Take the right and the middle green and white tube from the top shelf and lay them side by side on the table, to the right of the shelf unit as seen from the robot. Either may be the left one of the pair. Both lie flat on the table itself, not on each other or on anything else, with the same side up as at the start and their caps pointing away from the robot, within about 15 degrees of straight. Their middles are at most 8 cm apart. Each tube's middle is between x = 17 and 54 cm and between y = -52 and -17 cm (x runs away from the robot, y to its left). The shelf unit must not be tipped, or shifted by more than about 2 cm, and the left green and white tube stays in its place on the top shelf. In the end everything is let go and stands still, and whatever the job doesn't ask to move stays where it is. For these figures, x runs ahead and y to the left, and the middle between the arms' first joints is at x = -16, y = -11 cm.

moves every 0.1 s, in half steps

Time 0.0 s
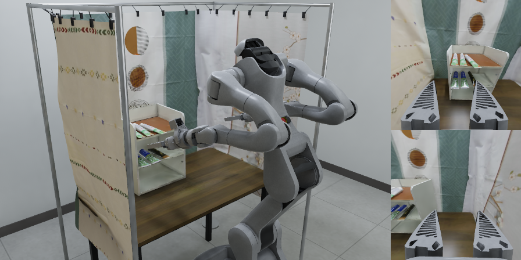C520 R551658738440535572577500564119e642610601 L455664654440538571576499565119e559607528

R477500491498496499460
R450498481498492499460
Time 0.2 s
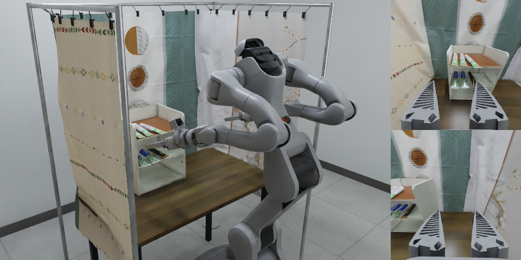C520 R549659737439536571576500565099e642610601 L455664654440538571576499565119e559607528

R434494478500490500460
R432494479498490499473
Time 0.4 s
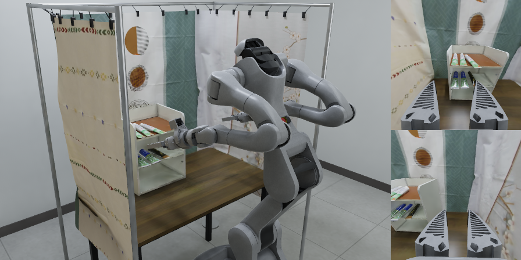C520 R541659733436537568573501568058e642614604 L455664654440538571576499565119e559607528

R432494479500488497482
R429492479501488498500
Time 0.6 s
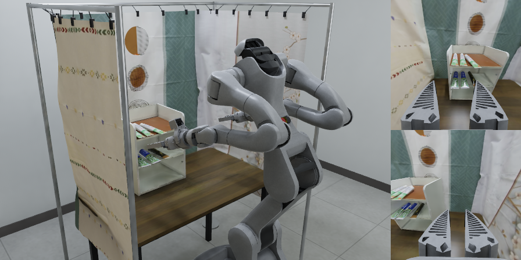C520 R536659731435538565571501570046e643617606 L455664654440538571576499565119e559607528

R429492479501488498500
R430492480501490498500
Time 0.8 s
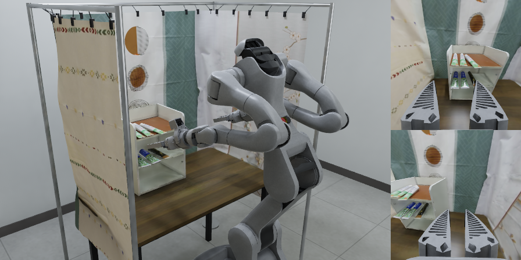C520 R527659728431539562567501574046e642623610 L455664654440538571576499565119e559607528

R430490480500490500500
R430490480500488500500
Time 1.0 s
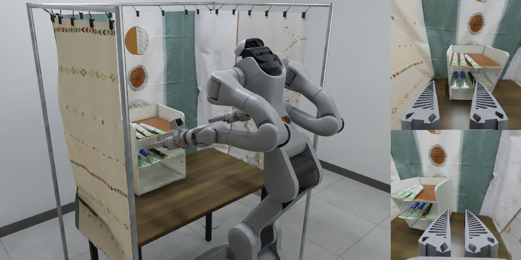C520 R521659726430539560565501576046e640627613 L455664654440538571576499565119e559607528

R432490481501490498500
R433492480501492498500
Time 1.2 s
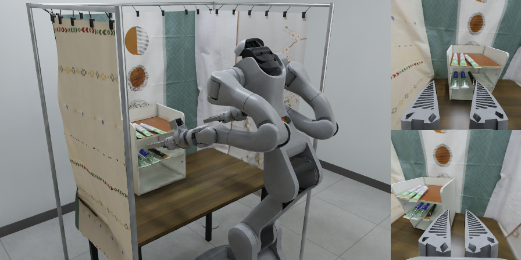C520 R513658722427540556561501579046e637634618 L455664654440538571576499565119e559607528

R433494480501492498500
R433494480501492498500
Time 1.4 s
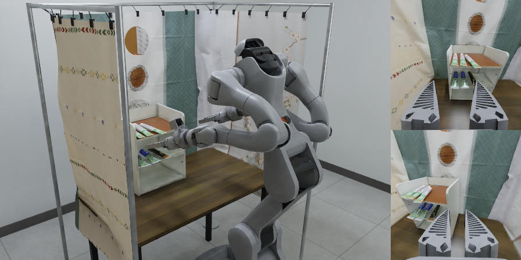C520 R507658720426540554559501580046e634638620 L455664654440538571576499565119e559607528

R433494480503492500500
R433494480503494500500
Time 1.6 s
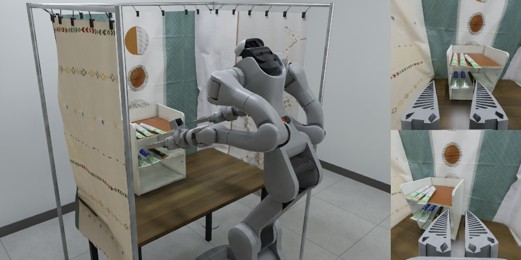C520 R499657716424540551556501583046e629643624 L455664654440538571576499565119e559607528

R433494477501494498500e440528518
R433494477e437524512
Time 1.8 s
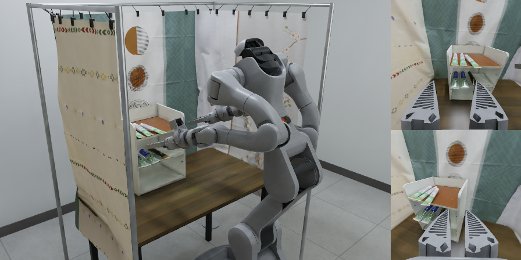C520 R492657713423541550555500584046e623645626 L455664654440538571576499565119e559607528

R431494476500496500500
R436494477
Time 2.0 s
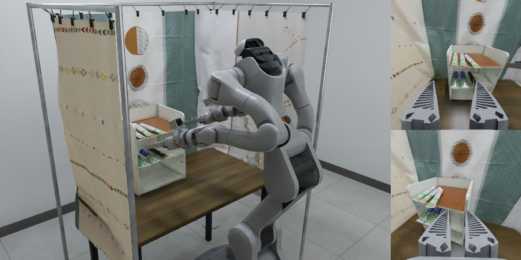C520 R485657710423541549553500585046e618647627 L455664654440538571576499565119e559607528

R434492476500498500500
R434494473
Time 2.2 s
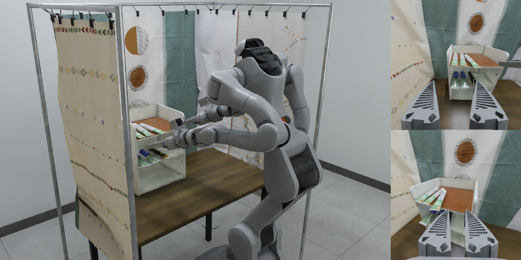C520 R479657707422541548553501585046e612648628 L455664654440538571576499565119e559607528

R435494474
R435496471500500497500
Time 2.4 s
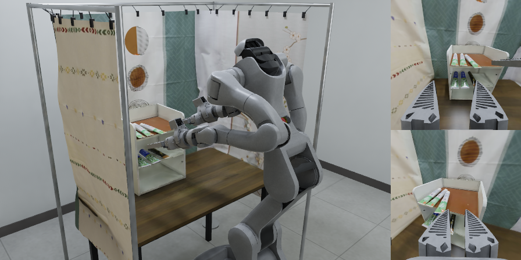C520 R472657704422542547552501585046e607648627 L455664654440538571576499565119e559607528

R440496475e442490485
R461494488e463488485
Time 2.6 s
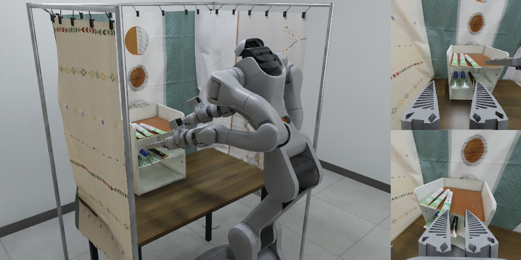C520 R467657702423543548553500585046e602647626 L455664654440538571576499565119e559607528

R467494483
R466494482
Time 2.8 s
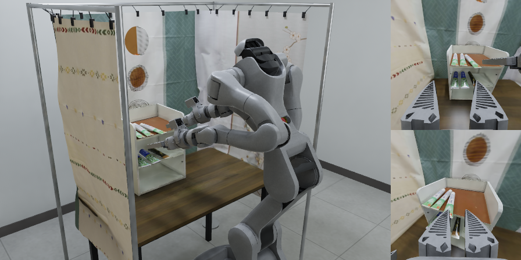C520 R464657699423543547552501585046e599646625 L455664654440538571576499565119e559607528

R468494486500502500500
R475494489
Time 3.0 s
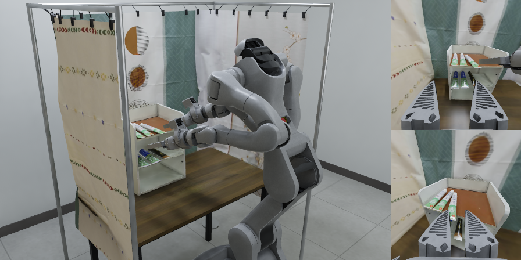C520 R461657698423543547553501585046e597645624 L455664654440538571576499565119e559607528

R481494492
R484494494
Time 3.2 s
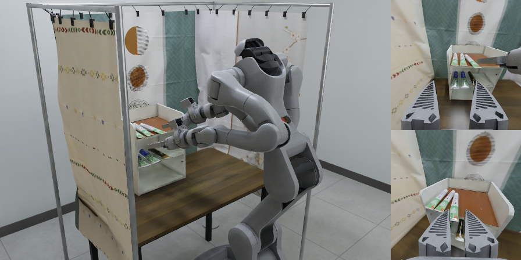C520 R459656697423543547553501585046e596645623 L455664654440538571576499565119e559607528

R487494497
R490494497
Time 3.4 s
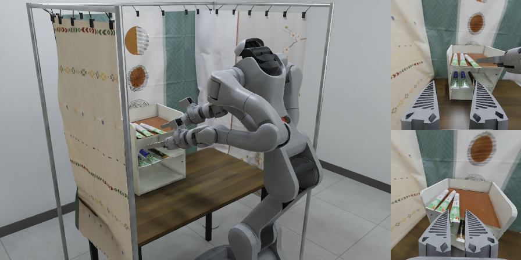C520 R458656696423543547553501585046e595644623 L455664654440538571576499565119e559607528

R490496497502502501500
R488496495e491504511
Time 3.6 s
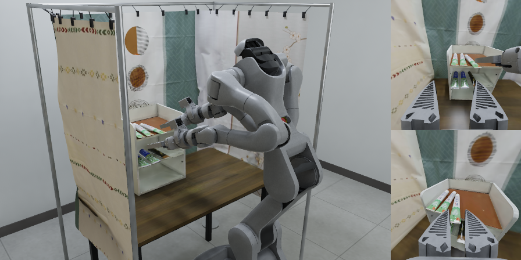C520 R457656696423543548554501584046e594644623 L455664654440538571576499565119e559607528

R490498494e490506512
R491498495
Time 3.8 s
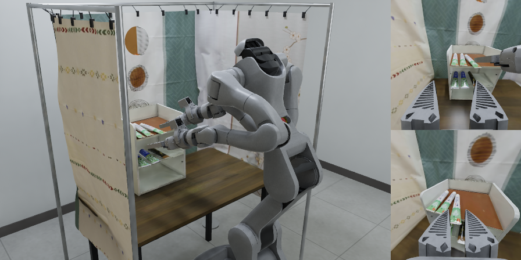C520 R456656696424542549554501584046e594645624 L455664654440538571576499565119e559607528

R495498496
R497498495
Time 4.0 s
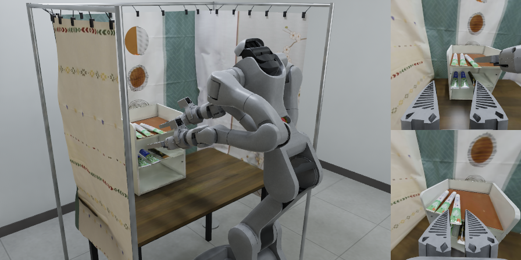C520 R456656696424542549554500584046e594645624 L455664654440538571576499565119e559607528

R497498495
R498498496
R498498496
hold
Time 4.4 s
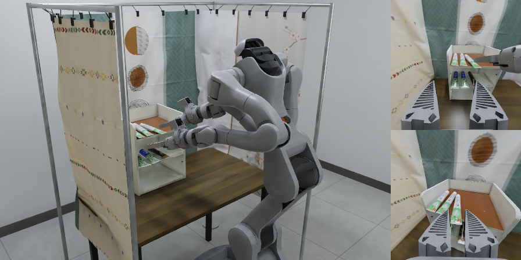C520 R456656696423542548554500584046e594645624 L455664654440538571576499565119e559607528

hold
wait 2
R477514515498506499500
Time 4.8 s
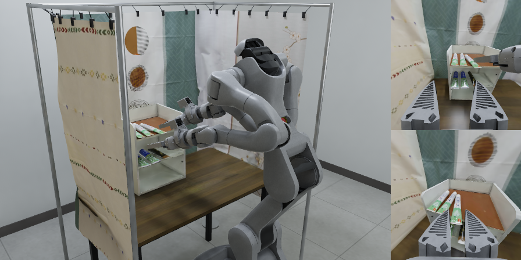C520 R455656696424543549554500584046e592645624 L455664654440538571576499565119e559607528

R460526526498510499500
R457524532500512500500
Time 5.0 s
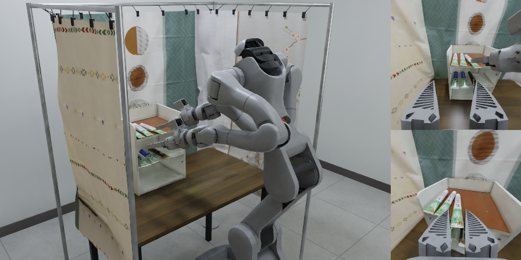C520 R451659698426543551557500582046e589643624 L455664654440538571576499565119e559607528

R476512519502506501500
R481508516e485514530
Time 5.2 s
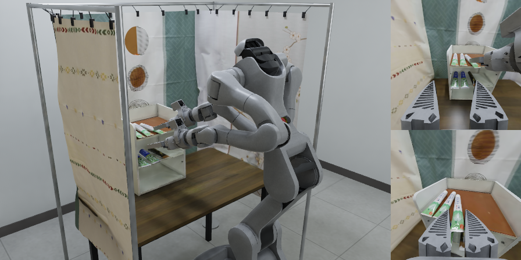C520 R448660699426543552558501581046e586643625 L455664654440538571576499565119e559607528

R482514521e485520540
R484512528
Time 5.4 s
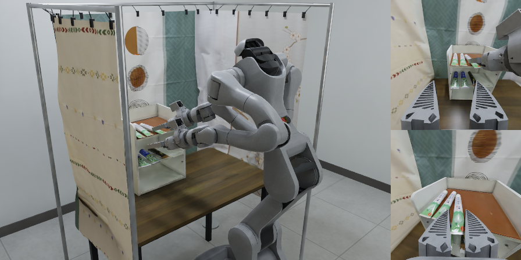C520 R447661700426543552558501581046e585645628 L455664654440538571576499565119e559607528

R490506518
R491506513
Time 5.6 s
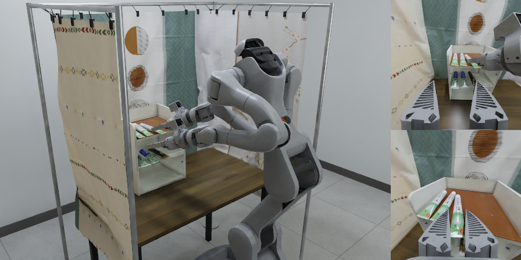C520 R445662702426543552558500581046e584645629 L455664654440538571576499565119e559607528

R488506514e490512528
R488506514e490514533
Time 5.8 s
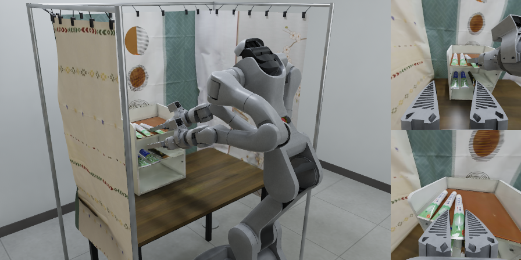C520 R444662702426543552558501582046e584646631 L455664654440538571576499565119e559607528

R494506519
R496508517
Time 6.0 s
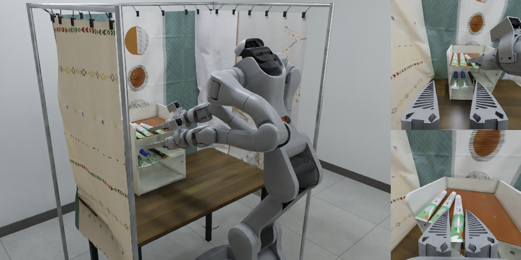C520 R443663703426543552558500581046e583647633 L455664654440538571576499565119e559607528

R496506515
R492506512e492510528
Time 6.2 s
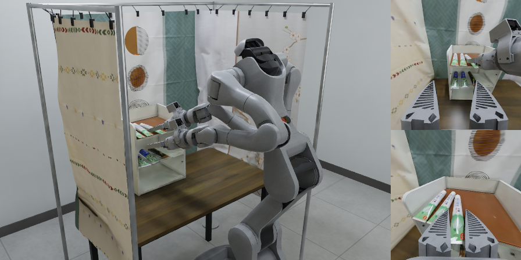C520 R442664704426543552558501581046e582647634 L455664654440538571576499565119e559607528

R494504510e495512530
R500500516
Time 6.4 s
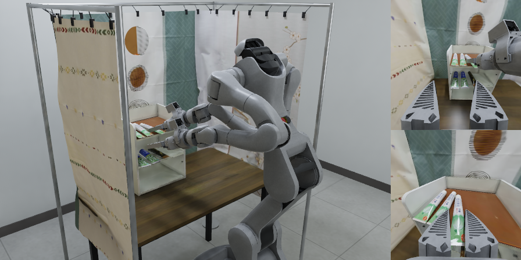C520 R442664704426543552558501581046e582648637 L455664654440538571576499565119e559607528

R501500508
R502502507
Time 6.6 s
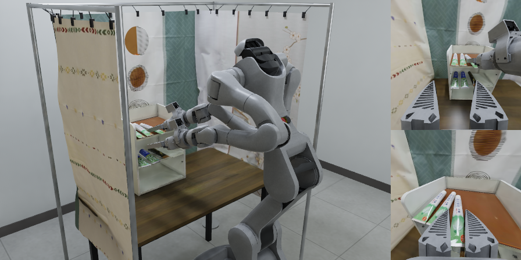C520 R442664704426543552558500581046e582648637 L455664654440538571576499565119e559607528

R502502507
R502502504
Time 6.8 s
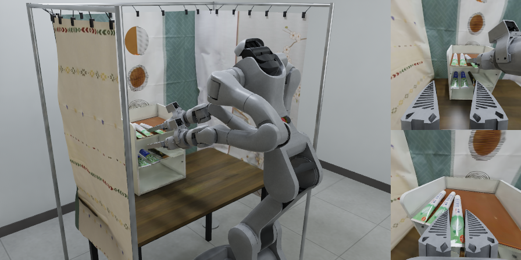C520 R442664705426542553558500581046e582649637 L455664654440538571576499565119e559607528

R500500503
hold
R502500501500500500493
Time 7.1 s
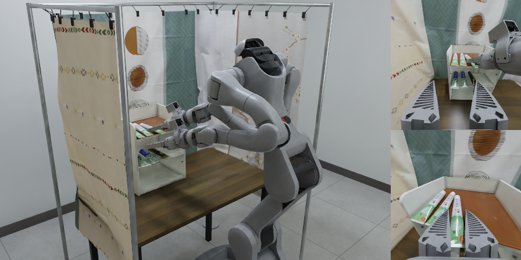C520 R442664705426542553558500581045e582649637 L455664654440538571576499565119e559607528

R500500500500500500493
R500500500500500500486
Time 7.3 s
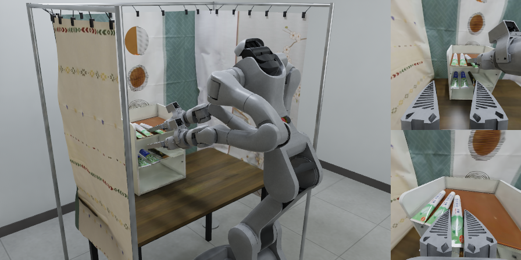C520 R442664705426542553558500581036e582649637 L455664654440538571576499565119e559607528

R500500500500500500486
R500500500500500500486
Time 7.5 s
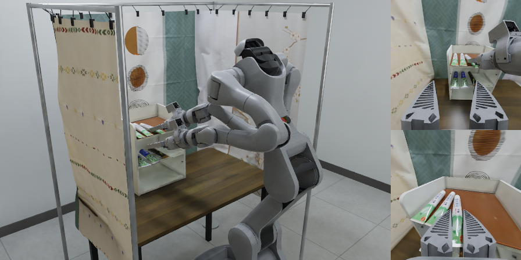C520 R442664705426542553558500581033e582649637 L455664654440538571576499565119e559607528

R500500500500500500493
R500500500500500500486
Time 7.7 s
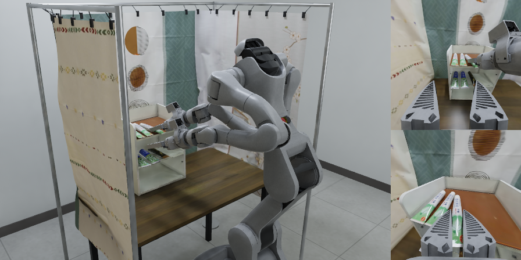C520 R442664705426542553558500581032e582649637 L455664654440538571576499565119e559607528

R500500500500500500493
R500500500500500500493
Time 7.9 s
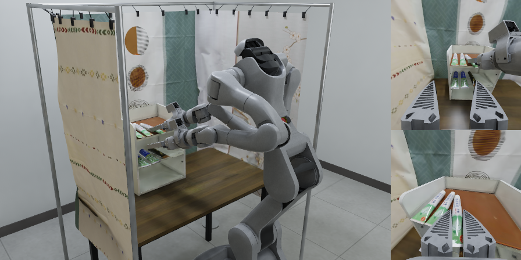C520 R442664705426542553558500581032e582649637 L455664654440538571576499565119e559607528

R500486500500500500493
R500472500
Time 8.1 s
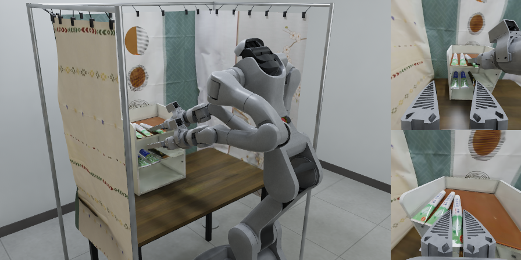C520 R442663705427543553558500581032e581648637 L455664654440538571576499565119e559607528

R500454500
R498444499
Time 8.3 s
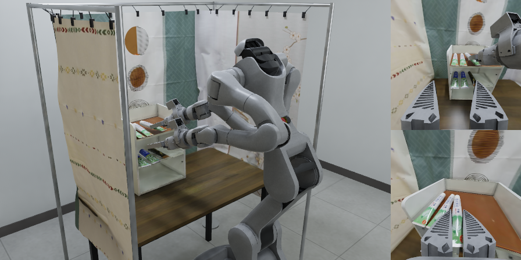C520 R442659705427543552558501581032e580648637 L455664654440538571576499565119e559607528

R498458499e481498513
R499480502e491502513
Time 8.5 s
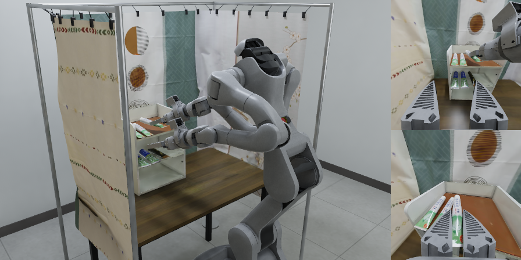C520 R442656706427543553559501581032e578647638 L455664654440538571576499565119e559607528

R498494499
R498496496
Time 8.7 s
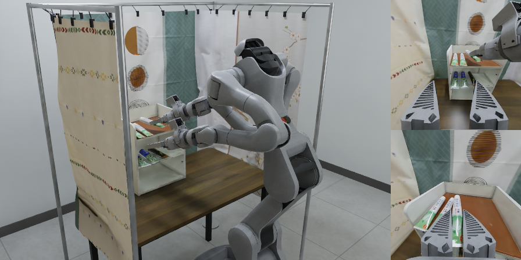C520 R442655706427543553559500581032e578648639 L455664654440538571576499565119e559607528

R500498494
R500498494
R498498496
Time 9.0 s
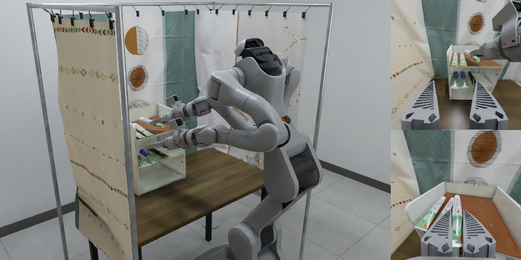C520 R442655705427543553559500581032e578648639 L455664654440538571576499565119e559607528

hold
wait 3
R517500496500496500490 L500500500500500500460
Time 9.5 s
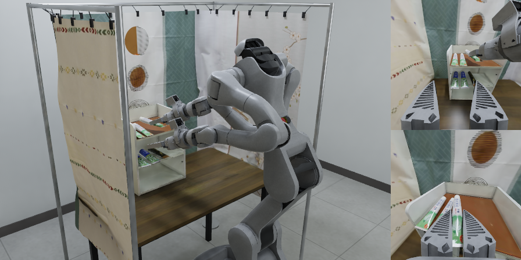C520 R442655705426542553558500581032e579648639 L455664654440538571576499565109e559607528

R533502492500492500490 L500500500500500500460
R554508483498488499490 L500500500500500500460
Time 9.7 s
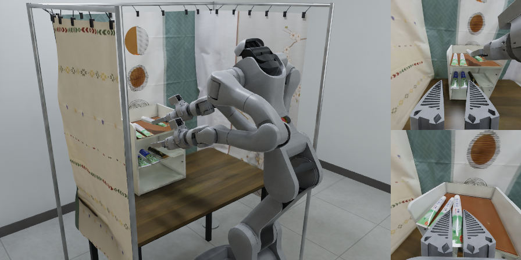C520 R446654704424542550556500583032e582650640 L455664654440538571576499565071e559607528

R567510480498486499490 L500500500500500500467
R572512480498486499490 L500500500500500500476
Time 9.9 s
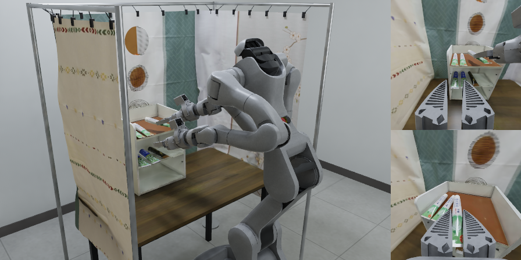C520 R452654702422542546551501586032e589652641 L455664654440538571576499565044e559607528

R577514484500486497490e580524526 L500500500500500500495
R575514482500486497490e582520527
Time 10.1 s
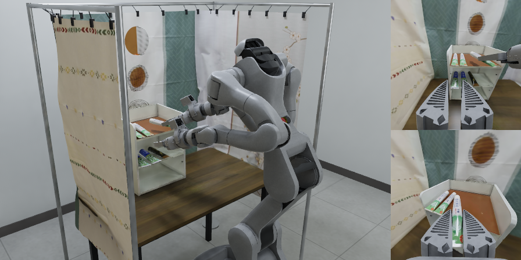C520 R460655699420542542547501588032e597654643 L455664654440538571576499565040e559607528

R576514488501488498490
R575516485501488498490
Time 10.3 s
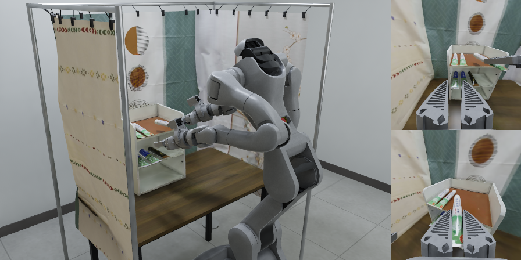C520 R467656698418542539543500590032e605655646 L455664654440538571576499565041e559607528

R577516484500490500490
R574520487498492499490 Le491498492
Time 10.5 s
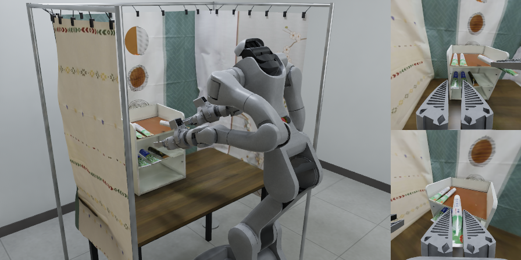C520 R474657697417542536540500592032e615655647 L455664654440538571576499565041e559607528

R573528488498494499490 Le491498492
R572528490498494499490
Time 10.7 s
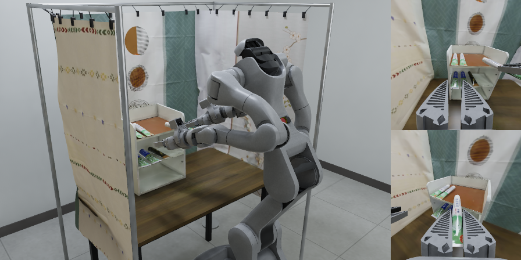C520 R481659697416542535538500592032e625653647 L455664654440538571576499565041e558607527

R569538493500498497490
R565544500500504497490
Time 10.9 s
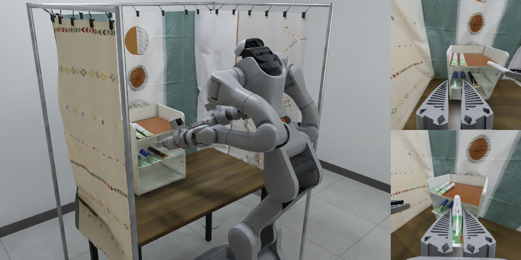C520 R488662696416542535539501592032e635649646 L455664654440538571576499565041e558606527

R564548505
R558554512500508500490
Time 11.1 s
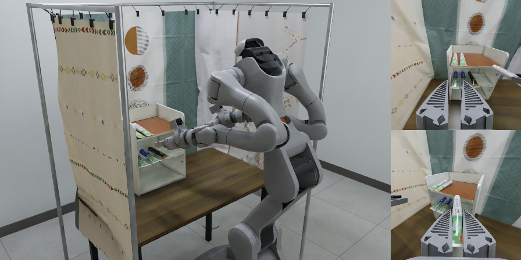C520 R493666698417542536541501591032e643644644 L455664654440538571576499565041e558606527

R552562513498510499490
R551562520500512497490
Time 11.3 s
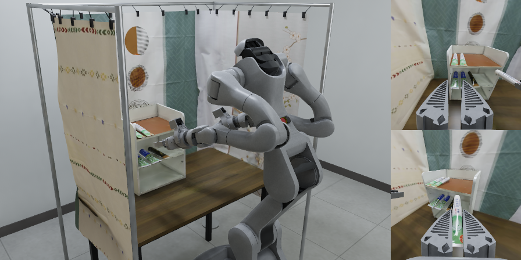C520 R497671698418542538543501590032e648641643 L455664654440538571576499565041e558606527

R546562526501514498490
R544564529501514498490
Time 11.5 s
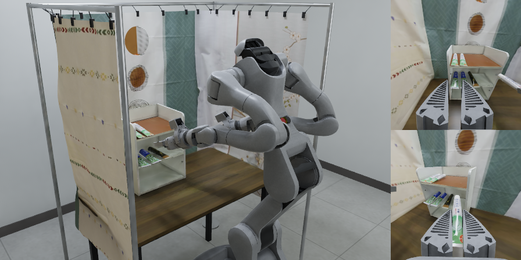C520 R501676701420542542547501588032e652637640 L455664654440538571576499565041e558606527

R541562532501514498490
R538562532501514498490
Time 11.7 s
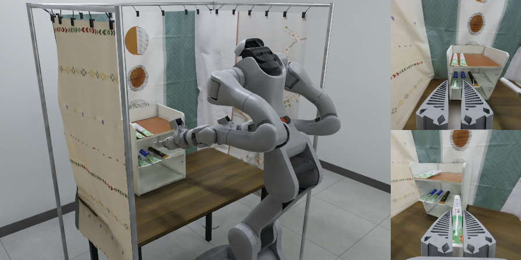C520 R505683704422543546551501586032e653635639 L455664654440538571576499565041e558606527

R534562534501514498490
R533562536501514498490
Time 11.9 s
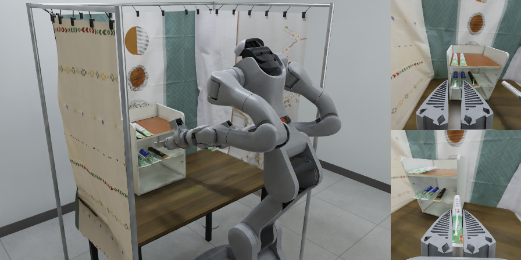C520 R508691707425543550556501583032e653635637 L455664654440538571576499565041e558607527

R531560537501514498490 L495498512
R530560539503514500490 L489496522498500499500
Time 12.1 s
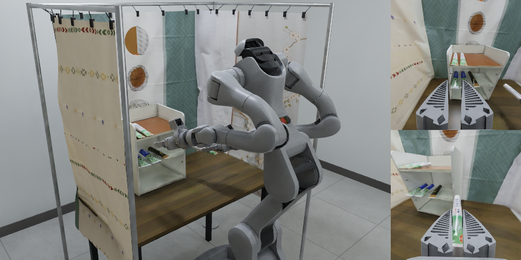C520 R511697710428543554560501580032e652635636 L455664654440538570576499565041e557608528

R529560537503514500490e477508481 L486490532e471548509
R526558540503514500490e471512481 L479484550497500500500e455578522
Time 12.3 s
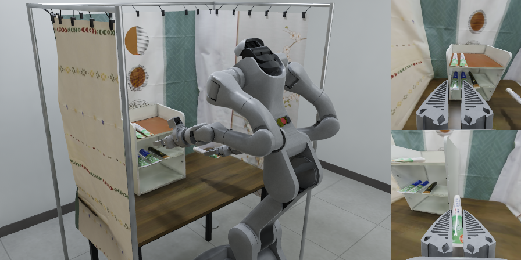C520 R514704713431543557564501577032e650636634 L453664658440540570576499566041e554614529

R524558539502514501490 L473480566
R524558539502514501490 L466474571499500502500
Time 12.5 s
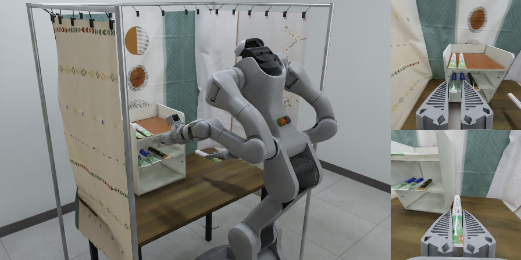C520 R517710716433543560567501574032e647638633 L451664664441541569576499566041e548624533

R524558539503514500490 L465472572499500502500
R524558539501514498490 L465472572499500502500
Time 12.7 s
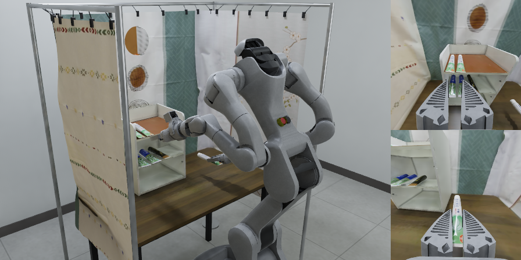C520 R519716720436543564571501571032e644639632 L448663671441543569575499566041e542635541

R523558538500514500490 L463470571499498502500
R521562537502512501490 L462470570
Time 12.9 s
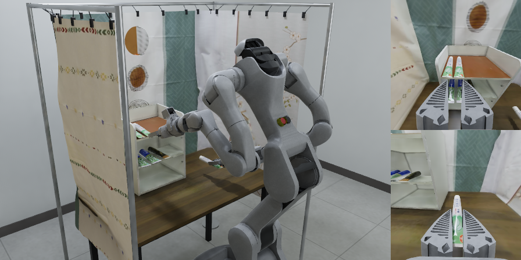C520 R521721722438544566573501568032e642641632 L446661676441543568575500566041e536643548

R521564534502512501490 L462472570
R518558531502510501490 L464478564500498500500
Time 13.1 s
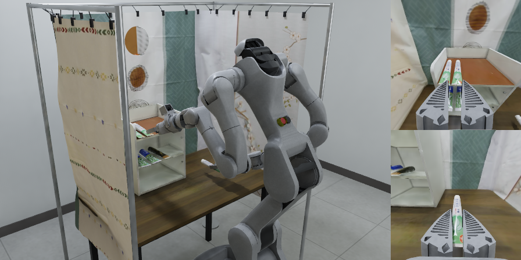C520 R523730725441543568576500565031e637644633 L442659684440543568575500566041e528651560

R510536522500508500490 L475482542e451534574
R505530515 L479482534
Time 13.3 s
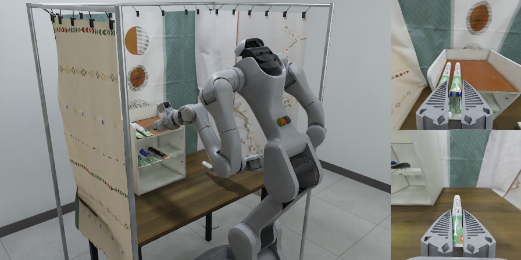C520 R524733726443543570577500563031e635645634 L439658688440543567574500567041e523654567

R505532512 L484490534498500499500
R504530511 L487490534
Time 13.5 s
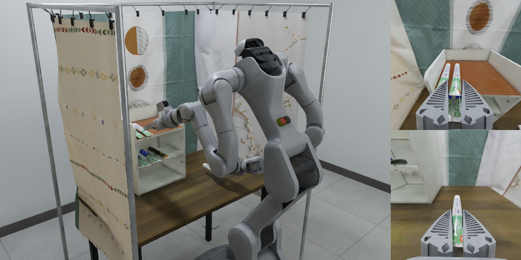C520 R525737727443543570578500563031e633646634 L438657691440544567574500567041e520655572

R501524508502502501490 L488488529
R500518506e477508499 L489492522
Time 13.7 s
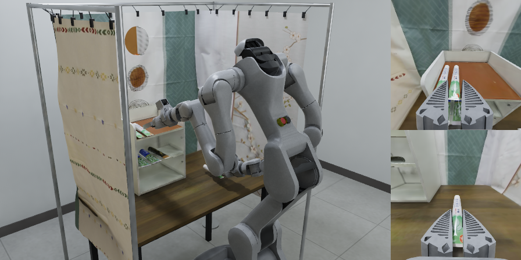C520 R525739728444543571578500562031e631647635 L437656693440544567575500567041e518656576

R497514503 L491496516
R498510506 L494496513
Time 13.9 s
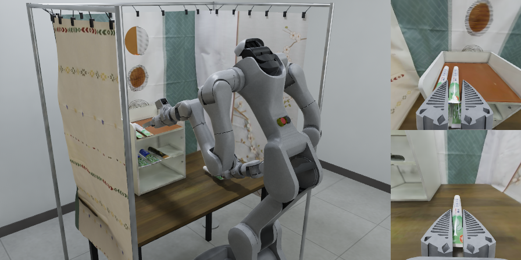C520 R525741727444543571579501562031e629648634 L436656695440544567575500567041e517657578

R501508508 L495496512
R501508508 L494496510
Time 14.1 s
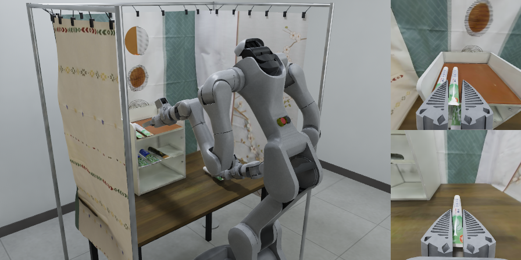C520 R525742728444543571579501562031e628648635 L436655696440544567575500567041e516657579

R501508508 L492498509
R501506508 L495498509
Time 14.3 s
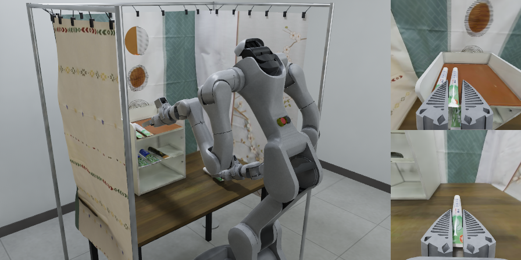C520 R525743728444543571579500562031e628648635 L435655697440544567575500567041e515657580

R500504506 L496498505
R500500506
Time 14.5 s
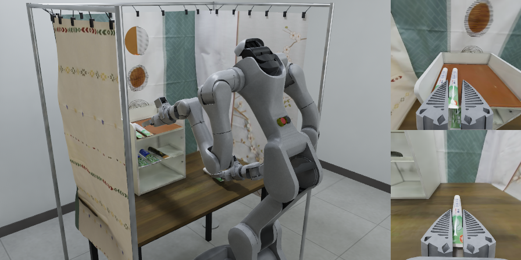C520 R525744728444543571579500562031e627649635 L435655698440544567575500567041e515657581

R499498504 Le488500498
R499496504 Le488500498
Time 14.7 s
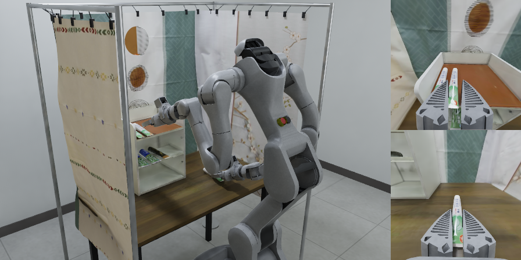C520 R525744728444543571579500562031e627649635 L435655698440544567575500567041e514657581

R499496504
R500498506
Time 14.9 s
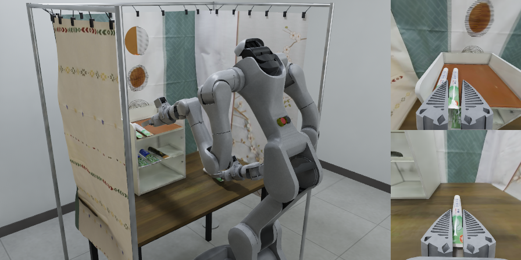C520 R525744728444543571579500562031e627649635 L435655697440544567574500567041e514657581

R502498504
hold
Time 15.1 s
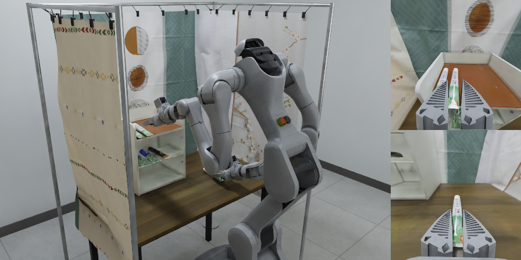C520 R525744729444543571579501562031e627649636 L435655697440544567574500567041e514657581

hold
hold
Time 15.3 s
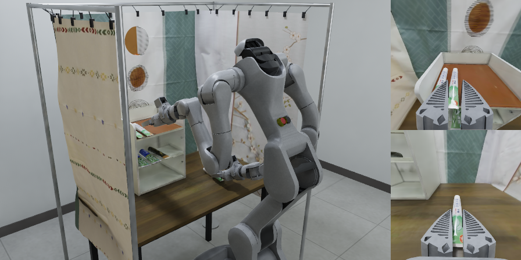C520 R525744729444543571579500562031e627649636 L435655698440544567574500567041e514657581

hold
hold
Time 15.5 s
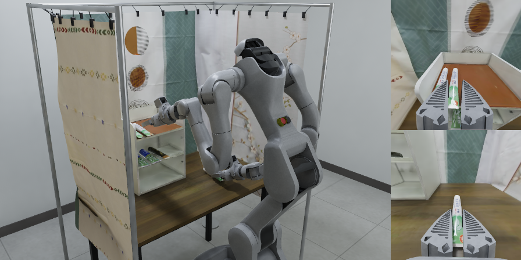C520 R525744729444543571578500562031e627649636 L435655698440544567574500567041e514657581

R500500500500502500518 L487508512
R500500500500502500518 L474518525
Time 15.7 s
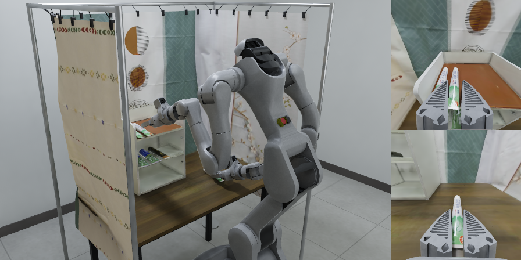C520 R525744728444543571579500562041e627649635 L433657699440545566574500567041e513657581

R510472503500500500512 L468516531502502501500
R522444505 L470514532
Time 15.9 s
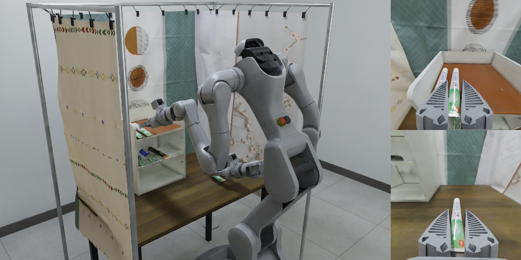C520 R526739730443542571578500562047e630648635 L430659702440545567575500567041e511657582

R524456499 L479508522
R537470503497498497500 L483506520
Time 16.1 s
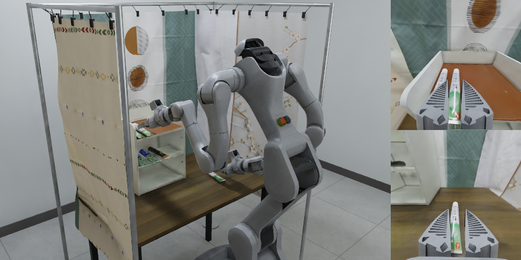C520 R528734730443542571578500563047e635645634 L428660704440545567575500566041e509657583

R551466514498496499500 L483508523
R551466514 L483508523
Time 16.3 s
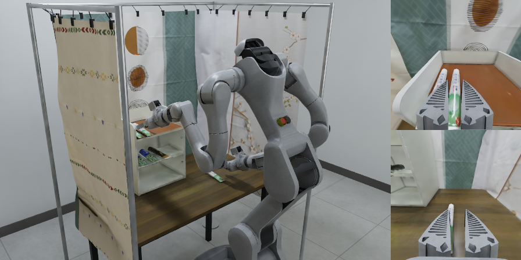C520 R533730733442541570577500564047e640643634 L426662706440545567575500566041e508657584

R534482503 L490502515
R529492503496496499500 L491500513e483498501
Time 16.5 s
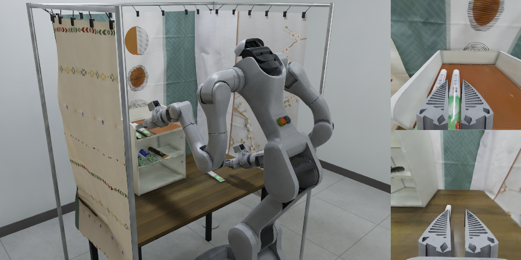C520 R536728734442542570577500564047e644641635 L426662707441545567575500566041e507657585

R532494509 L491502513e482498500
R532492509 L488502508
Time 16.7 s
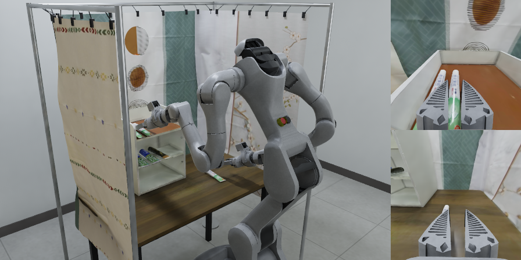C520 R539727735441542569576500565047e646640636 L425663708441544567575500566041e506657585

R524496502497498500500 L492502509
R519498503 L494500508
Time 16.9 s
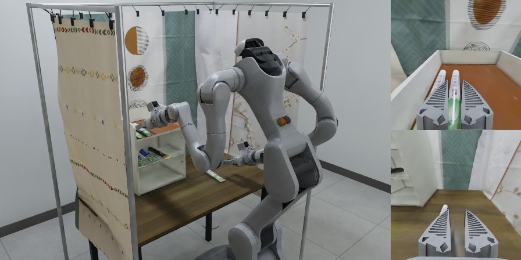C520 R541726736441543568575500566047e648638636 L424663709441544567575500566041e505657585

R516496503 L496498507
R513496503 L496498507
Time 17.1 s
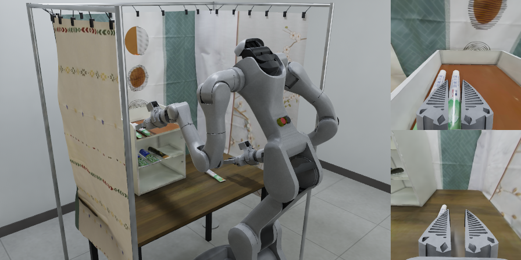C520 R543726737440543568575500566047e649638637 L424664709441544567575500566041e505657585

R512498502499498502500 L496498507
R510498501 L498498506
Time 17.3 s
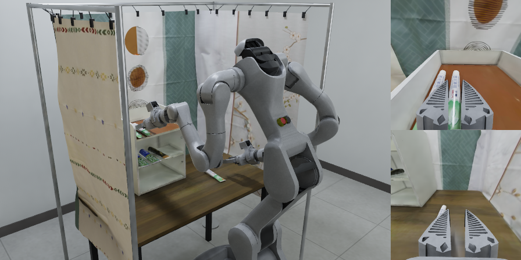C520 R543725737439542568574500567047e650637637 L423664709441544567575500566041e504657586

R513500500 L498498506
R513500500 L498500506
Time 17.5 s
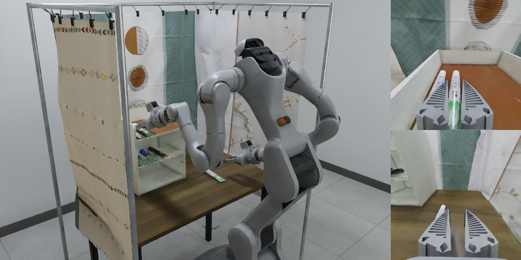C520 R545725738439542567574500567047e651637637 L423664710440544567575500566041e504657586

R507500501 L499498504
L502496504e490498497
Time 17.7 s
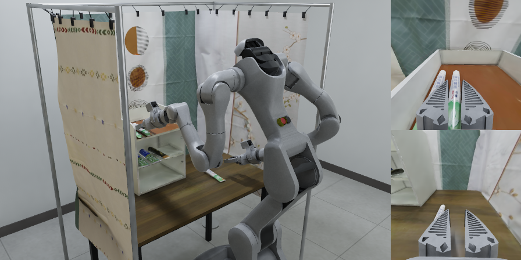C520 R545725738439542567574500567047e651636637 L423664710441544567575500566041e504656586

L502496504e490498497
L497496500
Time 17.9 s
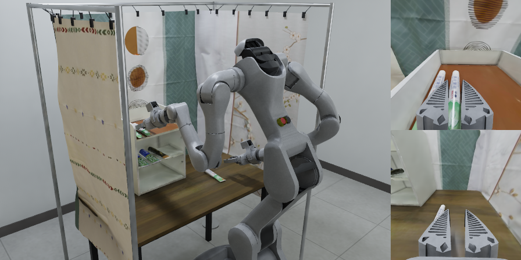C520 R545725738439542567574500567047e651636637 L423664710441544567575500566041e503656585

hold
hold
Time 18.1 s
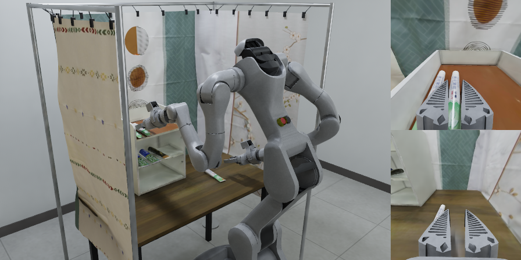C520 R545725738439542567574500567047e651636637 L423664710441544567575500566041e503656585

hold
hold
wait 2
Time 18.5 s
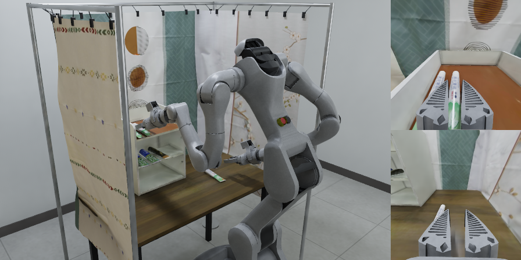C520 R545725738439543567575501567047e651636637 L423664710441544567575500566041e503656585

L502500501500502500493
L500500500500502500493
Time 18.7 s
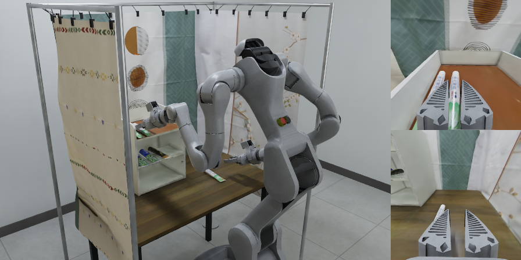C520 R545725738439543567575501567047e651636637 L423664710441544567575500566036e503656585

L500500500500500500486
L502500501500500500486
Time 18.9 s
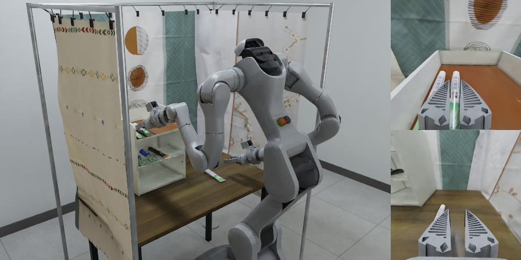C520 R545725738439543567575501567047e651636637 L423664710441544567575500566030e503656585

L502500501500500500486
L500500500500500500493
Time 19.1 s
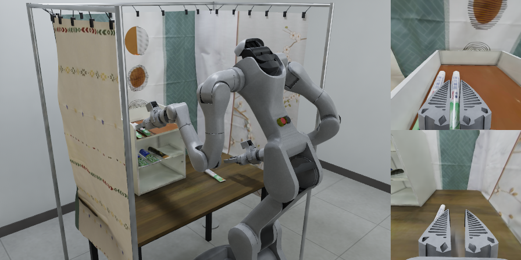C520 R545725738439543567575501567047e651636637 L423664710441544568575500566029e503656585

L500500500500500500493
L500486500500500500493
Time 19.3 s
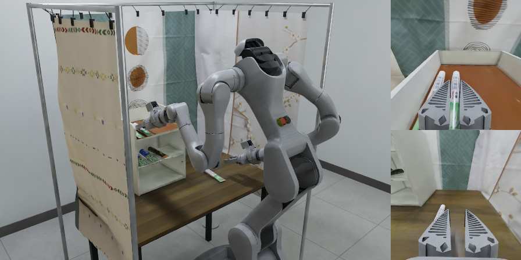C520 R545725738439543567575501567047e651636637 L423664710441544567575500566029e502656585

L500472500
L498454499
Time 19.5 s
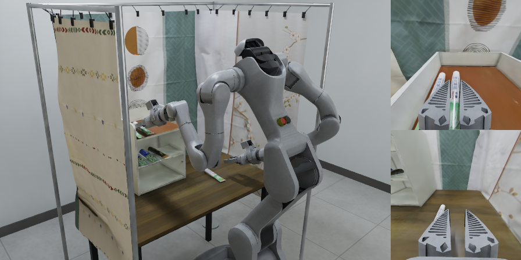C520 R545725738439543567575501567047e651636637 L423661710441544567575500566029e502656587

L500444500
L499462502
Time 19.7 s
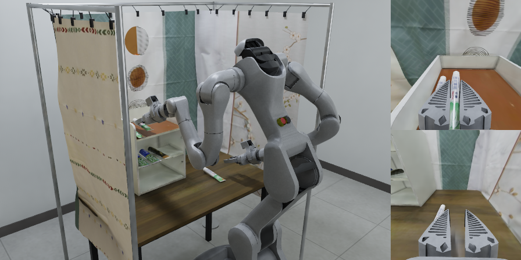C520 R545725738439543567575501567047e651636637 L423656710441544567575500566029e501656590

L499484502
hold
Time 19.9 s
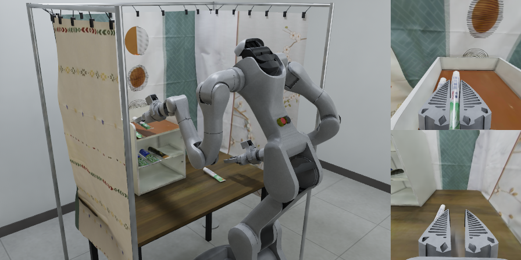C520 R545725738439543567575501567047e651636637 L423655710441544568575500566029e500656591

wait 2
L527498486500504500490
L555500473
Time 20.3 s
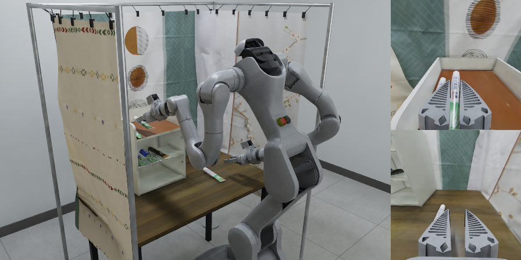C520 R545725738439543567575501567047e651636637 L426654709441543568576500565029e502656589

L542506478498504499490
L542510475498504499490
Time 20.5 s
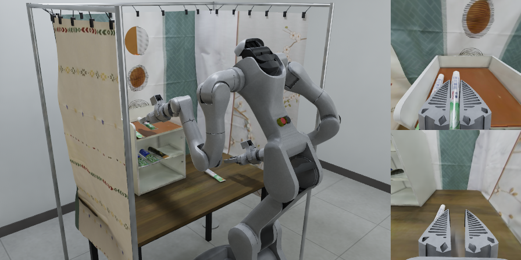C520 R545725738439543567575501567047e651636637 L430654707443544569577500564028e504657587

L554506470498506499490
L568508466498508499490
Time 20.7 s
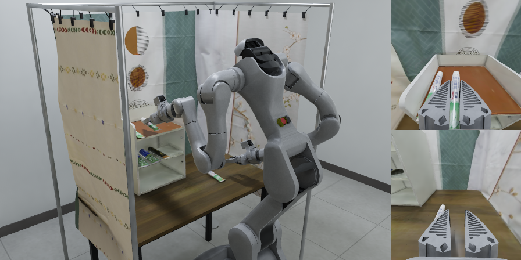C520 R545725738439543567575501567047e651636637 L436654704444544571578500562028e507657581

L568510466498508499490
L570512467500508500490
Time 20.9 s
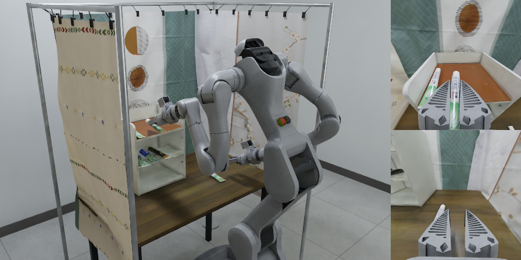C520 R545725738439543567575501567047e651636637 L443655701446544572580500560028e511656575

L570512467500508500490e527482418
L568518466497508500490
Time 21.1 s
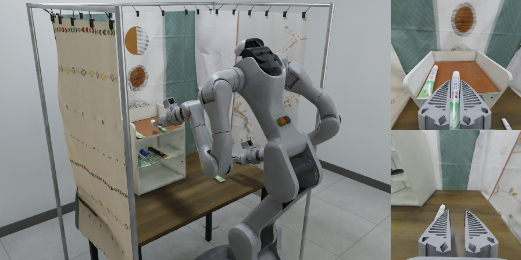C520 R545725738439543567575501567047e651636637 L450656698448544574582500558028e514654568

L567518468497506500490
L568518469500506500490
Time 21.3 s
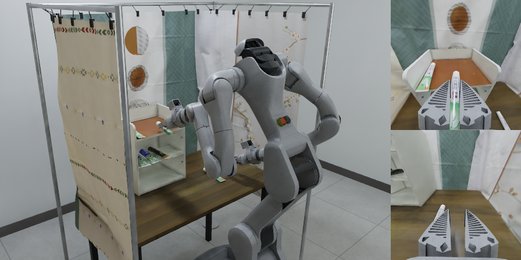C520 R545725738439543567575501567047e651636637 L457657695450544575583500556028e516651560

L566524472500508500490e514454409
L567532473497508500490
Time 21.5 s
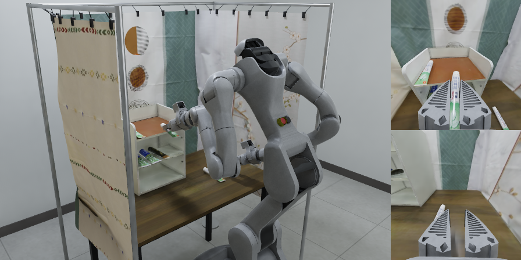C520 R545725738439543567575501567047e651636637 L464659693452544576585500553028e517647551

L569534477497508500490
L564540483500506500490
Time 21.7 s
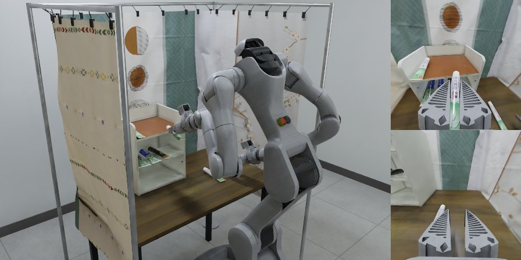C520 R545725738439543567575501567047e651636637 L470662691454543578586500551028e518643545

L562548489498506499490
L557556491497508500490
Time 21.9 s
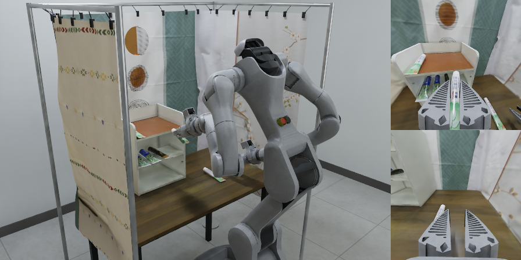C520 R545725738439543567575501567047e651636637 L477666691456544579587499549028e518639540

L551556499497508500490
L550562506497508500490
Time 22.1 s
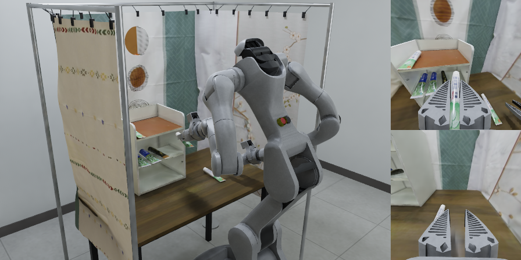C520 R545725738439543567575501567047e651636637 L482672691458544580589499547028e517637538

L545560509499506502490
L537562513499506502490
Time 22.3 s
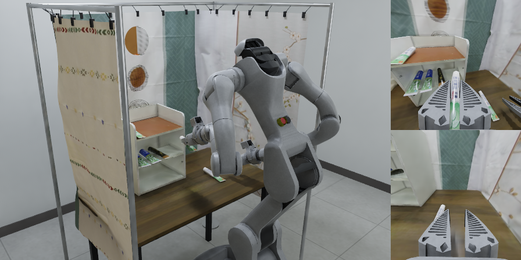C520 R545725738439543567575501567047e651636637 L487678692460544580589500545028e516637538

L534566516500508500490
L532562522500510500490
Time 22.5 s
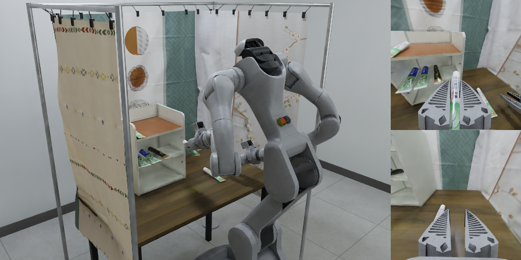C520 R545725738439543567575501567047e651636637 L490684694463545581591499542028e515638539

L529562522499510502490
L526562525500512503490
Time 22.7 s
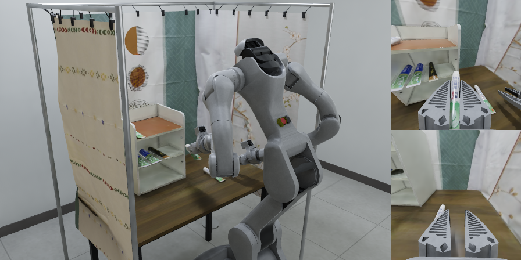C520 R545725738439543567575501567047e651636637 L493691696466545583592499539028e514639541

L525564526500514503490
L521564528500514503490
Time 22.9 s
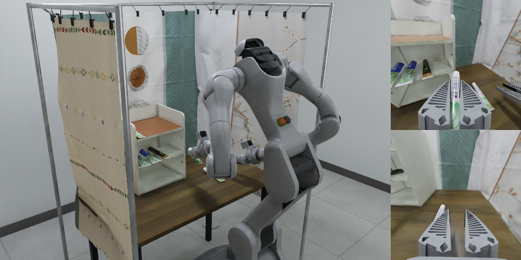C520 R545725738439543567575501567047e651636637 L496696698469545584594500535028e512640542

L519562530502514501490
L519562530502514501490
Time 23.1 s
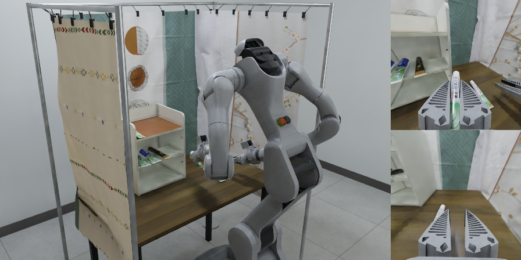C520 R545725738439543567575501567047e651636637 L499704702474544586596500529028e510642546

L518562531499512502490
L517560535499510502490
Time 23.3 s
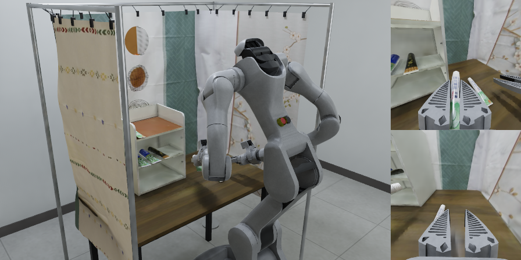C520 R545725738439543567575501567047e651636637 L501711704478545586597500525028e508644549

L515556539502508501490
L512554544502500501490
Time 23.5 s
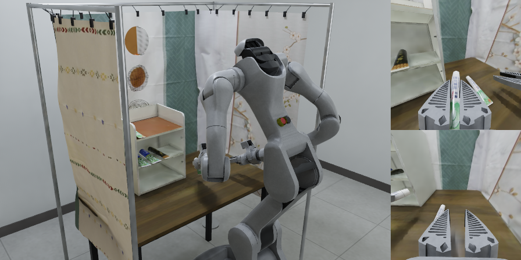C520 R545725738439543567575501567047e651636637 L503717708479545587597500523028e508647554

L514552549502492501490
L513548550502488501490e542536565
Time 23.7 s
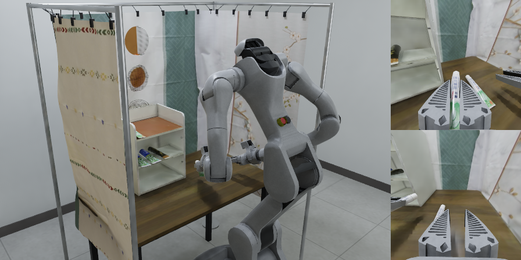C520 R545725738439543567575501567047e651636637 L504721712477545587597500525028e510650558

L512544554502478501490
L515540560501468498490
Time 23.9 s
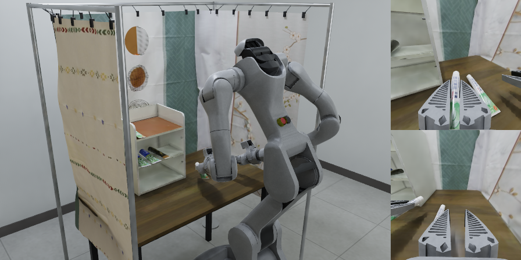C520 R545725738439543567575501567047e651636637 L505728717468545584594501535028e517654567

L512520542501480498490
L509520536503480500490
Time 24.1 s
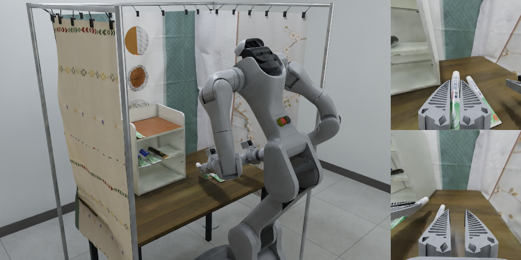C520 R545725738439543567575501567047e651636637 L506730721462545581591500542028e522656575

L504532535502472501490
L513522532501480498490
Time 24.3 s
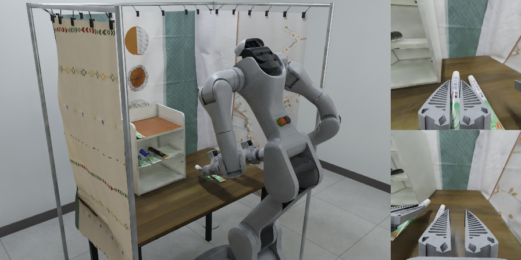C520 R545725738439543567575501567047e651636637 L507734724455545577586500551028e526657582

L508518525501488498490
L504526514500492500490
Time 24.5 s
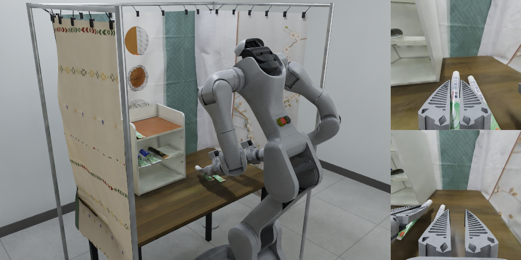C520 R545725738439543567575501567047e651636637 L507736726452545575584500554028e528657587

L504524511502494501490
L502518510502496501490
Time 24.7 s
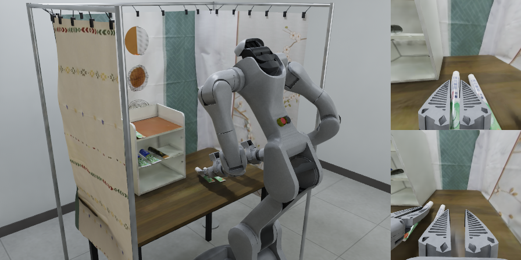C520 R545725738439543567575501567047e651636637 L507739726450545574583500556028e528657591

L502514510502496501490
L502512510
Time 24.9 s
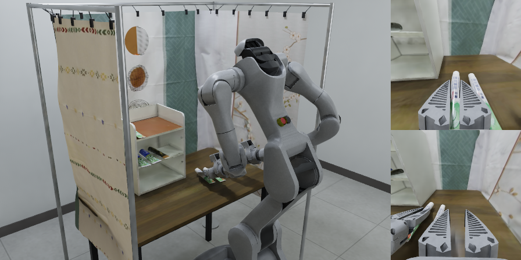C520 R545725738439543567575501567047e651636637 L507740727449544574582500557028e528657594

L504510508500498500490
L500508506
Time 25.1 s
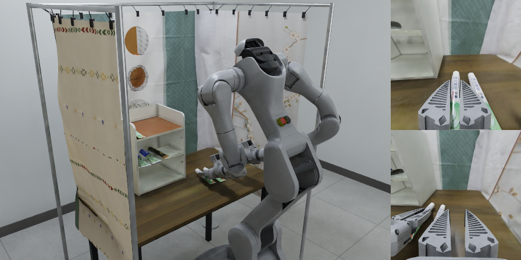C520 R545725738439543567575501567047e651636637 L508741728449544573582500557028e528657596

L500508506500496500490e487500528
L500512503e486498532
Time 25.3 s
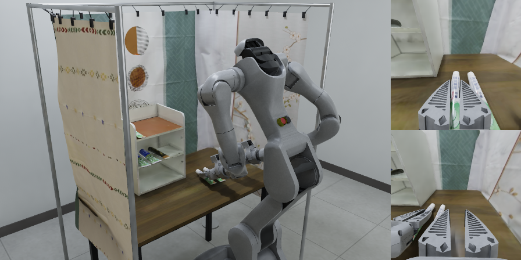C520 R545725738439543567575501567047e651636637 L508743728448545572581499559028e527657599

L496506505
L497504503
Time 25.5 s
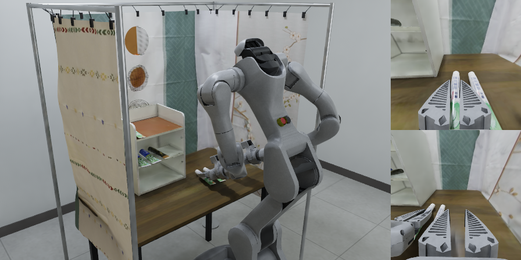C520 R545725738439543567575501567047e651636637 L507743728447545572581500559028e526657600

hold
hold
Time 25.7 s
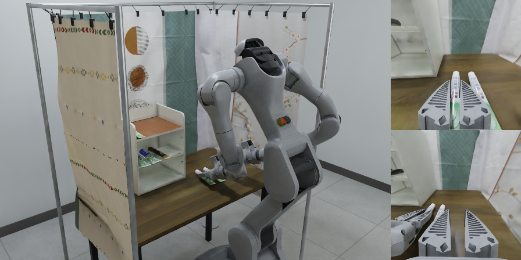C520 R545725738439543567575501567047e651636637 L507743728447544572581500559028e526657601

hold
hold
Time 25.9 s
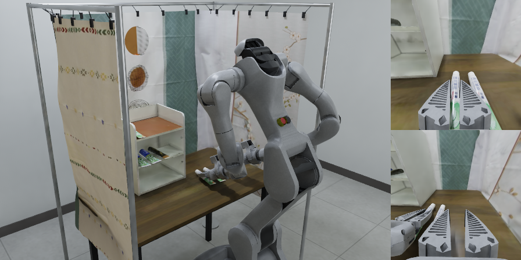C520 R545725738439543567575501567047e651636637 L508743728447544572581500559028e526657601

L501500498500500500521
L500500500500500500521
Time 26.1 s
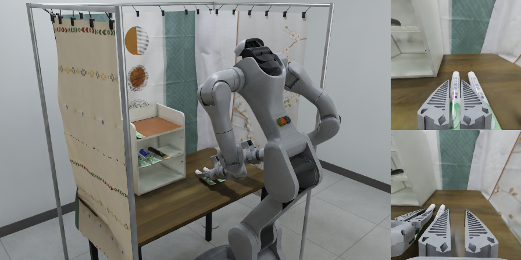C520 R545725738439543567575501567047e651636637 L508743728447544572581500559033e526657601

L500500500500500500515
hold
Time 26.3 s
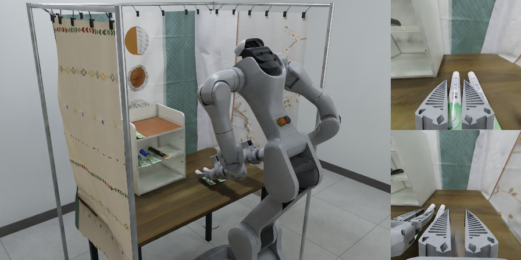C520 R545725738439543567575501567047e651636637 L508743728447544572581500559046e526657601

hold
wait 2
L501468490500504500500
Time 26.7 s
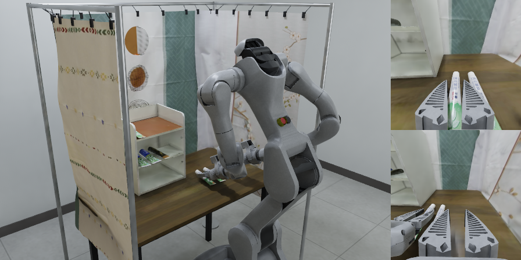C520 R545725738439543567575501567047e651636637 L507742729448544573581499559047e526657599

L500438482500508500500
L496424455499516502500
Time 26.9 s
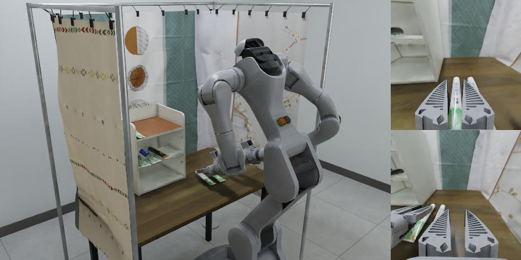C520 R545725738439543567575501567047e651636637 L507734727450544575583499556047e525657589

L489420438499522502500
L481424424497524503500
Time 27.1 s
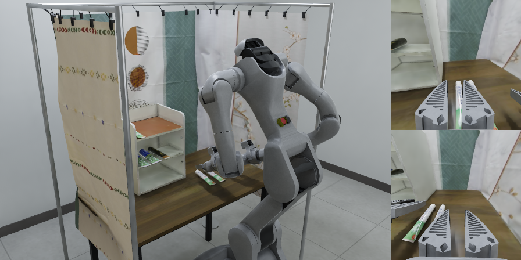C520 R545725738439543567575501567047e651636637 L505725721456543579587499549047e522656576

L478430418497524500500
L488464446497516500500
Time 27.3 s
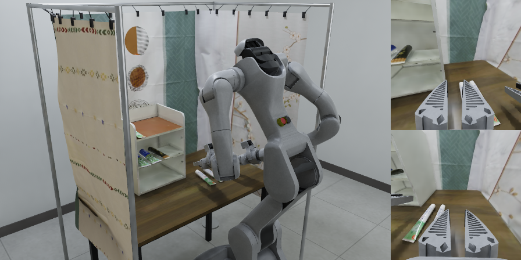C520 R545725738439543567575501567047e651636637 L503719716461543581590499544047e518654566

L499494476497506500500
L504504493
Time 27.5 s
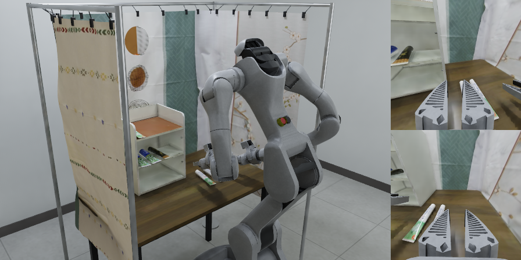C520 R545725738439543567575501567047e651636637 L503718713463544582591500541047e517652563

hold
hold
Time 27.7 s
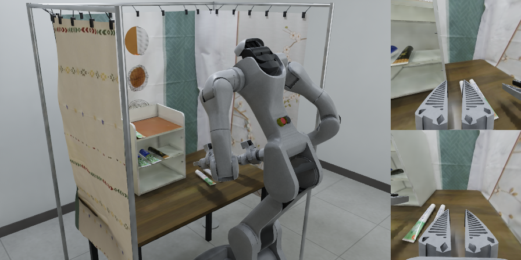C520 R545725738439543567575501567047e651636637 L503718713463544582591500541047e517652563

hold
hold
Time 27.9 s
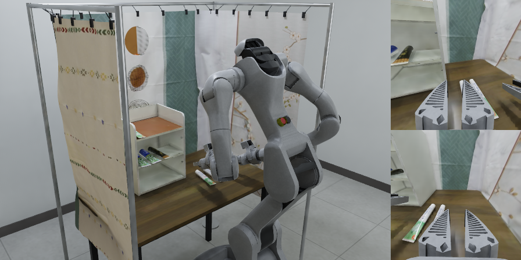C520 R545725738439543567575501567047e651636637 L503718713463544582591500541047e517652562

hold
hold
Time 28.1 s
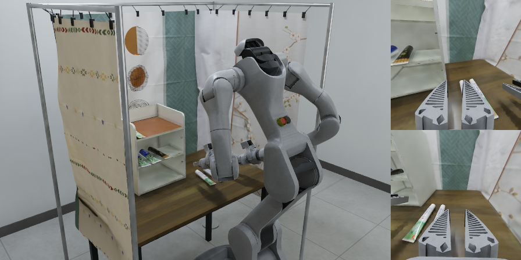C520 R545725738439543567575501567047e651636637 L503718713463544582591500541047e517652562

hold
hold
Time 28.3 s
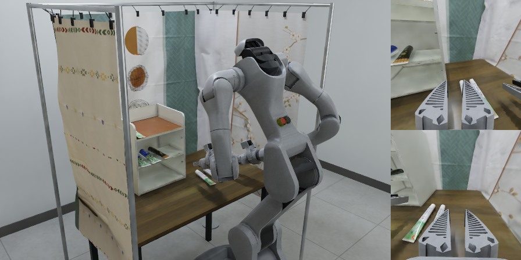C520 R545725738439543567575501567047e651636637 L503718713463544582591500541047e517652562

hold
hold
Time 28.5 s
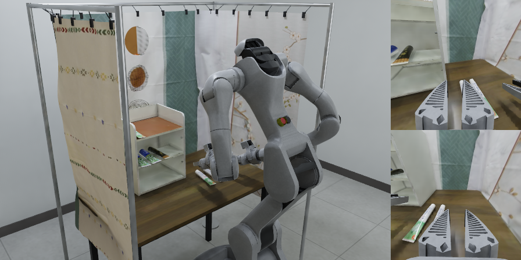C520 R545725738439543567575501567047e651636637 L503718713463544582591500541047e517652562

hold
hold
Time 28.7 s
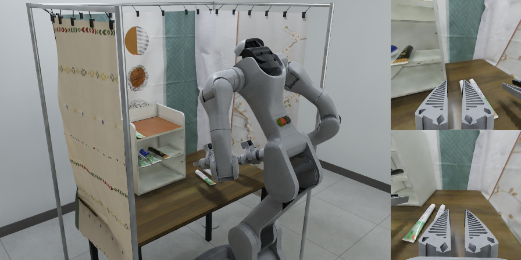C520 R545725738439543567575501567047e651636637 L503718713463544582591500541047e517652562

done
